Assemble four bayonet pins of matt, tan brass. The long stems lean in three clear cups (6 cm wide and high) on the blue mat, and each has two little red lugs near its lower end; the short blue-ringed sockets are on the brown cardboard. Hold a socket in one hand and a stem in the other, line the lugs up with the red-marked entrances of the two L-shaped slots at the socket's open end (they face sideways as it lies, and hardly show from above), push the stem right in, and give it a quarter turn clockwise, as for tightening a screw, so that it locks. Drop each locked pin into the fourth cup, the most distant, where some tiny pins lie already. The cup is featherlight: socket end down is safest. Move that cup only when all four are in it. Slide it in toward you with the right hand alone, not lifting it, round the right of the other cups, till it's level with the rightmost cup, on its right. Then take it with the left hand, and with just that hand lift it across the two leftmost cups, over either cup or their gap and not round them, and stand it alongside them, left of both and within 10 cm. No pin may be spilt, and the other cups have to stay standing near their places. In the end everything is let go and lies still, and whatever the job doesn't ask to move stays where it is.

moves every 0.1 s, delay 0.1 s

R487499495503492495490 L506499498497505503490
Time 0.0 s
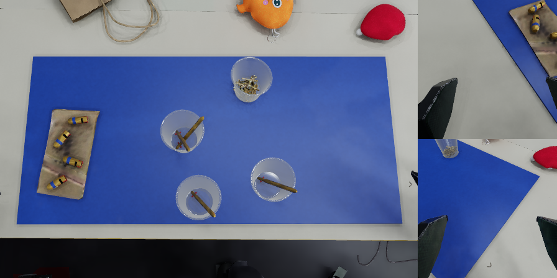C577 R580654275444550566578507562082e579633206 L412666267535557574591500458082e425636197

R475499489506483490490 L512499496494510505490
R458497483511472483478 L520499494489517509480
R450494481514466480483 L525499493487521510485
R444494479515463478475 L530500491484525513479
R444494478516462477483e503490490 L533500490482528514485
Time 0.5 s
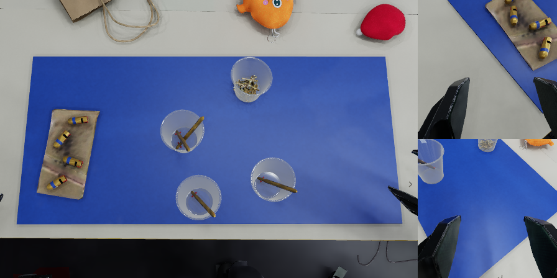C577 R566653269434556551553486584054e579633203 L418665266541570559579504439056e422632199

R444497477515462477479e504486493 L533504490483526513478
R443499477514462478487 L531507492485522511484
R453505485511472485485 L523514496490513507485
R465512490508481490490 L515517500494507504492
R480513497504491495494 L508516501497502501500
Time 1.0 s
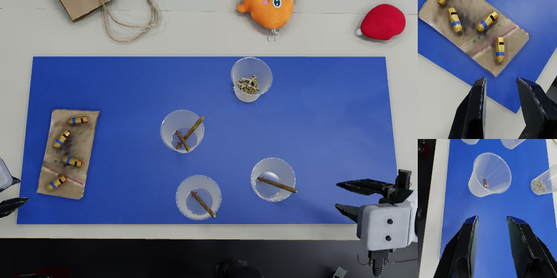C577 R542653260433569528495459591022e580629201 L432667263543586527553499415025e420625206

R489512500501496498500 L505513502
R496508501 L502508501
R498504501 L500503502
L499500502
L499500502
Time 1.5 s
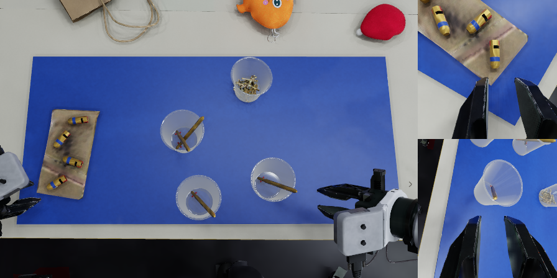C577 R539656260434570525490458590021e580630203 L434670263544587525552498415024e420626207

L499500502
L499499502
L499499501
hold
hold
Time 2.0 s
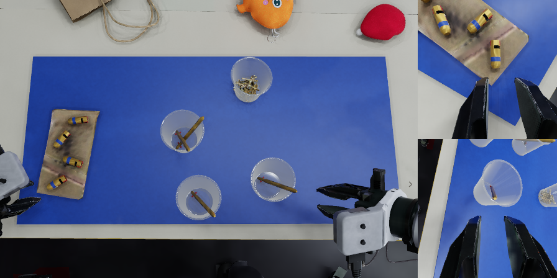C577 R539656260433570526491458590021e580630203 L434670264543587525553498415024e420627207

R494504502500501500500 L504504504
R488509505500502500500 L508509508
R483513505500502499500 L512514509
R481516505 L512517507
R484515504 L509516504
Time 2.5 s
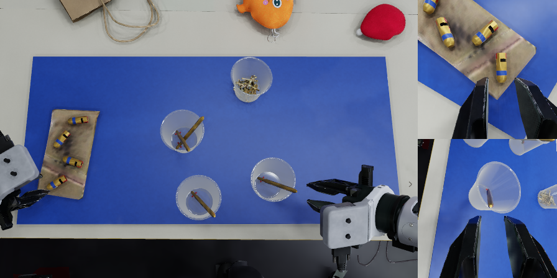C577 R535659262434570528493457590021e580631205 L437673267544586526553499415024e421628209

R488513503 L507515502498499501500
R493510500 L504511500
R495506500 L502507500
R497503500 L501503500
R498501500
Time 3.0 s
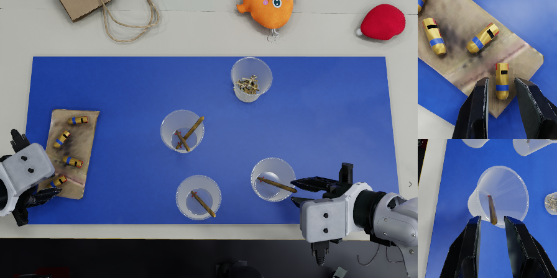C577 R531663263435571528493458590021e579633207 L439678268543587525554498416024e422631211

R499500499500500500480 L501501500500500500476
R499500499500501500480 L500501500500500500476
R499500499500500500492 L501501500500500500489
L501501500500500500490
L500500500500500500490
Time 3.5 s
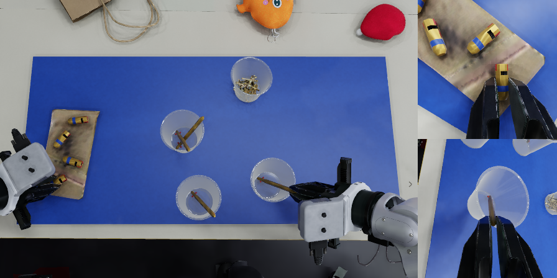C577 R531664263435571528493458591005e579633207 L439678268543587526554498416011e422631211

L500500499
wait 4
R503490498 L500488499
R506480497501500501496 L500476499
R512466496508489507496 L507460502503503498490
R515456497516479513496 L514452504506506496490
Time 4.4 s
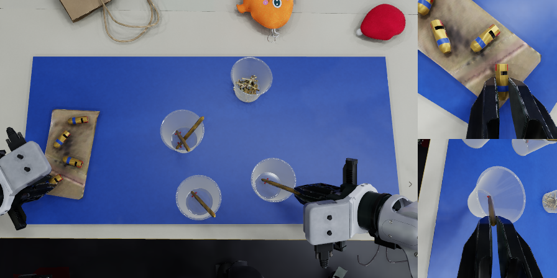C577 R533660262435571527491457590005e579632207 L439673268542587526554499416011e421629211

R505456503522472517496 L528457505510513494490
R492459507524470519496 L538464507514518492490
R468470510520474517496 L547470508518522490490
R453481510515478514496e487510539 L549473509520523489490
R442487511512481511496e483509541 L550475509520524489490
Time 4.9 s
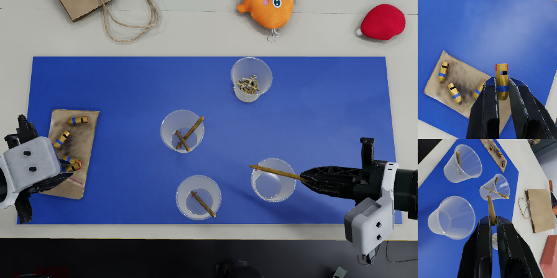C577 R526642266410542514475425562005e575638218 L454656271559575530532512406011e421628213

R441490513511482509496 L550476508520524490490
R447492512509484508496 L544480506517521492490
R455494512508487506496 L538483505514519493490
R469497509505491503496 L526488504510513495490
R479498506503494502496 L517493502507509497490
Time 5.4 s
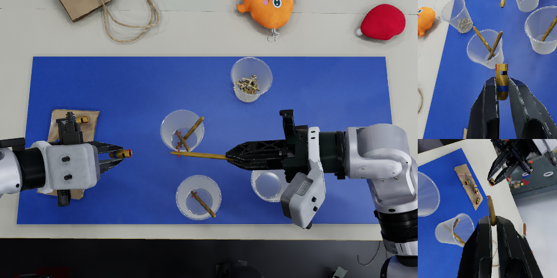C577 R503637271404529498473414543005e565641233 L473648275577559526506534406011e424633219

R490499503502497501496 L507498501503504499490
R495498501 L504498501502502499490
R497497500 L501498501
R497496500 L501498501
R497496500 L501498501
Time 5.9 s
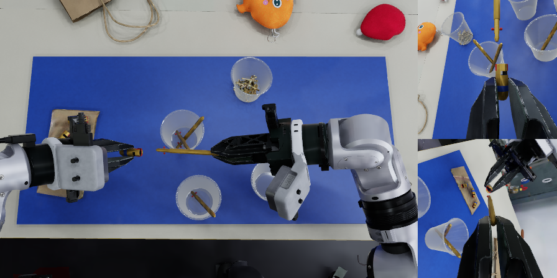C577 R502638272404529497472413542005e562642236 L474648275578558525504536407011e425634221

R497496499 L501498501
R498497499 L501498501
R499498499 L501498501
R499498500
hold
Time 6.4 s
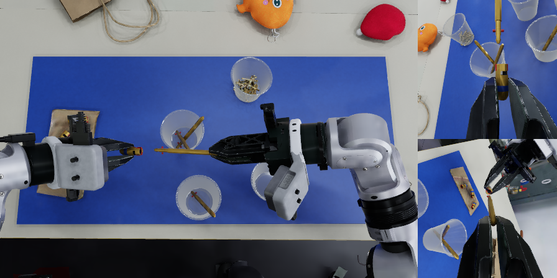C577 R501637272404529497472413541005e562642237 L474647275578557525504536407011e425634221

hold
hold
hold
L504498501502500500490
L508497501504500500490
L511496501504501500490
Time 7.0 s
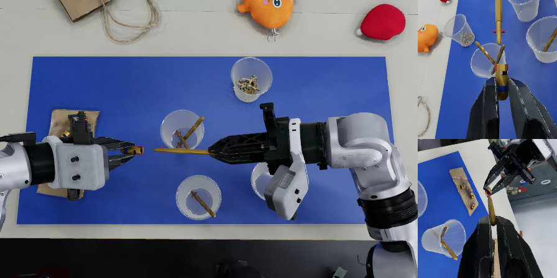C577 R501637272404529496472413541005e562642237 L476646275578556526504538407011e425634221

L511496500
L507498500
L503500499
hold
hold
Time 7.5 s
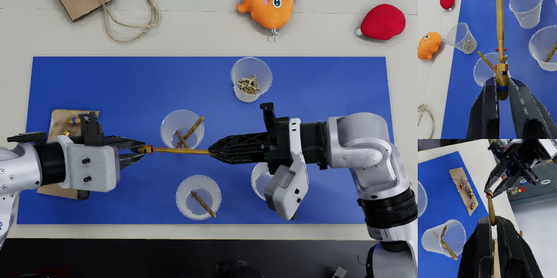C577 R501637272404529496472413541005e562642237 L479645275579556526503539408011e426635223

hold
hold
L501500500
L503499500
L505499499
L507498499499499500490
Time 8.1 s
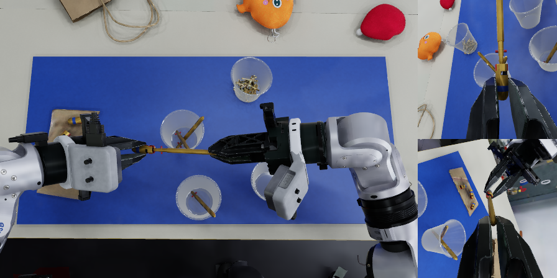C577 R501637272404529496472413541005e562642237 L479645275578556527503540408011e426634223

L508497498
L507497499
L507497498
L508496498499501498490
L508496498500501497490
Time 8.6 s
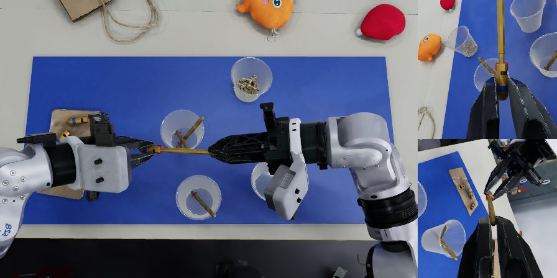C577 R501637272404528496473413541005e562642237 L482644275578557527504539408011e426634224

L508496498
L509496498
L507497498
L506497498
L505496498
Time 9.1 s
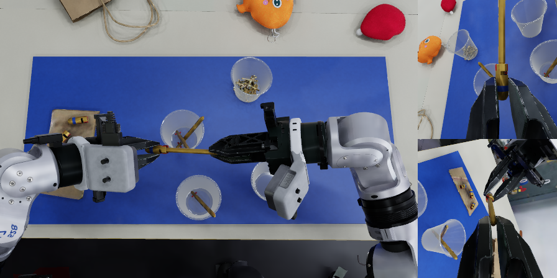C577 R501637272404529497472413541005e562641237 L484644275578556528505538408011e427634225

L505496498
L505496498
L505496498
L505496498
L505496498501502498490
L505496498501502498490
L506495498501503497490
L507494497501503496490
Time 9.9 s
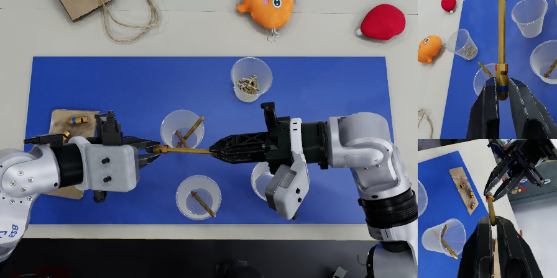C577 R501637272404529497472413541005e562641237 L484644275578556528506538408011e427635225

L506494497501504495490
L506494496501504495490
R499500499 L505495497501504497490
R499501499 L506495497502503499490
R498501499 L506496497501503499490
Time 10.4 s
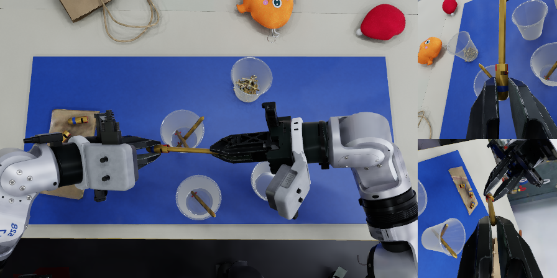C577 R501637272404529497473413540005e562641237 L484643275579555527506538408011e427635225

R498501499 L505496497501503499490
R498501499 L505496496502503498490
R498501499 L505496496502503498490
R498501499 L505495496502503498490
R498501499 L505496496501503498490
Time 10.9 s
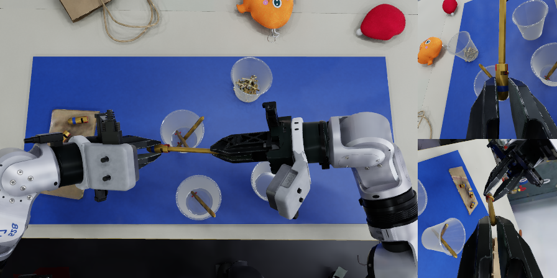C577 R501637273404529497473413541005e562641237 L484643275579555528506538408011e427635225

R498501499 L505496496501503498490
R498501499 L505496497501503498490
R498501499 L505495497501502498490
R498501499 L505495498500500497490
R498501499 L506496498500500499490
R498501499 L506497498501501502490
R498501498 L506497498503503502490
R497501498 L505497497504505502490
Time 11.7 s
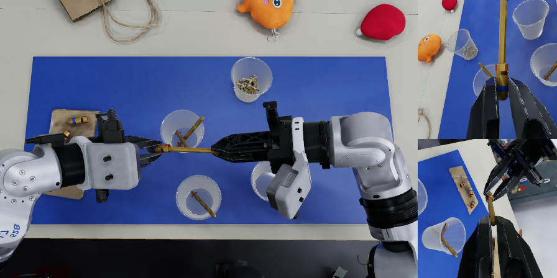C577 R502637273404529497472413541005e562641237 L484643275577557528507537407011e427634226

R497501498 L505496496504507499490
R497500498 L504495495503508496490
R497501498 L504495496501505494490
R497501498 L504494497500503493490
R498501499 L504495497500501496490
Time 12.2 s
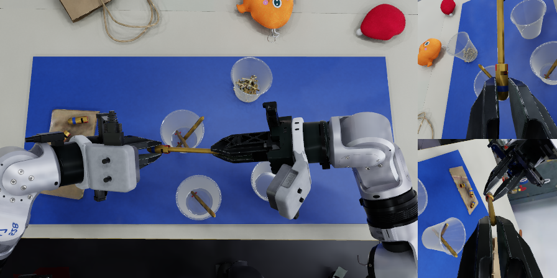C577 R502637273404529497472413540005e562641237 L484643275579555527505538408011e427635226

R498501499 L505496497
R498501499 L505496497
R498501499 L505496497
R498501499 L505496497501502499490
R498501499 L505496497
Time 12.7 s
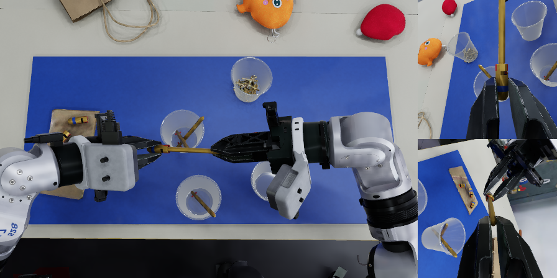C577 R502637273404529497473413540005e562641237 L484643275579555527506538407011e427635225

R498501499 L505496497501503499490
R498501498 L505496497502503498490
R498501498 L505496497502503498490
R498501499 L505496497502503498490
R497501498 L505496497501503498490
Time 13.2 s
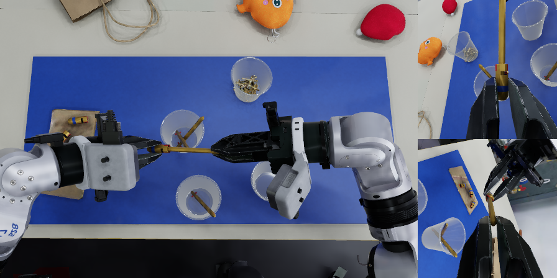C577 R502637273404529497473413540005e562641236 L484643275579555528506538408011e427635225

R498501498 L505496497501503498490
R499501498487504501496 L505496497501503498490
R500500498475508503496 L505496497501503498490
R499500498463513505496 L504496497501503499490
R498501499457515506496 L504496497501503499490
R498502499451518506496 L503497498
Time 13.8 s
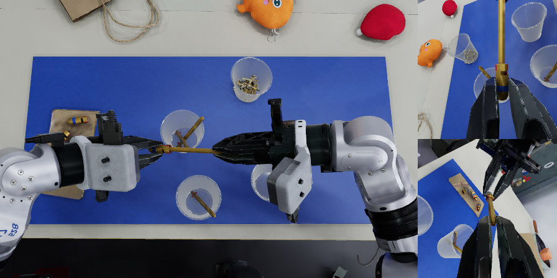C577 R502636272403525500481428567005e565641234 L485643275580554527506538408011e427635226

R498502499448519507496 L503498498
R498502498447519507496 L503498498
R498502498447519507496 L503498497
R498501498449519507496 L503498497
R498502498451518506496 L503498497
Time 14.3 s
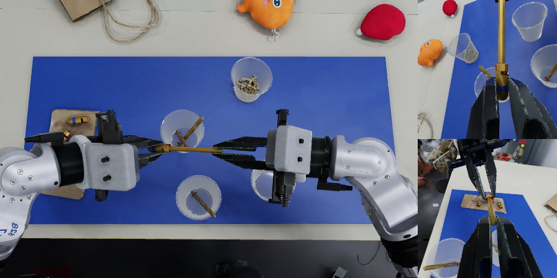C577 R502636273403519513514503599005e569640230 L485643275579554528506538408011e427635226

R499502497456515505496 L504498496
R499502498461513504496 L504498496
R504500496476507503496e493506503 L504498496501503499490
R509499496488503501496e499503499 L504498496501503499490
R509499497497501500496 L504497497
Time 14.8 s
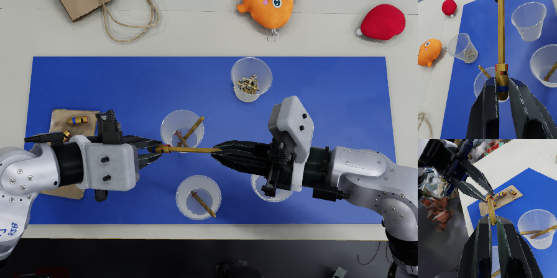C577 R502636272404522520528548583005e567640232 L485642274580554526504538408011e427635226

R505501499
R503502501
R503502501 L498501501
R503502501 L499501501
R503503501 L499500501
R502503501 L498501501
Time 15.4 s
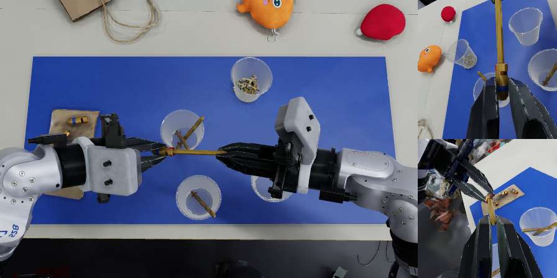C577 R503635271404521519528549583005e567641231 L486642274581553525503539408011e427635226

R502502501 L498501501
R502502501 L498501502
R501502501 L498501501
R501502501 L498501501500499500514
L499501501500499500514
L499500501500499500510
R499497500
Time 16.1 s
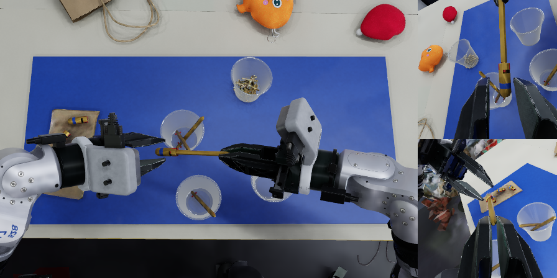C577 R504637271405524520530549582005e568641231 L486642274581553526504540408023e427635226

R499497500
R499497500
R499498500
L487493495
L474484491
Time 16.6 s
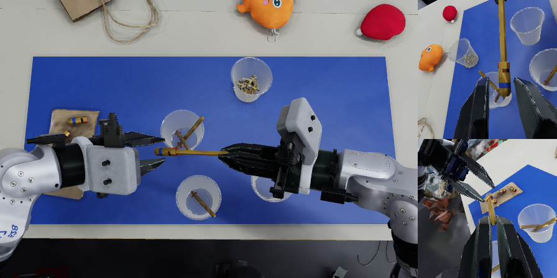C577 R504636271405523520529549582005e568639232 L484642274580554526504539408023e426634224

R508499512502499494496 L457495496492488502500
R518499523504498487496 L447510505486476503500
R529503537505498477496 L441526511480467505500
R535508544504498472496 L441530515479464506500
R538510549505498470496 L441534516478463507500
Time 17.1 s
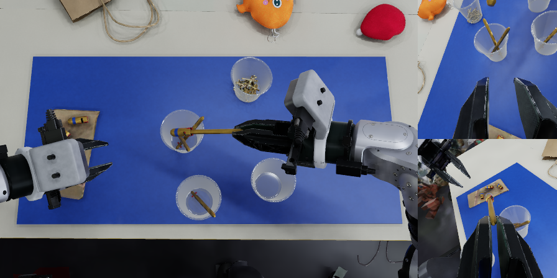C577 R511633282410540519533535588005e567628238 L462648275565566538533520408023e422630217

R540513550506498469496 L439538516477462508500
R540517549506499468496 L440542514477462508500
R541518548506499467496 L442543513477463508500
R534520538504499473496 L461540512483474506500
R530521529503501479496 L479538510489484504500
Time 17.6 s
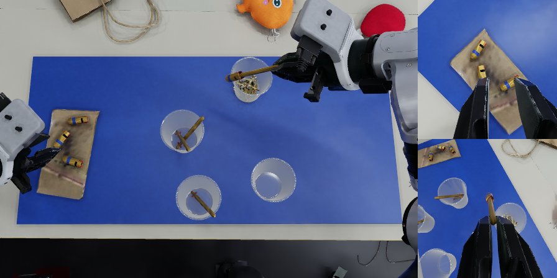C577 R524636303433571521537508592005e560612249 L439664282536584540575500434023e423628220

R520518515502501488496 L492528507494493503500
R511512507502501494496 L496517505498497502500
R505505503 L498507503
R504502502 L499502502
R503499502
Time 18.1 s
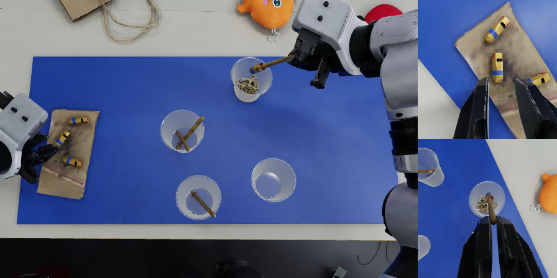C577 R528642306440577522538503593005e556612251 L438672283532587538579497439023e425631223

R502499501
R502499501
R502499501
R502499501
R502499501
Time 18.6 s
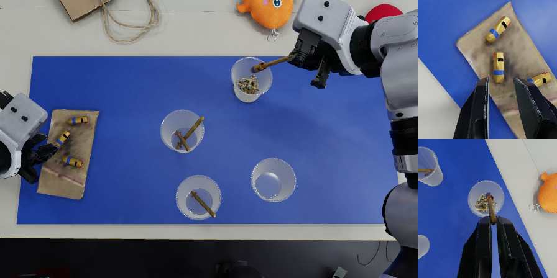C577 R528642306441577522538503592005e556612251 L438672283532587538579498439023e425631223

hold
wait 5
R498508501
R497516502
R495525502
R493528502
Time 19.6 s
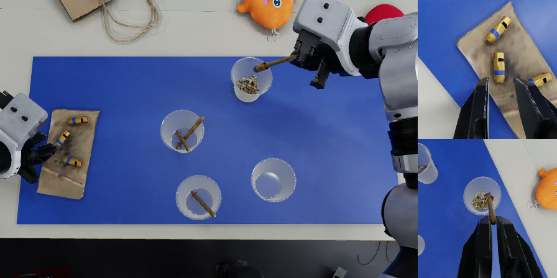C577 R529646307442578523539502592005e556613251 L438672284532587538579498439023e425631223

R494526502
R494523502
R495517501
R496512501
R497506500499500501516
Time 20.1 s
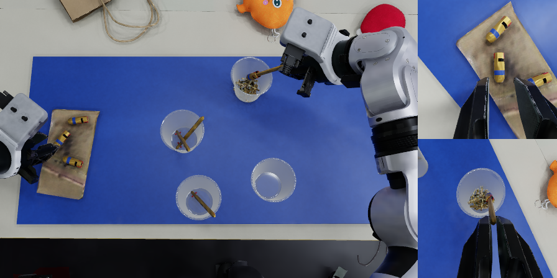C577 R527655308442578523539501592005e554618252 L438672284532587538579498439023e425631223

R497504499499500501516
R498502499499500501511
R497502499
R498502498
R497502498
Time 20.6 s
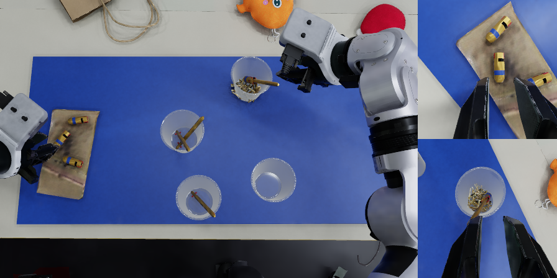C577 R527656308442578523540502592019e554618252 L438672284532587538579498439023e425631223

R497501498
hold
hold
hold
hold
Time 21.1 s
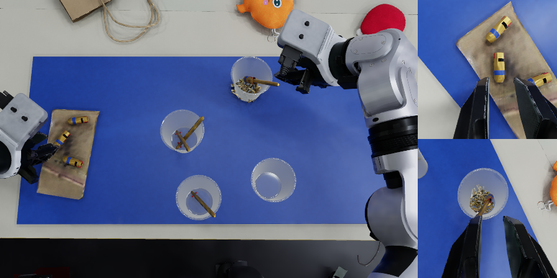C577 R526656308442578523539502592019e554618252 L438672284532587538579498439023e425631223

hold
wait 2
R500488494503497498500
R500476487506494496500
R479480469516483489500
R459493455524474483500
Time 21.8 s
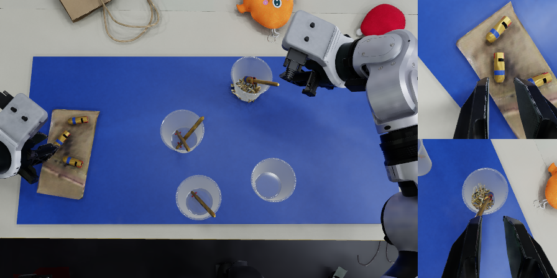C577 R527651305445579526534492594019e559618249 L438672284532587538579498439023e425631223

R445500445529468480500
R442498445531467480500
R448501448531469480500
R453504451532471479500
R462508466526477484500
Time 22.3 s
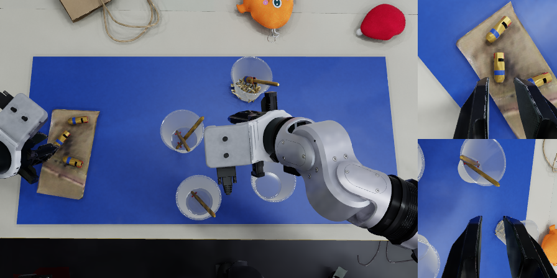C577 R503652280454581536478451584019e563618246 L438672284532587538579498439023e425631223

R473514479519485488500
R488515496510494494500
R493512503506498498500
R499505507504501500500
R499502506
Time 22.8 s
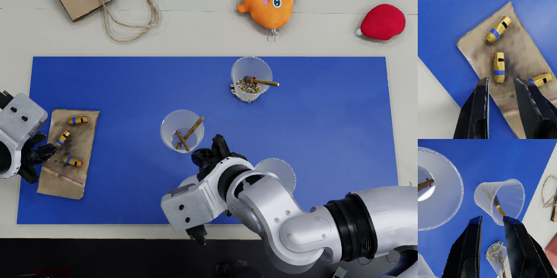C577 R496658274457580542461442572019e557619250 L438672284532587538579498439023e425631223

R499499504
R499498504
R498498504
R498498504
R499498503
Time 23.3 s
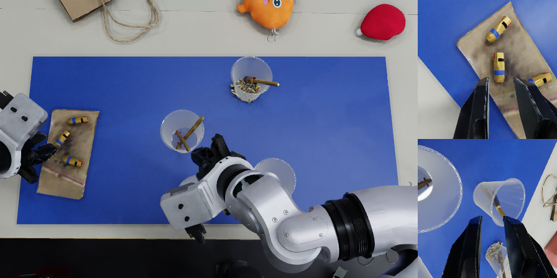C577 R496658275457580543462441571019e557619250 L438672284532587538579498439023e425631223

R500499502
hold
hold
R495505505500504500500 L502506503
R491511509499509500500 L504512506
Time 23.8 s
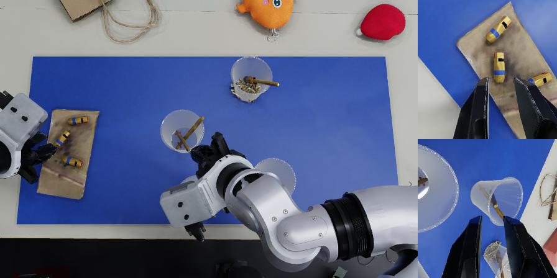C577 R496658275457579544463440571019e555620251 L438672284532587538579498439023e425632224

R491515511499509499500 L504514507
R497514512500507499500 L503512507
R499510509501503499500 L502508506
R498507505 L501504505
R498503502 L500501503
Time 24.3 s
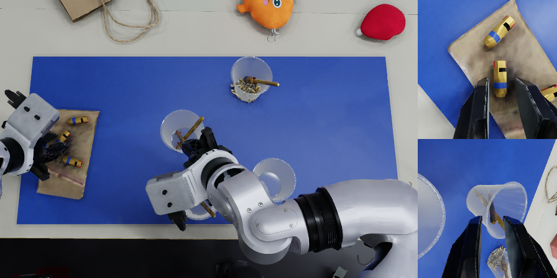C577 R493663279461579547468441574019e550624252 L440678286532587538579497439023e427634225

hold
R499500499500500500481 L500500501500500501477
R499500499500500500481 L501500501500500501477
R500500500500500500493 L501500500499500500490
L501499500500500500490
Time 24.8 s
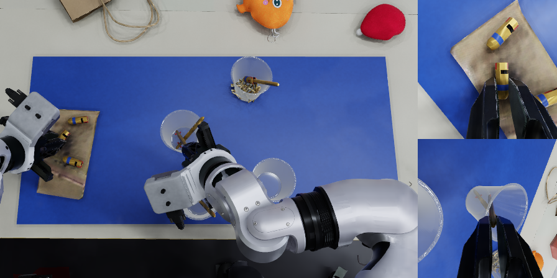C577 R492663279461579547469441574005e550624253 L439678286531587538579498439011e427634226

L501500500500500500490
hold
hold
hold
hold
hold
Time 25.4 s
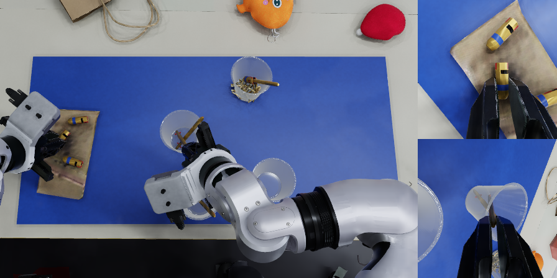C577 R492663279461579547468441574005e552623251 L440678286531587538579498439011e427633226

R502490497 L500486500
R503480494500498501496 L500473500
R511470492506486507496 L507459497502506499490
R518466492512473512496 L514452493503511498490
R518468490517462516496 L527459485506521496490
R506468487520455519496 L537467480508529495490
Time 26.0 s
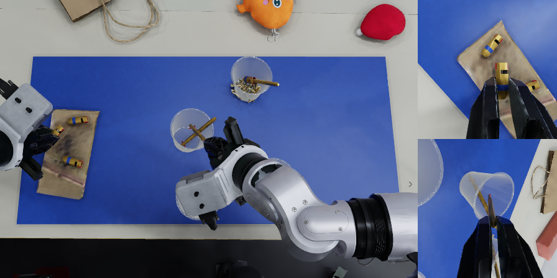C577 R501655279449572547463433564005e563619246 L442665285534586537574500433011e425628225

R501473485520454520496 L545474478510534494490
R500476482520455520496 L546474478512536494490
R498481478519457519496 L546475478512536494490
R498485477518459518496 L545476477511536495490
R496488480515465516496 L540479480510532495490
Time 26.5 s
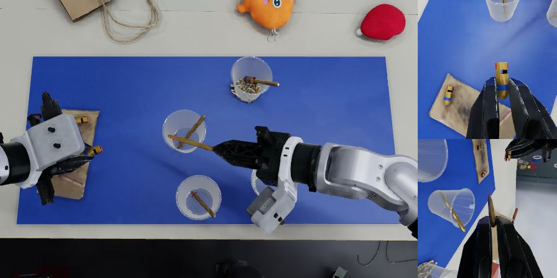C577 R501645272408538512463407506005e573618236 L462653274559577523527508404011e423626222

R498491484513471513496 L535483482508528496490
R500492491509481509496 L525489486505520497490
R500492495507487506496 L517492490503513498490
R500492499504494504496 L508497494501506498490
R499493501502498503496 L504498498500503499490
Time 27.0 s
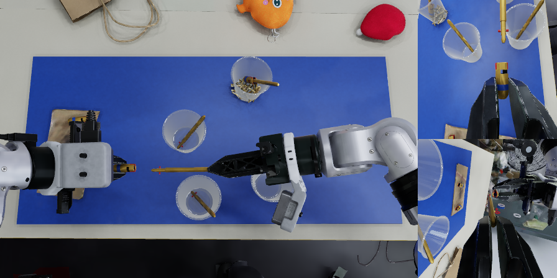C577 R501644267404527487475404484005e568624241 L472648269567574512500515401011e423627224

R499493502 L502499499
R499493501
R498493501
R498493501
R499494501
R499494501
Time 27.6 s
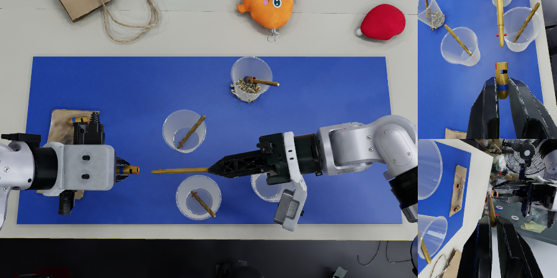C577 R501643267404526487476404484005e567624242 L473648268567573511499515401011e424627224

R499496500
R499498500
hold
hold
hold
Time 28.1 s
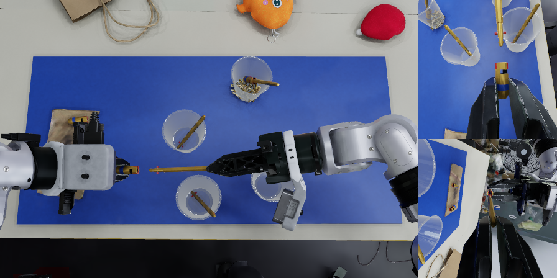C577 R500642268404525487478404484005e567624242 L473648268567573511499515401011e424627225

L503500500498498499490
L506500499495496499490
L509500499495497499490
L510500498497499500490
L506500499
L503501499
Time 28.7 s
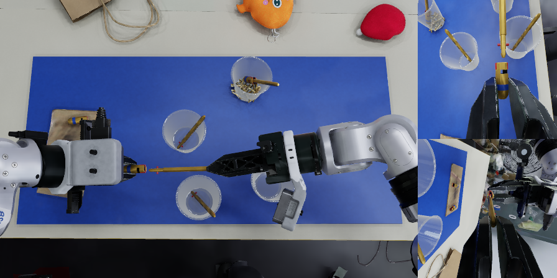C577 R500642268404525487478404484005e567624242 L476647269568573509502511401011e424627226

hold
hold
hold
hold
hold
hold
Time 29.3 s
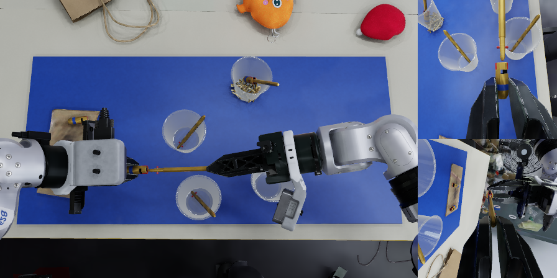C577 R500642268404525487478404484005e567624242 L476648268568573509502510401011e425627227

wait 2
L501501500
L504500500
L506499499
L507498499
L507498499499500499490
L507498500
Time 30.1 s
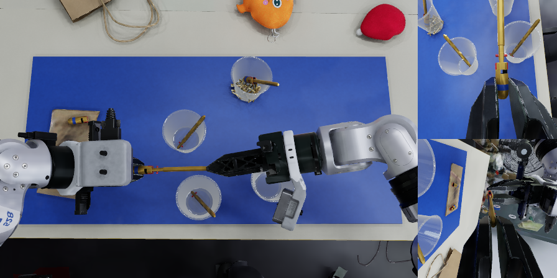C577 R500642268404524488478404484005e567624242 L479647268568573509502511401011e425627228

L507498500499500498490
L508498499
L507497499500500497490
L508497499
L508497500
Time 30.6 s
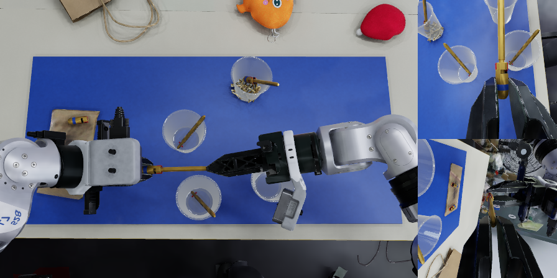C577 R500642268404524487478404484005e567624242 L482646268570571509503509400011e426628230

L507497500
L506497499
L505497499
L505497499
L505497499
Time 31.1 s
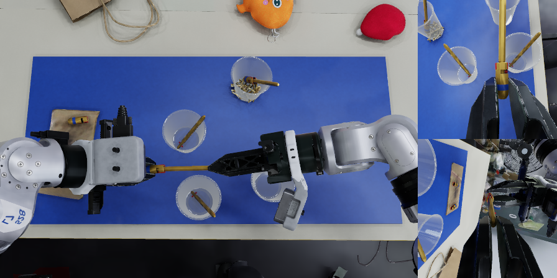C577 R501642268404525488477404484005e567623242 L482647268569572509505508400011e427628231

L505497499
L505497499
L504496499
L504496499
R499500499487502501496 L504496499
R499499500474505501496 L504497499
R499499500461508501496 L504496499
R499500499454510502496 L504497499
R499500500448512502496 L504497499
R498500500445513502496 L503497499
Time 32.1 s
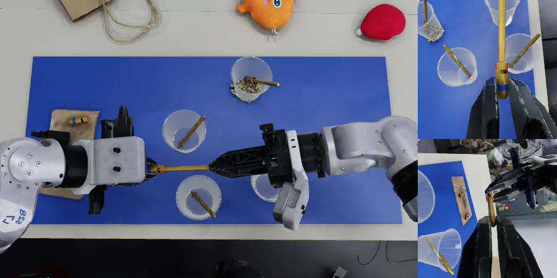C577 R501642268403520488477407529005e567620242 L482647268569572509504509400011e427628231

R498501500443514502496 L503497499
R498502500442514502496 L503498499
R497502500444513501496 L502498499
R497503499447511501496 L502499499
R496503499453510501496 L502499499
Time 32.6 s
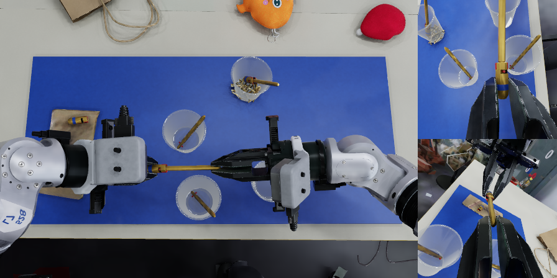C577 R501641268401511497493465594005e570615240 L483646269570571509504509401011e427628231

R496503499458509501496 L501499499
R501502499474505500496
R506500498487502500496 L501499499
R506500499496500500496
R503501500
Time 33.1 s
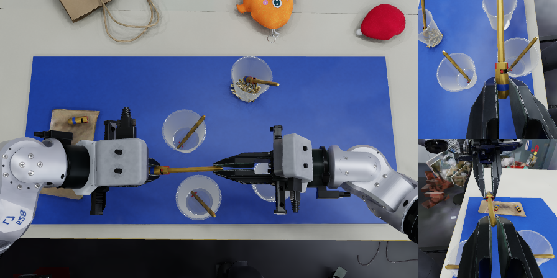C577 R503640267400510500500501600005e572612237 L484645268571570507501510400011e427628231

R501502501 L497501502
R501502501 L497501502
R501502501 L498501501
R501502501 L498501501
R501502501 L498501501
R501502501 L498501501
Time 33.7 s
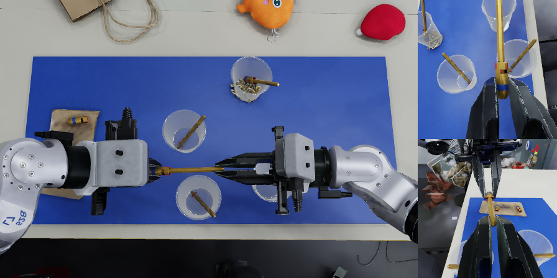C577 R503640267400510500500501600005e572612237 L484645268571570508501510400011e427628231

R501502500 L498501501
L499501501
L499501501500499501514
L499501501500499501514
L499501500500500501510
R499498500 L502500498
L502500498
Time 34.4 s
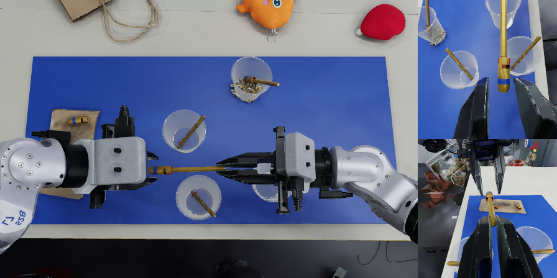C577 R503641268401511501501502600005e573613237 L483646269570571510503510401023e427628231

L502500498
R499498500 L501501498
L490490498
L480480497
R508498511498502493496 L466486511502503506500
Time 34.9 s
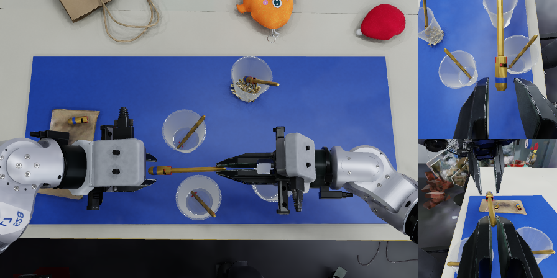C577 R503641267401510501501502600005e572611237 L480643268569572509502511401023e427626231

R518496522496504485496 L459498524503507512500
R530495537492509476496 L452519530504510521500
R536497545489511472496 L448535526502510526500e503487509
R538497550488513470496 L445543516499511528500e502490506
R539498553488514469496 L445545508496511528500
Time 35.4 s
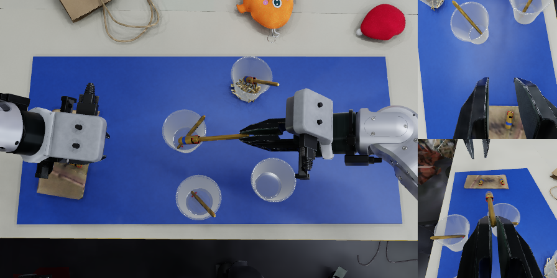C577 R512639280408539506509506599005e570604238 L464647277551586505486514402023e426621232

R538499554489514468496 L448545502494510526500
R541501556490515467496 L451543500494510525500
R536504547492513474496 L467537499497507517500
R532506539495512480496 L482532499498504510500e501500502
R522507522499508489496 L494523499500501504500e500497501
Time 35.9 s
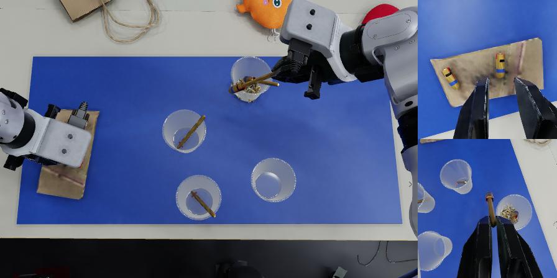C577 R523640302436576507526514596005e553601251 L444667278517598494469499405023e428621235

R520506512502508493496 L499515499
R516501504501505497496 L500508498
R505502501e500500500 L501503500
R504499502 L501501500
R507499502501502498496
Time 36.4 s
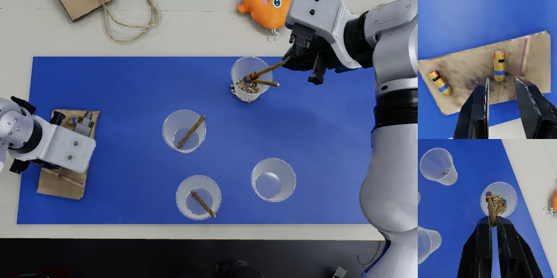C577 R526642305439579510531512594005e546606254 L444671277515599493469498405023e428621235

R506500502501502498496
R505499502
R504499501
R503499501
hold
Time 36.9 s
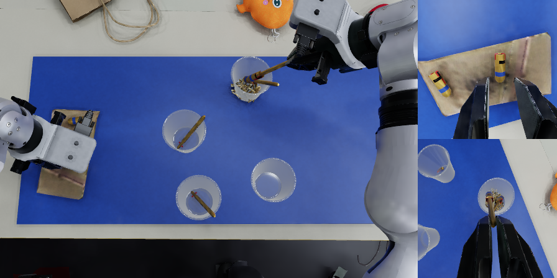C577 R528642305440580511533511594005e547605254 L444671277516598493469499405023e428621235

hold
hold
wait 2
R498508500
R496515501500501500496
R495523501
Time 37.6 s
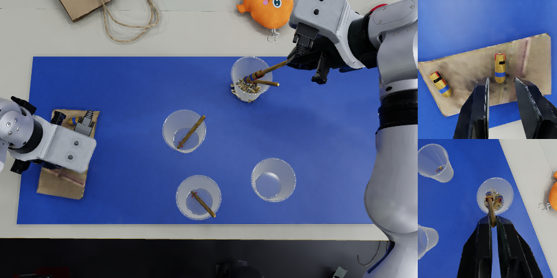C577 R528644305442580512533510594005e547606254 L444671277516598493469499405023e428621235

R493526502499502501496
R492524502
R493520503500503502496
R495513503501502502496
R495509501
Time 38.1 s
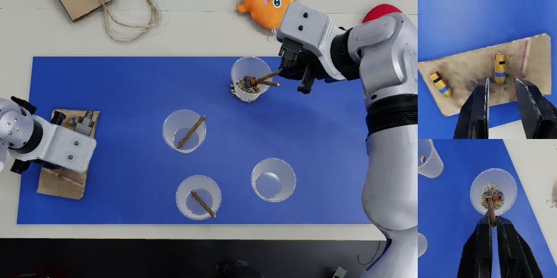C577 R526653306443581513535510593005e548609254 L444671277516598493469499405023e428621235

R497504501500501502516
R497501501500501502516
R498500501500501502511
R498500500
R498500500
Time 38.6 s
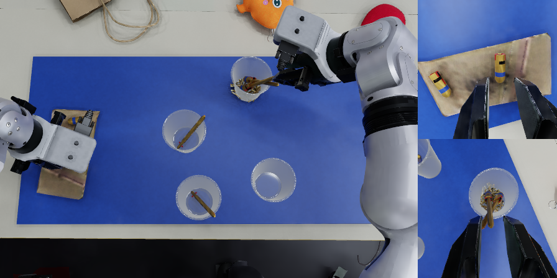C577 R525655306442581513535510593019e548610254 L444671277516598493469499405023e428621235

R498501500
hold
hold
hold
hold
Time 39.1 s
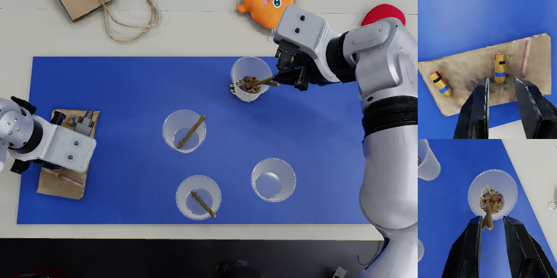C577 R525655306441580514536511593019e548610254 L444671277516598493469499405023e428621235

hold
R500489497502495499500
R501477494505490498500
R493479489512476495500
R484491485518465493500
R477500483521458492500
R475501484522456492500
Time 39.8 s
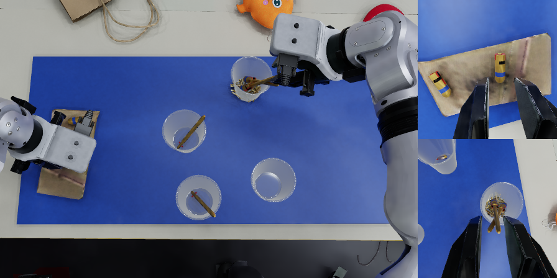C577 R521649302441580507502493600019e551606253 L444671277516598493469499405023e428621235

R475500484523456492500
R475500485523456492500
R475501484523456493500
R475501485523456493500
R478501487524457493500
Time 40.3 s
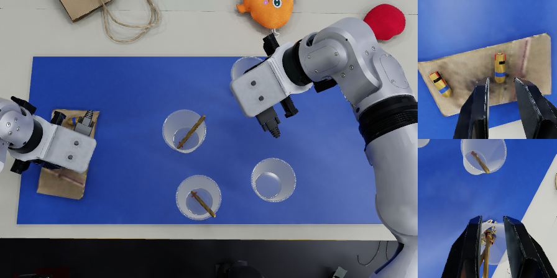C577 R510650295448585497440466572019e548606254 L444671277516598493469499405023e428621235

R477502487523457493500
R481508489519465494500
R483513491515472496500e487507503
R491513496509485497500e494507502
R494511499505494499500
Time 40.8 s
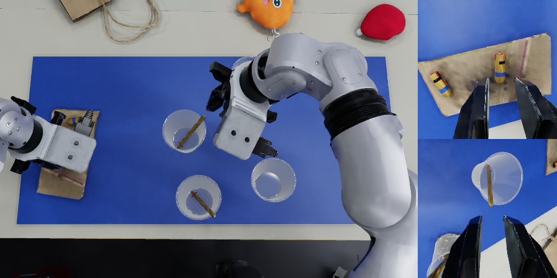C577 R502655290456590495413459525019e542607255 L444671277516598493469499405023e428621235

R497505501
R498503500
hold
hold
hold
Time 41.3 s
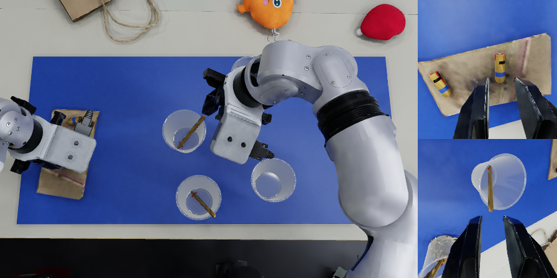C577 R501656290456590497412458524019e540610256 L444671277516598493469499405023e428622235

R496509501499499501500 L501507499
R493517502 L502514499
R493518503499499502500 L503517499
R496513504 L503516499
R498508503 L501512499
R499503502 L501508499
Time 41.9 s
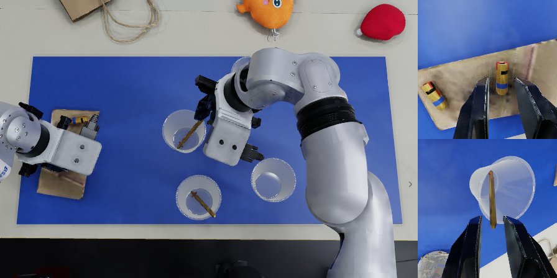C577 R498663290455589494413457523019e535616256 L445677277517598494470499405023e428623235

R499502501 L500505500
R500502500 L500503499e501496502
R501502500500500499481 L500502499499500501477e501496502
R502501500500500499481 L501501499499500500477
R501501500500500499493 L502501499499500500489
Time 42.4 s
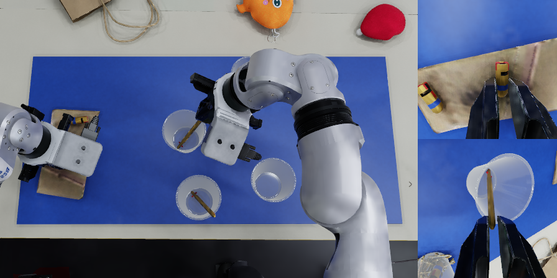C577 R497663290454589495413456523007e534617256 L445678277516599494470499405011e428623235

L502501499500501500490
L501501499500501500490
hold
hold
hold
hold
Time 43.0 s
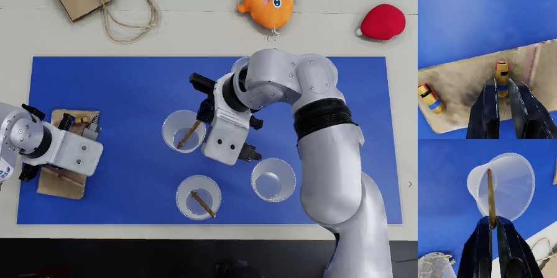C577 R497664290454589495413457523005e535616256 L445678277516599494470499405011e428622235

hold
R503490501 L501485500
R505481503 L501468500
R509462502503503511496 L513452499502493493490
R511447502506507522496 L526445499505486486490
R508448487508510528496 L545451496508478477490
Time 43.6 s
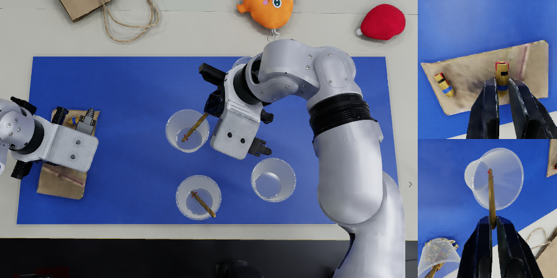C577 R504652294447585503419448528005e543611254 L448665276522597497477502403011e426618233

R489456470508509532496 L558458496510473472490
R481466464508508530496 L557467495509473472490
R471473462508505526496 L551471496508476476490
R474479472507503519496 L534479498506483483490
R481484481505502513496e513504488 L522485499504489489490
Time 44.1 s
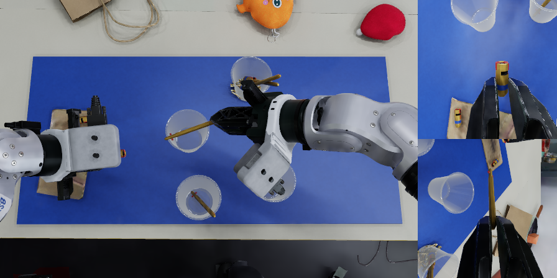C577 R501640282422560518447421531005e566601243 L469653275551584520513515402011e423614227

R488489490503500507496e506505495 L509490502503494495490
R494491496503500504496 L503494502502497498490
R495490499503499503496 L500497502
R497493500502499502496 L499497503
R497493500502499502496 L498497503
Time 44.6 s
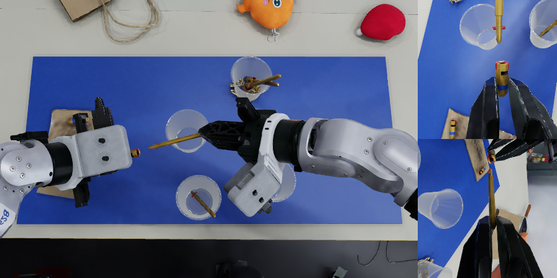C577 R498638279418554521453417531005e568602240 L473650274555580525521516404011e423614226

R497494500502499502496 L498497502
R498496500 L499498502
R499497499 L499499501
R499498499
hold
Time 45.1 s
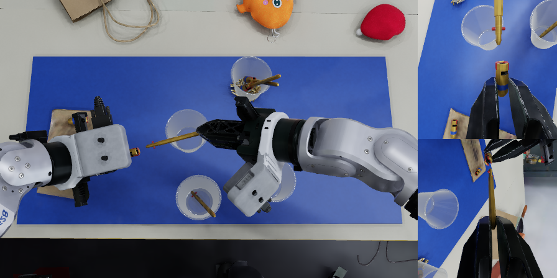C577 R497637279417552521454416529005e568602240 L473650274555579526521516404011e423614226

hold
hold
L500499501505497501490
L501497502511494502490
L504496500514492503490
L506495500514492503490
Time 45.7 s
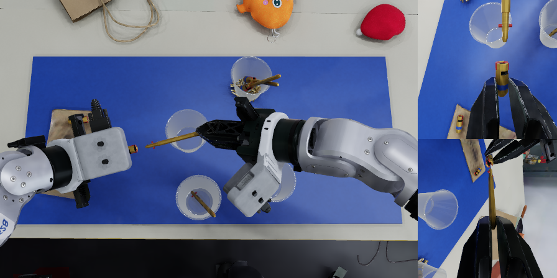C577 R497637279417552521454416529005e569602240 L472649275551577538527527408011e422614225

L507495500509495502490
L507496501504498501490
L505498501
L502500499
L500503498
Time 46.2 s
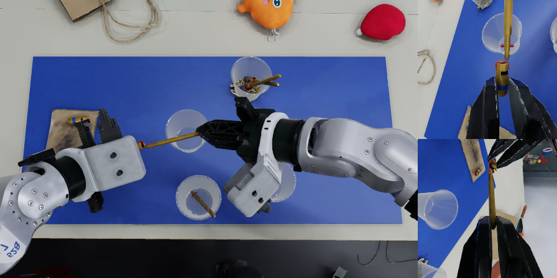C577 R497637279417552521454416529005e569602240 L475647276548574546531535412011e422614225

L501502499
hold
hold
hold
hold
hold
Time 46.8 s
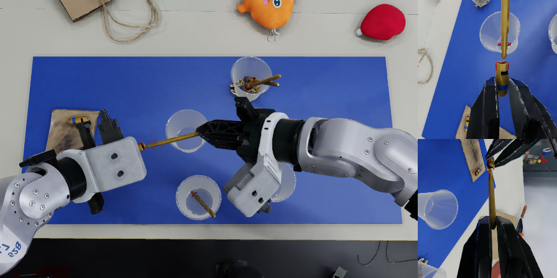C577 R497637279417552521454416529005e569602240 L475648276548575546531534411011e422614225

hold
L501499499
L502498499
L505497499
L507496500
L504499500
L504499500499500499490
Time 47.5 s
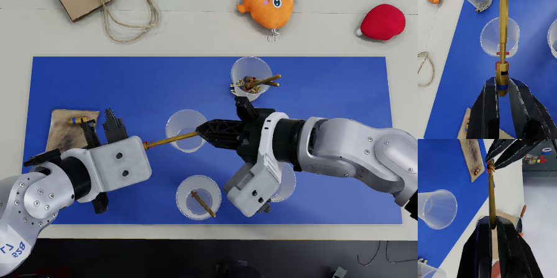C577 R497636279417551521455415528005e569602240 L477646276548575546530535411011e423615227

L505498500499500498490
L506497500499501497490
L506497500
L506496500500501497490
L506496500
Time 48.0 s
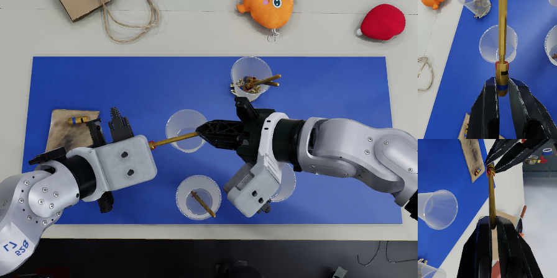C577 R497637279417552521455416528005e569602240 L479645276550574545530534411011e424615229

L507495500
L508495501
L507496501
L506496500
L505496499500502498490
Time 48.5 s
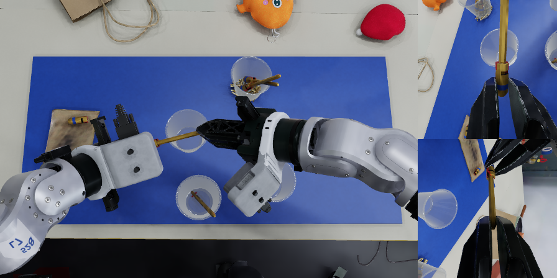C577 R497636279417552521455416529005e569602240 L480645276549574546531534411011e425616231

L505496499501502497490
L505496499501502497490
L506496500501502497490
L505496500
L505496500
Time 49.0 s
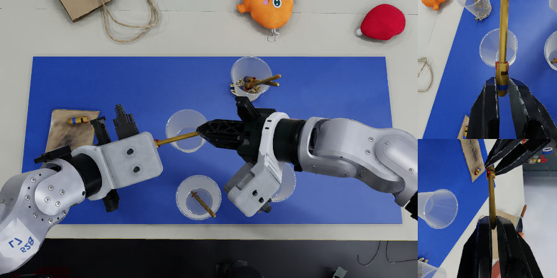C577 R498637279417552521455416529005e569602240 L480645276550574545532533411011e425616231

L505497499
L504497499
L504497499
R500501499488505499496 L504497499
R501501499477511497496 L504497500
R501501499465517495496 L503497500
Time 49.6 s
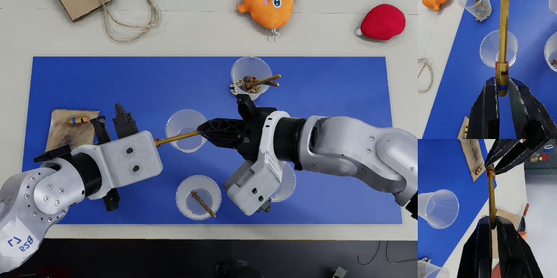C577 R498636279419555520455420540005e568601240 L480644276551573545532533411011e425616231

R500502499458520495496 L502498500
R500502499453523495496 L502499500
R501502499450525494496 L502499500
R501502499448525494496 L502498500
R501501499448526494496e477499517 L502498500
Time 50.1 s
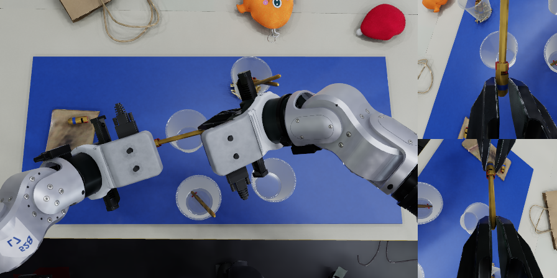C577 R498636279430571501472471592005e561597244 L480645276551574545532533411011e425616231

R502501500451525494496e476502517 L503498500
R501499500453524494496 L503497501
R501499501459522495496 L503497501
R502498502463520496496 L503497501
R506496502478513498496 L503497501
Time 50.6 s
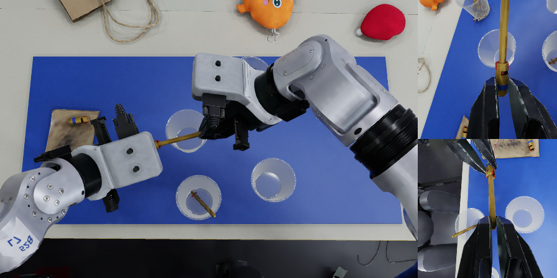C577 R498637278432569475505538592005e552597250 L480645276550574544532532411011e425616231

R511494504491507499496 L503497501
R508495502 L503497501
R505497503
R503498503 L498500502
R502499503 L498500502
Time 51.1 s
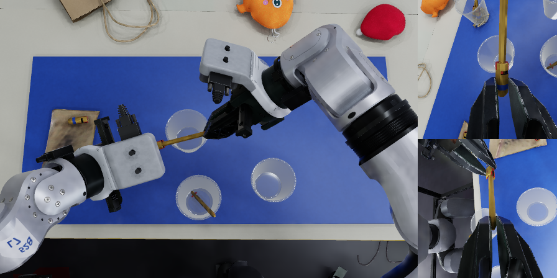C577 R499636278431567471509547588005e549597251 L482644276553572544530533410011e425616231

R502499503 L498500501
R502499503 L498500501
R502499502 L498501501
R502500502 L498501500
R501500501 L498501500
L498502500
L498501500
L498501500
L498502500
L499502500
hold
L499501500
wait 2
L499501500500500501514
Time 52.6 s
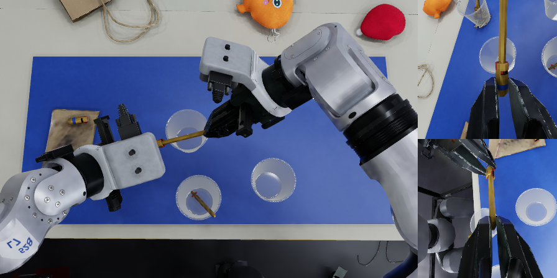C577 R499635278431567472509546588005e549597251 L482643276553572545530534411011e425616231

L499501500500500501514
L500501500500500500510
R498499499
R498499499
R498499499
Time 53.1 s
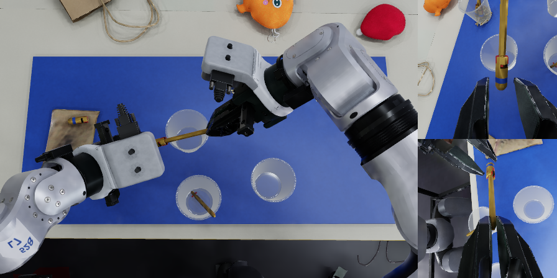C577 R500636278432568473511545588005e549597251 L481644276552572546531534411023e425616231

hold
L492489492
L484478485
R509501510508498495496 L470491496493502506500
R518502520515496491496 L464510510487505510500
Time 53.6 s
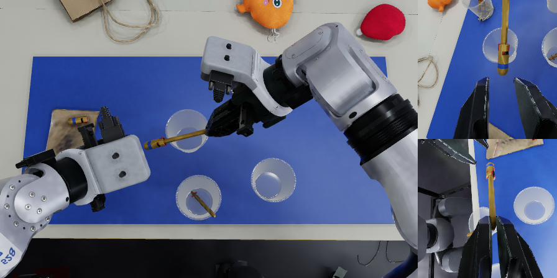C577 R500636279432568473509544589005e549597251 L476640273551575543529532410023e424613228

R530504532525493484496 L453528529484504515500
R536505538530491481496 L448538533482503518500
R540505541532488477496 L448542534481503520500
R542504541532487475496 L445543532481502521500
R543501541530485473496 L446543530481502520500
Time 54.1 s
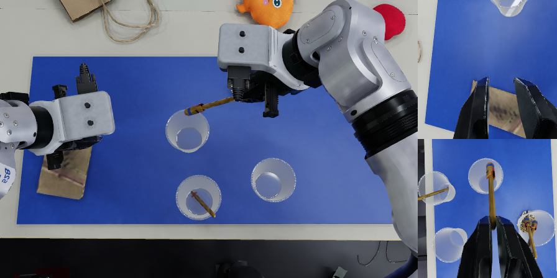C577 R512637292453588495503507600005e548595251 L460652285537591520517515403023e427614234

R542500539528484472496 L447542528482502519500
R536503532522487476496 L462537518488501514500
R528507524517490481496 L473532509493499509500
R516510513509494489496 L486521502497499505500
R509511506504498494496 L495514501
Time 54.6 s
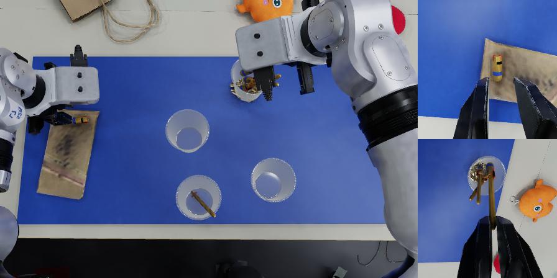C577 R527640306482596521478475594005e547595251 L446670294518598500512498401023e439619247

R505508502 L497506501
R504504501 L500502501
R504502501
R504501501
R504501501
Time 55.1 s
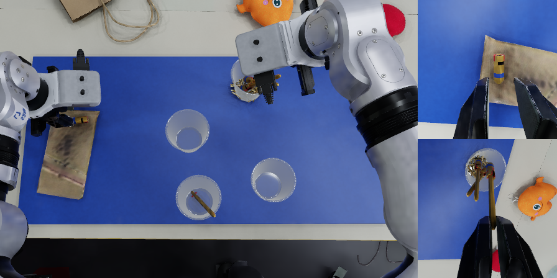C577 R527641306483596522477475594005e547596251 L445672294518598500512498401023e441621248

R504501501
R503501501
R502500501 L500498501
L500498501
hold
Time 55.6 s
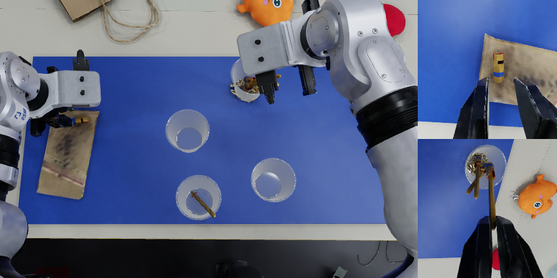C577 R528642307484596522478475594005e547596252 L445672294517599500512498401023e441620248

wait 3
R499510502500499500496
R497520504500498500496
R495525506500497500496
R494524507501497501496
R496517506
R497511504501498501496
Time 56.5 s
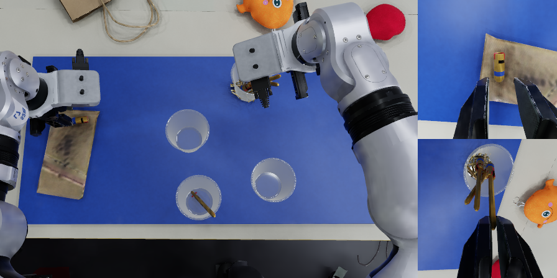C577 R527652308484596521475476594005e546601254 L445671294517599500513498401023e441620248

R497504503501498500516
R497501502501499500516
R498499501501500500512
R498499500
R498499499
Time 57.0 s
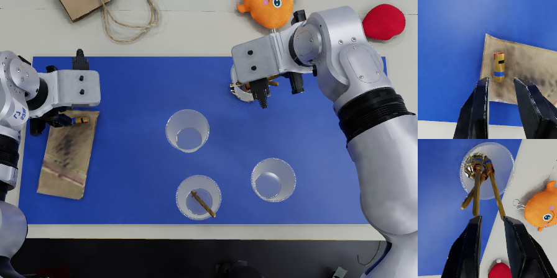C577 R526653309484596521475475593020e545603254 L445671294517599500512498401023e441620248

R499498500
R499498500
R499498501
R499498501
hold
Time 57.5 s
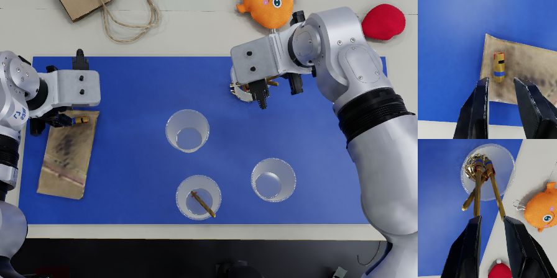C577 R526653309484596522474475593020e545603254 L445671294517599500512498401023e441620248

hold
hold
hold
R499487493501495499500
R498474487502491498500
R492481470506476494500
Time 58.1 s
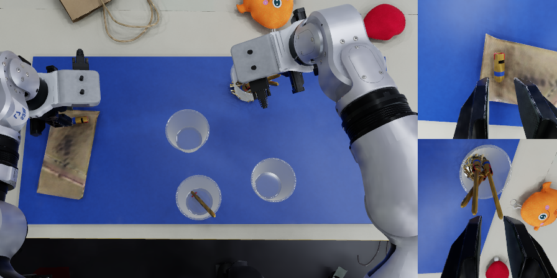C577 R526649308483596523472473592020e547601253 L445671294517599500512498401023e441620248

R486499457508464489500
R481510448510456487500
R477513446511454486500
R478513446511454487500
R479512447512453487500e517499486
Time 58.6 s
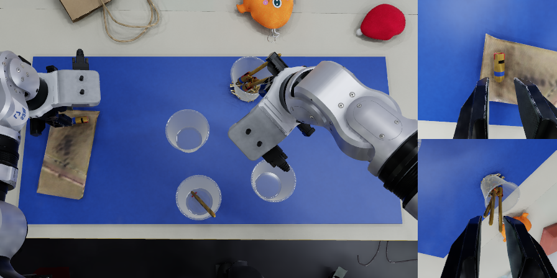C577 R521645291483594530426468559020e558590244 L445671294517599500512498401023e441620248

R480512447512453487500e515503489
R479508449513453487500
R478508448513453487500
R479507448513454488500
R480509448512454488500
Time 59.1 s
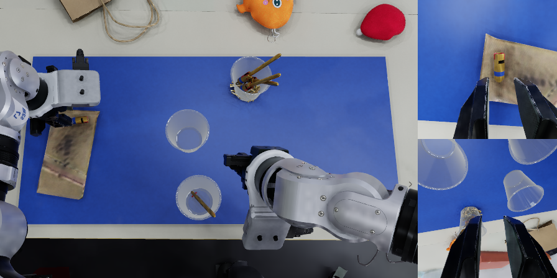C577 R512648270479591536402480491020e562589239 L445671294517599500512498401023e441620248

R480509449512454488500
R483516459509463490500e489508516
R486521469507472493500e487516522
R491519485504485497500
R494512496503493499500
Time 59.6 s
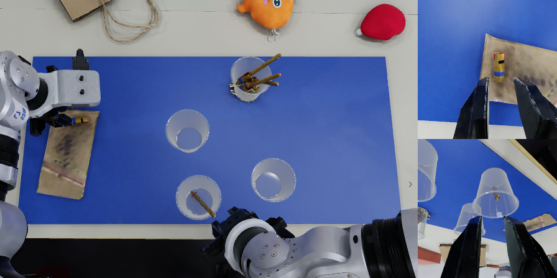C577 R505654253472589535421499439020e558590243 L445671294517599500512498401023e441620248

R499508499
R501507497
R502505496
R502505496
R502505495
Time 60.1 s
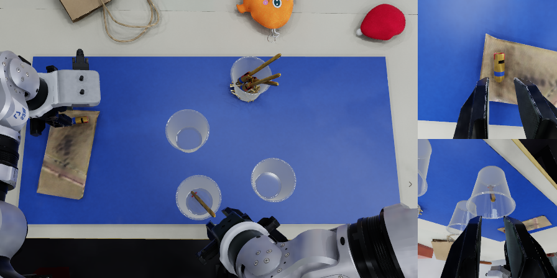C577 R504655253471588537423502436020e556592245 L445671294517599500512498401023e441620248

R502505495497500500500
R501503496
R501502498
R500501498
hold
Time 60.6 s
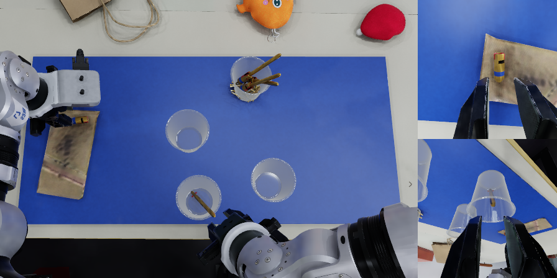C577 R504656253471589536423501436020e556593246 L445671294517599500512498401023e441621248

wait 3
R498508503501500501500 L502507501
R496516505501499501500 L504514501
R495517508 L502517500
R495513510 L500517499
R496509508 L499512499
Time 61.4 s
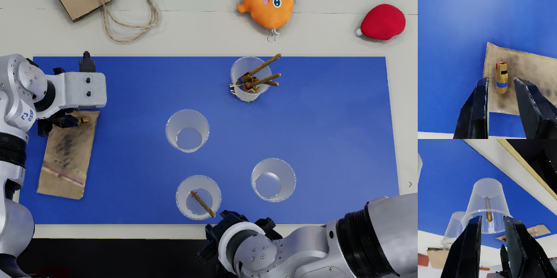C577 R503662253470589535424500435020e555597249 L446675295518598501512498401023e442622249

R497506506e500511504 L499509499
R499502504e502508501 L498506498
R499499503 L498505498
R499497503502499501480 L498504498499500501477
R499498502502499501480 L497504498499500501477
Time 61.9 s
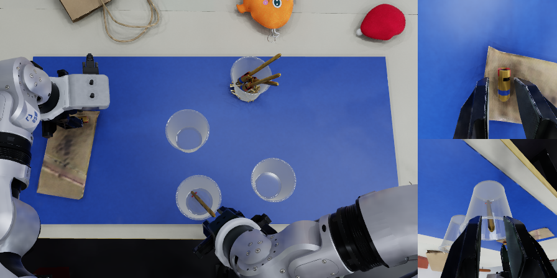C577 R502664254470589535424500435008e554600250 L447677295518598501512499401011e443623249

R499498502502500500492 L498504498499500501490
L498503498499499501490
L498503498499499501490
L498503498
L498503498
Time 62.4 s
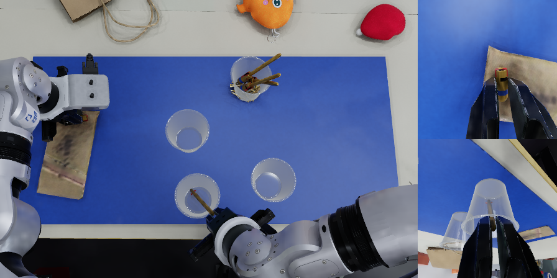C577 R502664255470588537424501435005e555599249 L447677295518598501512499401011e443622249

L498503498
L498503498
L498503498
L498503498
L498503498
L498503498
L498503498
R502491498 L498489498
R504482495500499501496 L498475498
R510468493503489503496 L508460493501503495490
R515461493505478505496 L517451488503506490490
R512459499509468507496 L532456477505509481490
R505463504511461506496e532503460 L544465469506513474490
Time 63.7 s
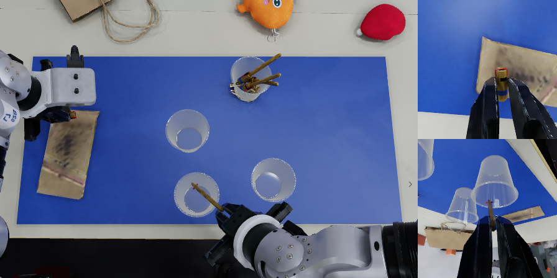C577 R505650255458582538433500426005e564592240 L447664292522597502511500401011e436618244

R490468519512462505496 L551471465507515470490
R478470532513466505496 L552469466509515469490
R472473536512472506496 L547470470509513472490e484493474
R475476535511478507496 L541472474509512475490e488492478
R482482527508485505496 L531478482506509481490
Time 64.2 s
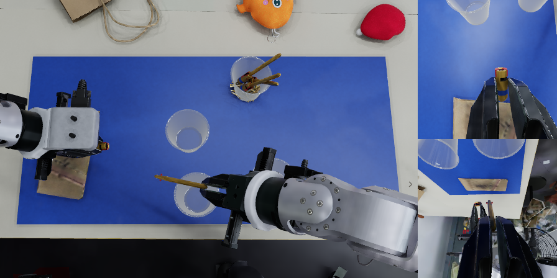C577 R496636264433571519483509402005e567592237 L465652276560580504494509401011e425616231

R488486521506491504496 L522486486503506487490
R495491513504496502496 L512489495503503492490
R498495508 L506493499503501496490
R500497504 L503495501502500498490
R500497503 L502495501
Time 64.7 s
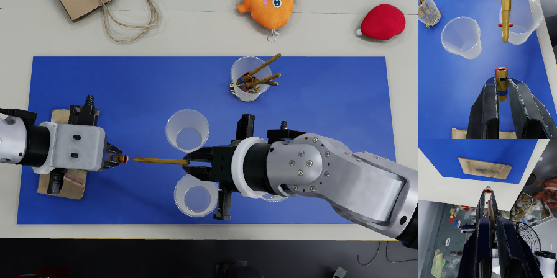C577 R493634268429569516491513401005e564592240 L470650273568573502490512401011e423615228

R500498503 L501495501
R500498503 L501495501
R500498503 L500496501
R500499502 L500498500
hold
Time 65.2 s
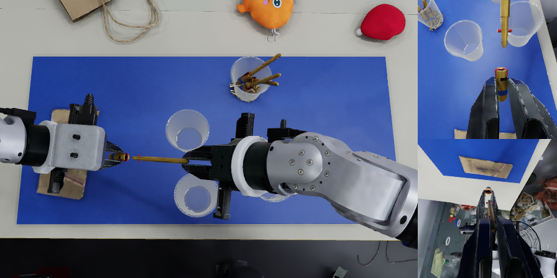C577 R493633269429568516491514401005e564592240 L470649273569573503491513401011e423614227

hold
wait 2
L501494499507498498490
L502488499514495497490
L508486498512496498490
L514486497507500498490
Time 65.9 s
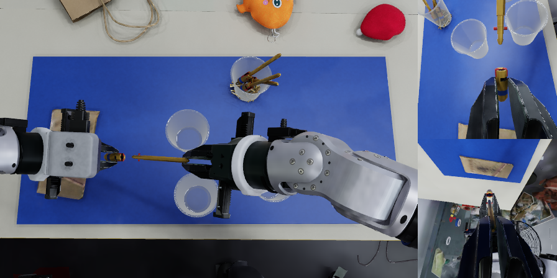C577 R493633269429568516491514401005e564593240 L470646273569571514496523403011e422612224

L510492499
L503496500
L501498501
hold
hold
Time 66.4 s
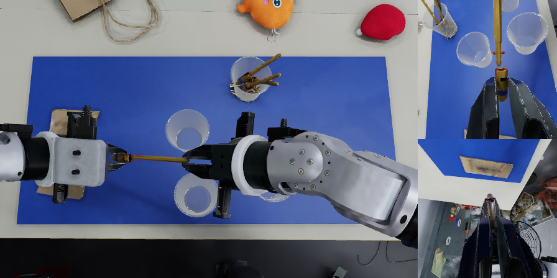C577 R493633269429568516491514401005e564593240 L473644272570570514495525403011e422611223

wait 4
L501500501
hold
L504499500
L506498499
L508496498
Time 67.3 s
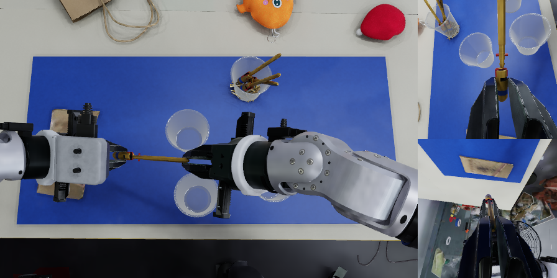C577 R493633269429568516491514401005e564593240 L473643272570570516496526403011e422610223

L508496498500499499490
L507496498
L506495498500500498490
L506494498500501497490
L506495499
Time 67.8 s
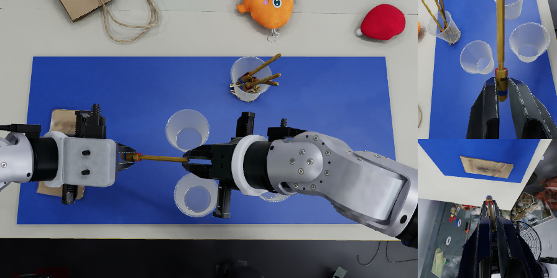C577 R493633269429568516491514401005e564593240 L476642272571569516497526403011e422610224

L507495499
L508495498
L507495498
L506496498
L506496499
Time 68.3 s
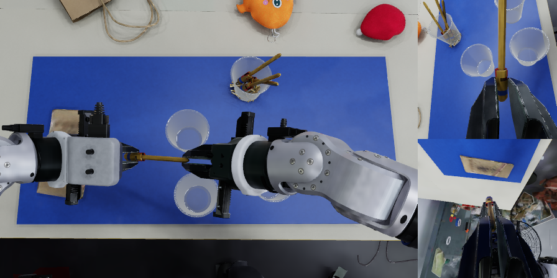C577 R493633269429568516491514401005e564593240 L477641272570569516498525403011e422610224

L506496499501502498490
L505496499501502498490
L505496498502502498490
L505496498502502498490
L505496498501502498490
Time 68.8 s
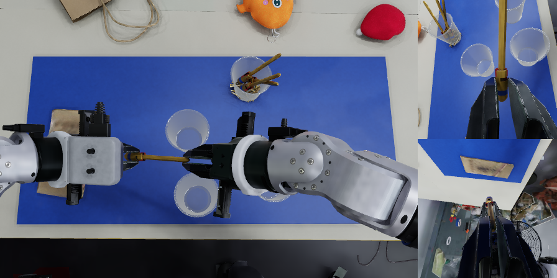C577 R493633269429568517491514401005e564593240 L477641272570569517499525403011e422610224

L504496498501503498490
L504497498
L504497498
R500500500489507502496 L504497499
R501499499478513504496 L504497499
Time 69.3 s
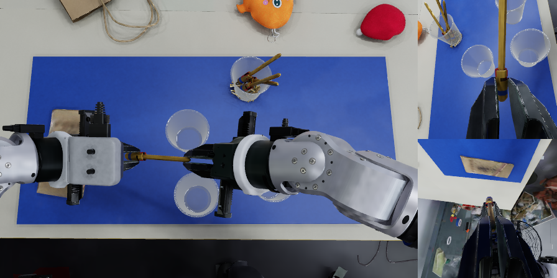C577 R493633269429568516489512401005e564593240 L478641272571569517499525403011e422610224

R501499500466521507496 L503497498
R500499499461524508496 L502497499
R499499499456527508496 L502498499
R499500500452528509496 L502499499
R499500500451529510496 L502499499
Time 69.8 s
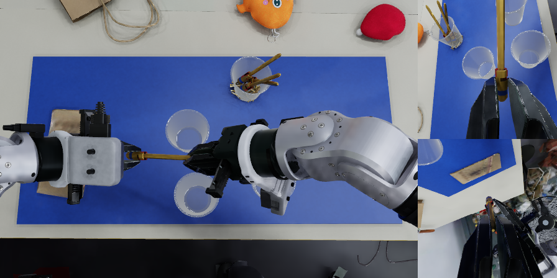C577 R494632269425567504462462416005e562593242 L478640272571568517498526403011e422610224

R499500500451529510496 L502499498
R499500500453528509496e502512505 L502499498
R499500500454527508496e504512503 L502499498
R499499500459524507496 L503498498
R499499501463522506496 L503498498
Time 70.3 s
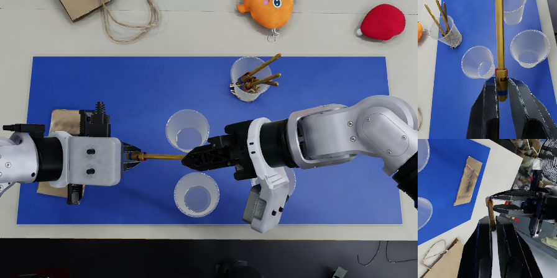C577 R493632268417555494447418479005e562596244 L478641272571568516498525403011e422610224

R503497500476514505496 L503498499
R508496499488507503496 L503498499
R507497500496503501496 L501498500
R503499501498502500496
R502500502 L497502501
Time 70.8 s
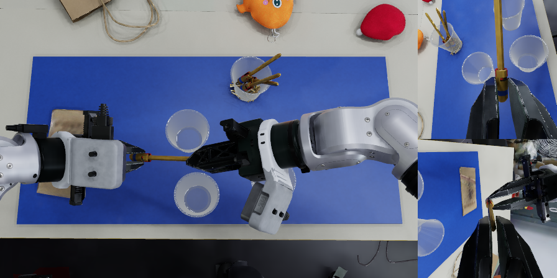C577 R495631267413549492450414507005e564597243 L479639271573567515496526404011e422610224

R501500502 L497502501
R501500502 L497502501
R501500502 L497502501
R501500502 L497502501
R501500502 L498502501
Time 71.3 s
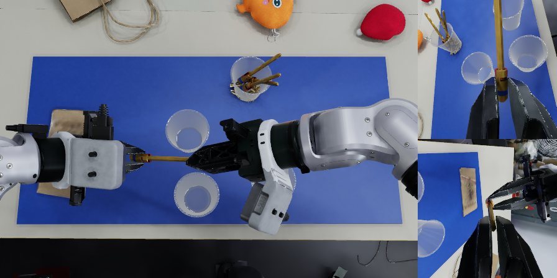C577 R495631267413549492450414509005e564597243 L479639271573567515496526404011e422610224

R501500502 L498502501
R501500502 L498502501
R501500502
R501500502
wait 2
L499501500499499501514
L499501500499499501514
L499501499499499500511
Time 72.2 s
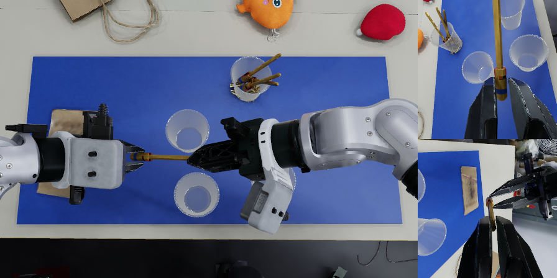C577 R496632270414552496448415510005e564597243 L479640271572568516497526403022e422610224

R496496493499497502496
R496497494499497502496
R497498495 L502499500
R498497498
L493492498
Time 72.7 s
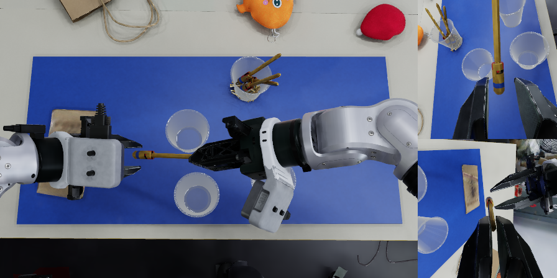C577 R495632268414550493449414510005e564597242 L478640271572568516497526404024e422609223

L485484496
R506501506493508500496 L478478495
R512503511485515500496 L477477495
R519505518476525499496 L482482497
R523505521470530499496 L488487498
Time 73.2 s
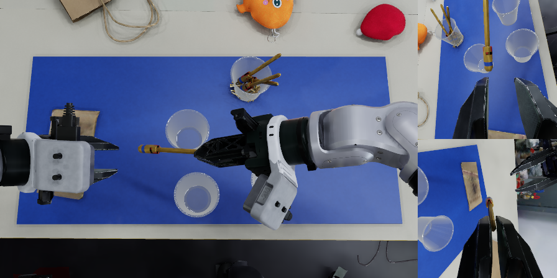C577 R499632271413550499452417529005e565596241 L471632269572568516496526404024e421605219

R525506525467533499496 L494494499
R525507526465533499496 L496497500
R525507527465533500496 L497499501
R525506528465533500496e503500497 L497500501
R526507530466533499496 L498500501
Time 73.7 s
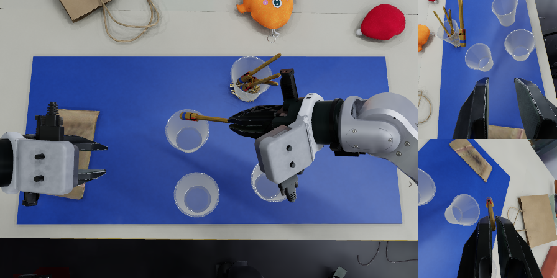C577 R509634283418555516480447582005e567595238 L469630269572567515496526404024e421604218

R525504533466534499496
R526504535467534499496
R527504536467534500496
R530505537467534499496
R532504538467535499496
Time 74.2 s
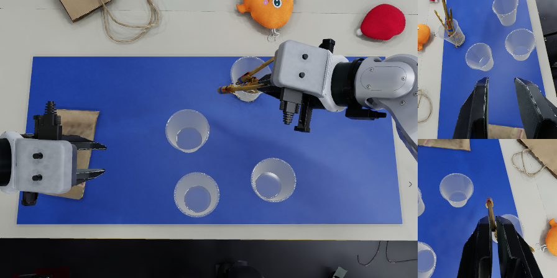C577 R519637297430568523526494596005e561595243 L469631269572567516497526404024e421604218

R529507534473531499496
R528510529478527500496
R523508518489517500496
R516504510497509499496
R511500503501503499496
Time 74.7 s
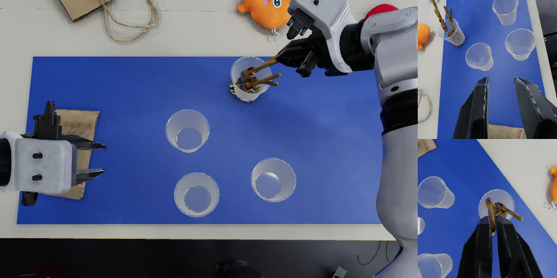C577 R525641307436574522553521582005e549601253 L469631269572567516497526404024e421604218

R507501501
R507500502
R506500501
R506500501
R505500501
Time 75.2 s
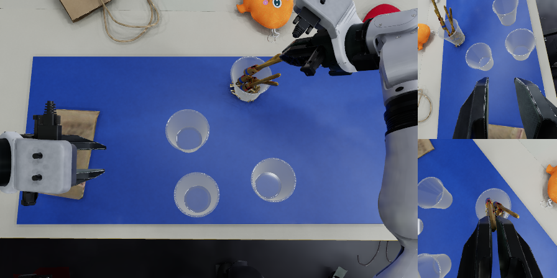C577 R526642307436574522554522582005e549601253 L469631269572567516497526404024e421604218

R505500501
R504499501
R502499500
hold
hold
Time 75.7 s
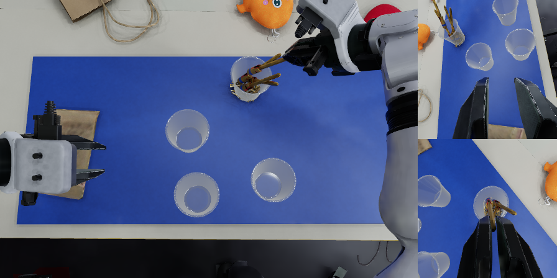C577 R527642308437575523555521581005e549601253 L469631269572567516497526404024e421604218

hold
hold
R498507501
R495514501
R492519500
R490521499
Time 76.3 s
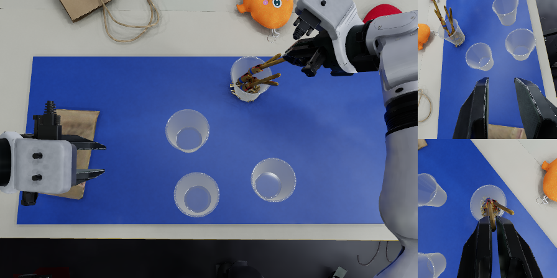C577 R527645308439576524555519581005e549602253 L469631269572567516497526404024e421604218

R491515499
R493510500
R494505499499500502516
R496503499499500502516
R496502499499500502512
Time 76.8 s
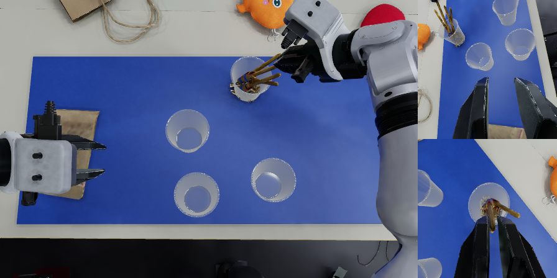C577 R525649308439576524555519581013e549604253 L469631269572567516497526404024e421604218

R497502499
R497502499
R497502499
R498501499
hold
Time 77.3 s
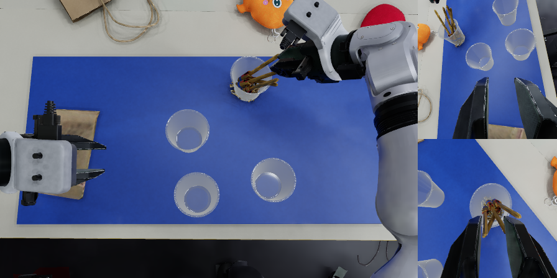C577 R524649308438575523555520581020e550603253 L469631269572567516497526404024e421604218

hold
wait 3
R504491497501503499505
R508482495502506499505
R509492488506518499510
R504510482510529498508
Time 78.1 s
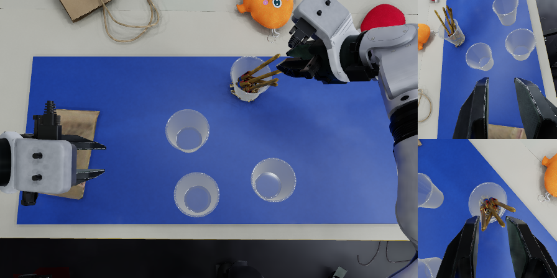C577 R529646308442575534564515575027e556602249 L469631269572567516497526404024e421604218

R495524474511534499515e547508465
R487525473512533499511e539536473
R485520480515533498519
R482509487519533498514
R475498500519525500522
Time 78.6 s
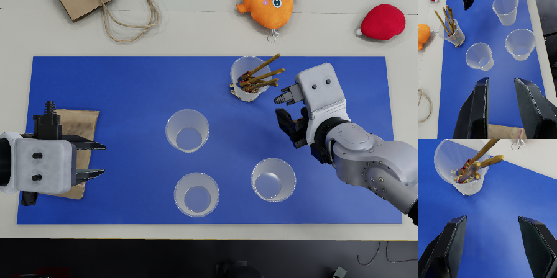C577 R530663296477570567595501531053e570611239 L469631269572567516497526404024e421604218

R474500505515519502516
R478502511510510500518
R479504511506504500511
R487503510504501499509e489519506
R490501507e493518501
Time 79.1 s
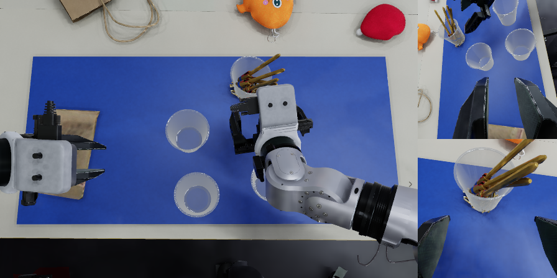C577 R520667298489563577599500515079e565622245 L469631269572567516497526404024e421604218

R495496506503500500500
R495490506504499501500
R496492503503499501500
R496494502503498501500
R496494501502498501500
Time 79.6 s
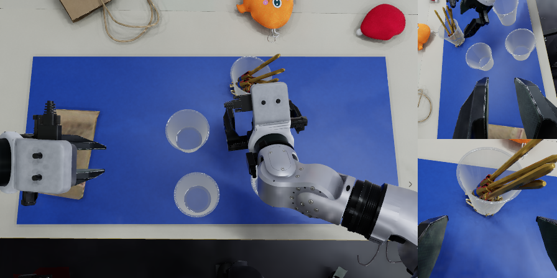C577 R519668299490563577599500514081e563625245 L469631269572567516497526404024e421604218

R496494501502498501500
R497496500
R498497500
hold
hold
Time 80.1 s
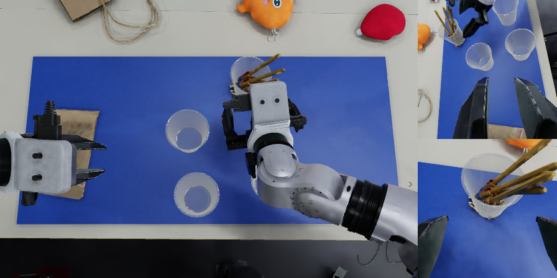C577 R518666299488561578599500515081e563626245 L469631269572567516497526404024e422604218

hold
hold
R499508510 L514504504495495497500
R497516520 L528508507489490493500
R499521528 L546515508483486491500
R500523529 L553521508479482492500
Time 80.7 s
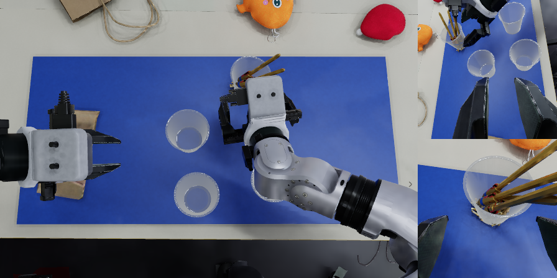C577 R517670304487561578599502516081e560628246 L478632272576562517508517402024e424607225

R501519527e482516505 L553530500480485507500
R502514524e483515503 L548537492483490521500
R503508517 L537539486488497532500
R504503513 L525540484490500536500
R501502506 L511530490493499530500
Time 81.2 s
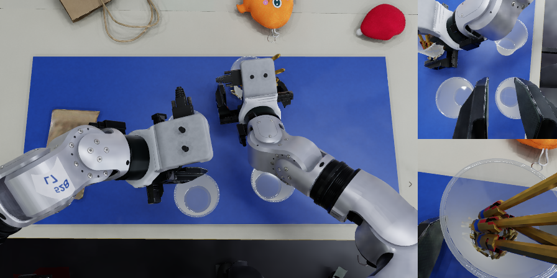C577 R517677312488562578599500515081e554633248 L502644269558581509517499401024e437612246

R500500503 L504520495496499521500
R498499501501500500494 L498510500499499511500
R498498501501500500494 L499503501500500505500e505492502
R498498501501500500489 Le501493500
R498499500500500500489
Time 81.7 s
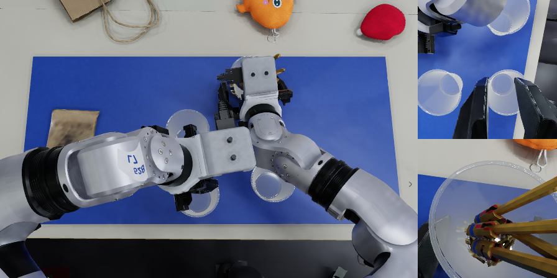C577 R517677313488561578599500515073e553633248 L502650268542591505518497402024e448610253

R499499500500500500489
R499499500500500500489 L502499500
R499499500500500500489 L501499501
R499500500500500500489
R499499500500500500489
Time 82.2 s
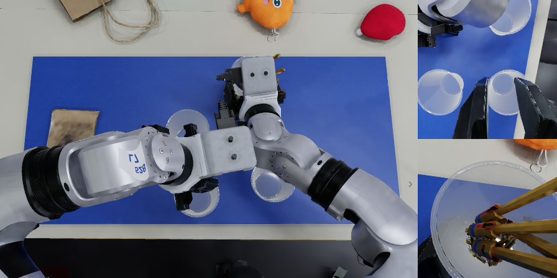C577 R517677313489561578599500514055e553633248 L503649268542591505518498402024e448609252

R499500500500499500489
R499500500500499500494
R499500500500500500494
R500500500500500500494
R500500500500500500504
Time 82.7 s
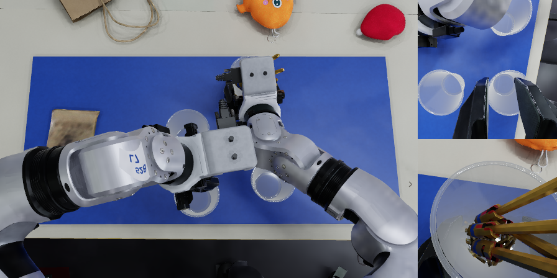C577 R516677313489561578599500515055e553633248 L503649268541591506518498402024e448609252

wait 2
R504500500
R508502499
R518504496
R527506494
R535507491
R538509488
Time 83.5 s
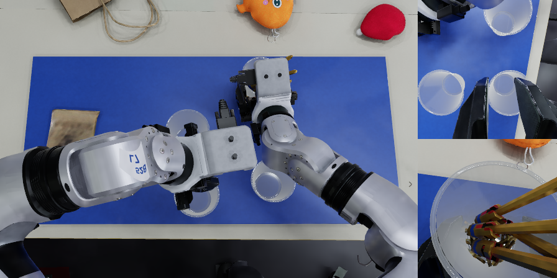C577 R523677312487560579599501515055e557632246 L503649268541591506518498402024e448609253

R527509490
R528509486e518503483
R530510479e522502478
R525509482497499498500
R523509477497497498500
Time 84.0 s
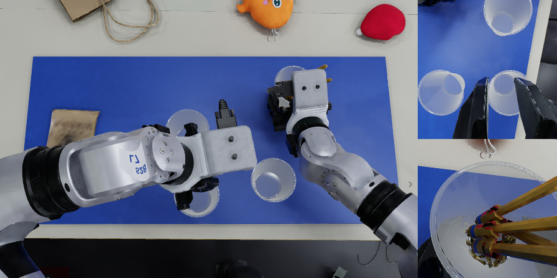C577 R536677308487559580599502515054e567631238 L503649268541591506518498402024e448609253

R525509472497496498500
R523508476498498498500
R516508473497496498500
R517508467497493499500
R513508472497494499500
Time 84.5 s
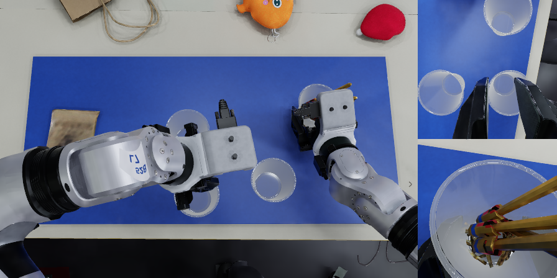C577 R545677298482559579598501521054e574627231 L503649268541591506518498402024e448609253

R509508470498494499500
R508509463498493499500
R507509468497494499500
R502509468497494499500
R499509467497494499500
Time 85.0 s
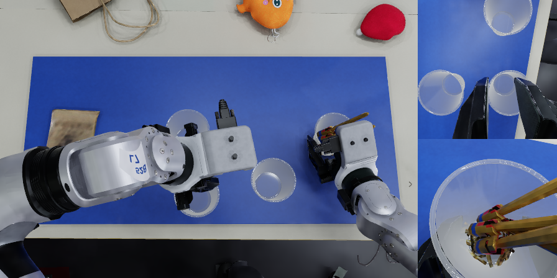C577 R548678289477558578596501528054e579622223 L503649268541591506518498402024e448609253

R500509466497494499500
R497509470497495499500
R496509473497496499500
R496511475496496498500
R497512478496497498500
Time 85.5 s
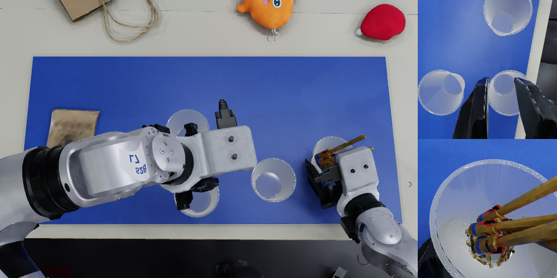C577 R546677279471557576594501535054e581619219 L503649268541591506518498402024e448609253

R499512480496497498500
R500512481496498498500
R500512481495498498500
R500512481495498498500
R500512480494498498500
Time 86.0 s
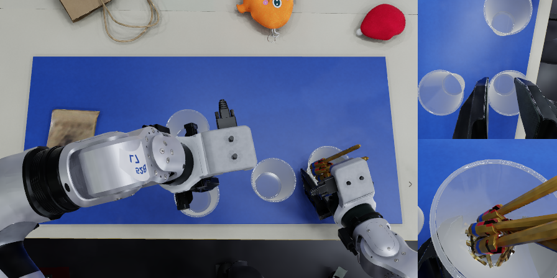C577 R545677276468556576592500538054e581619218 L503649268541591506518498402024e448609253

R501512482495499498500
R502512484495499498500
R503512487495500498500
R503512487494500498500
R503512488494500498500
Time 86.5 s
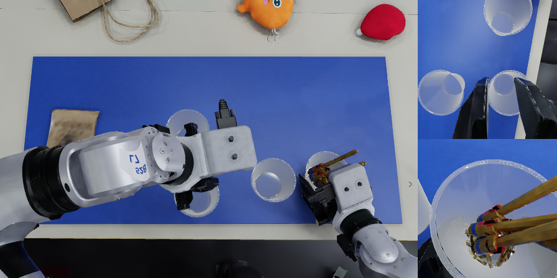C577 R544677274468556576592500539054e581618217 L503649268541591506518498402024e448609253

R500500500500500500500
R500500500
hold
hold
hold
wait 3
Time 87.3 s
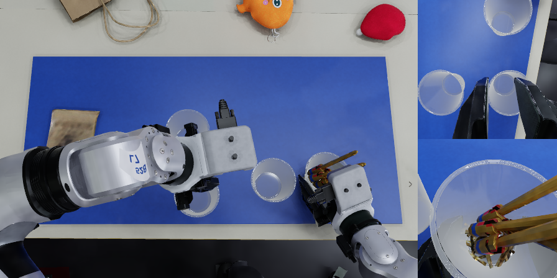C577 R544677274468556576592500539054e581618217 L503649268541591506518498402024e448609253

R500501499499500500519
R500501499499500500519
R500498501500500500512
R500497503
R500497502
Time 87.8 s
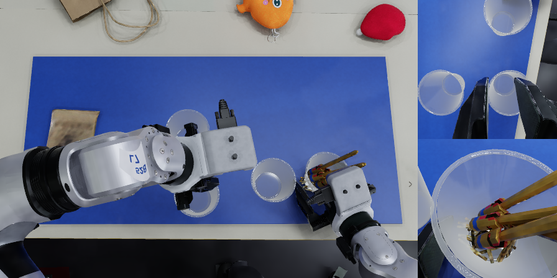C577 R544679273468558575592500540071e581618217 L503649268541591506518498402024e448609253

R500497503
R500497502
R504492494 L506500500500500500506
R507487485 L511500500500500500506
R513481474 L524501501500499500518
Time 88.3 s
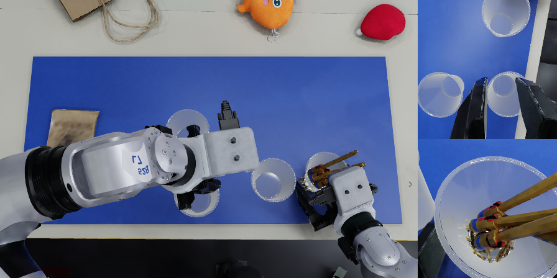C577 R545676272468557575592499540071e581616216 L504649268542591505516498401028e450609253

R515478468 L532501503500498500516e529491507
R529477472 L540501503499499500525e536488506
R540479479501499503500 L541503505499497500517
R547485487 L544507504498497500521
R548490491 L543506506499497500514
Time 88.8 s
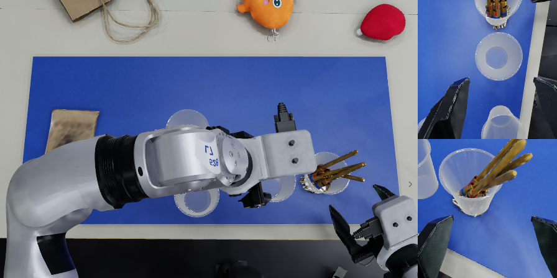C577 R559666261466556575591500541071e579601211 L523650267541591505515498401065e467607255

R537494493 L540510508500497500516
R529497494 L536515509500496500510
R518501495 L528517509500496500505
R512502496498502499500 L521516509501497500500
R508503496498502499500 L512511509501497500500
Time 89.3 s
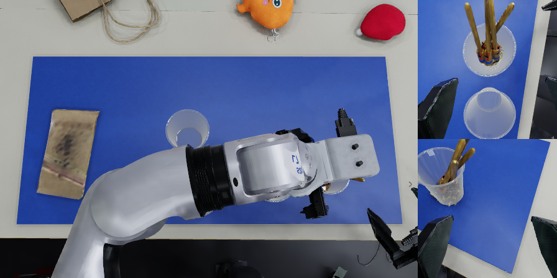C577 R568664260465555576591501541071e578598211 L539656267542591504515498401081e482608253

R507504496498502499500 L508508506
R507504496498502498500 L502503505
R506504496498502498500 L500502503
R504503497 L499501503
R503502498 L499501503
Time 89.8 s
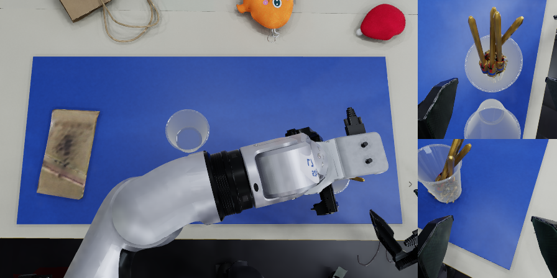C577 R569664260466556576592502539071e578598211 L542658269542591505517498401081e486609251

R502501498 L498501503
L498500502
L499500502
hold
hold
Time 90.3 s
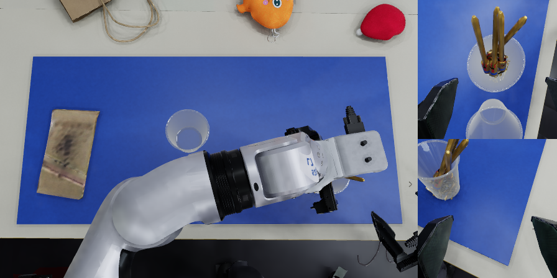C577 R569665259467557575592501539071e578598211 L542658269541591506518499402081e486609251

hold
hold
L505509502
L510519504
L511524505
L509524507
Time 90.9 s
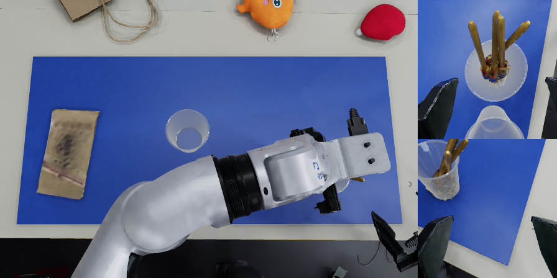C577 R570665259467557576592501539071e578598211 L545663269542591506517498401081e489611250

L505518505
L503513505
L500507503
L499505502
L498503500500500501494
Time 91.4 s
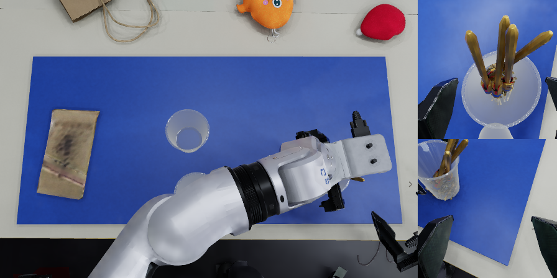C577 R570665259467557576592501539071e578598211 L547667270542591506517499402081e493614247

L498503500500500501494
L499503500500500501489
L499503499499500501489
L499502500500500500489
L499501500500500500489
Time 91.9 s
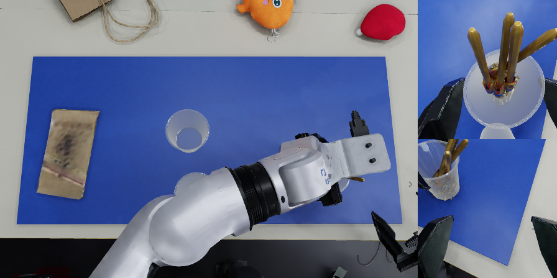C577 R570665259467557576592501539071e578598211 L547668271541591506518498402064e493614247

L500501499500500500489
L501500499500500500489
L501500498499500500494
L500500498499500500494
L500500499500500500494
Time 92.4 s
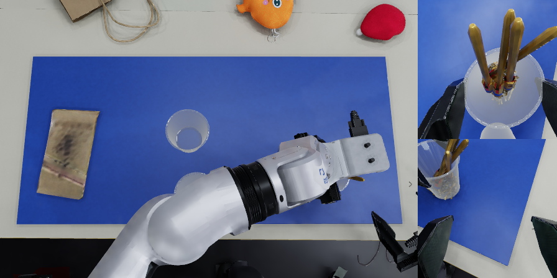C577 R570665259467557576592501539072e578598211 L547668271541591506518499402062e493614247

L500500499500500500504
hold
hold
hold
L500495500
L500490500
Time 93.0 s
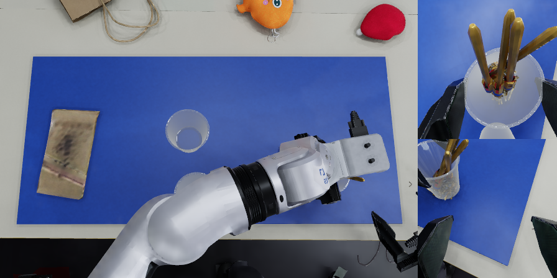C577 R570665259467557576592501539072e578598211 L546668271541591506518498402062e493613247

L500476501
L501465501
L500458500
L499457499
L481465500
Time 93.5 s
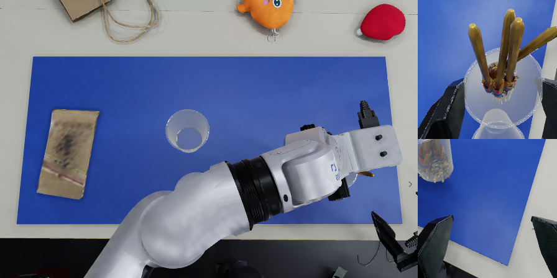C577 R570665259467557576592501539072e578598211 L546656271541591507518500402062e491607248

L463474502
L447486500
L446494493500504500500
L443496494500504500500
L445496493501505499500
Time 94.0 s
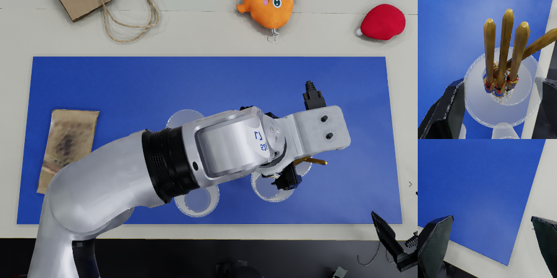C577 R570665259467557576592501539072e578598211 L522649273540591506521497402062e469603254

L445495494501504499500
L445495495501504498500
L449495497502504498500
L449496500503504499500
L451497500502504499500
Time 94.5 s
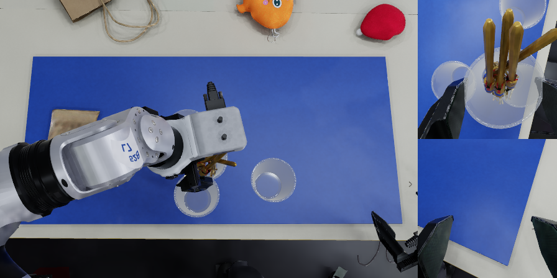C577 R570665259467557576592501539072e578598211 L494648272540591506521497402062e444603248

L453497502502504499500
L459506503503503499500
L468516502503504499500
L483526502502503499500
L495529504503503499500
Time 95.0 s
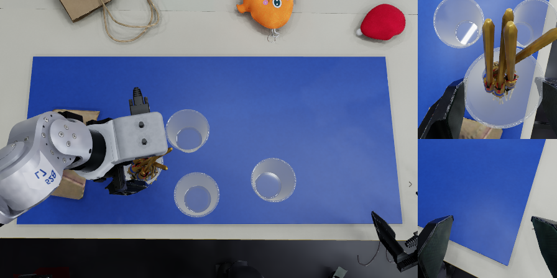C577 R570665259467557576592501539072e578598211 L476654271541591504519496402062e431604238

L502531505503502499500
L502531505504501499500
L502523506504500499500
L501515507504500500500
L502507507503500500500
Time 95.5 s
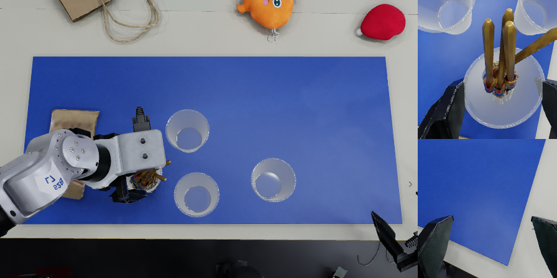C577 R570665259467557576592501539072e578598211 L476666270541591503518496402062e430610238

L501504506
L501500505
L500500504
L500500504
L500500504
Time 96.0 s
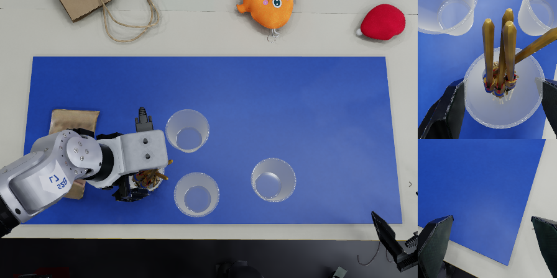C577 R570665259467557576592501539072e578598211 L476668271541591504517497402062e430611239

L500500504
L500500503
L500500502
hold
hold
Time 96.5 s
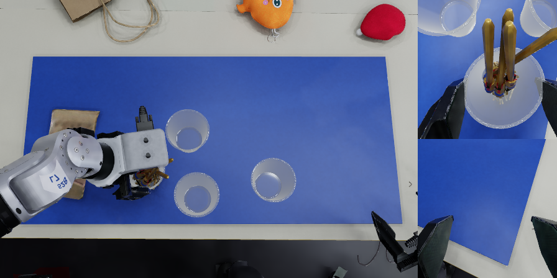C577 R570665259467557576592501539072e578598211 L477668272541591505518498402062e430611239

hold
hold
L499500500500500500521
L499500500500500500521
L501499499500501499513
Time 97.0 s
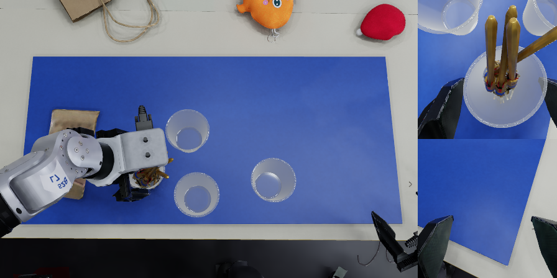C577 R570665259467557576592501539072e578598211 L476668272541591506518498402074e430611239

hold
hold
hold
hold
L497494500
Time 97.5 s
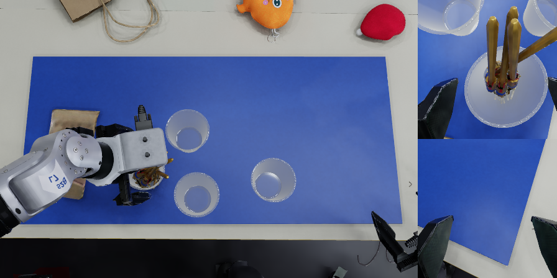C577 R570665259467557576592501539072e578598211 L476668272541591506518499402081e430610238

L494488499
L490477499
L490471498
L489469497
L489470496
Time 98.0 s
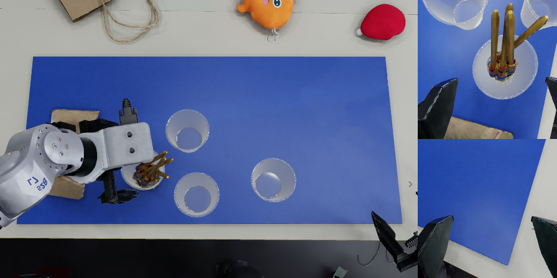C577 R570665259467557576592501539072e578598211 L472659272541591507519499402081e428606235

L491478497
L494485498
L498493499
L500496500
hold
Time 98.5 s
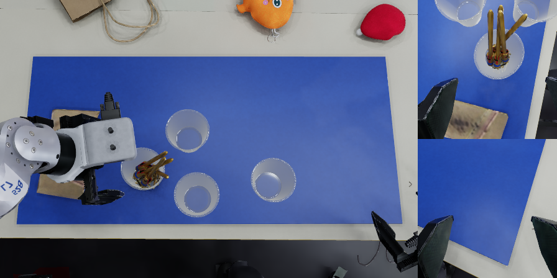C577 R570665259467557576592501539072e578598211 L469652271542591506518499402081e427603232

hold
hold
hold
hold
hold
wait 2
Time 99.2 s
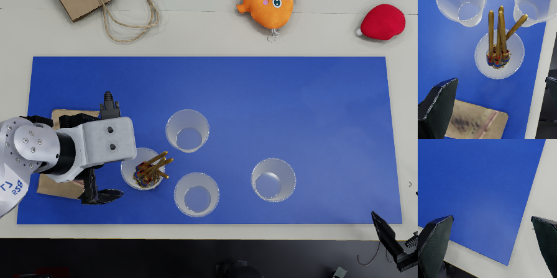C577 R570665259467557576592501539072e578598211 L469652271542591507518499402081e427603232

hold
hold
hold
hold
hold
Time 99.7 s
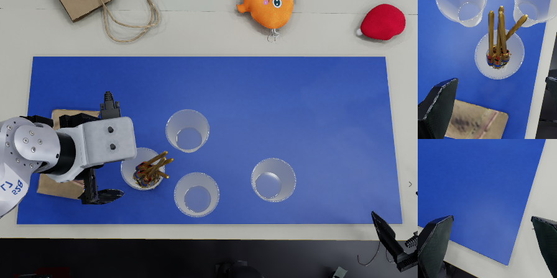C577 R570665259467557576592501539072e578598211 L469652271542591507518499402081e427603232

hold
hold
hold
hold
hold
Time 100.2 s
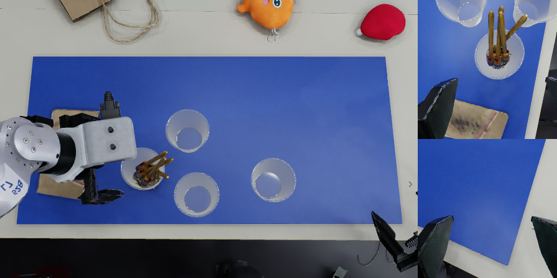C577 R570665259467557576592501539072e578598211 L469652271542591507518499402081e427603232

done
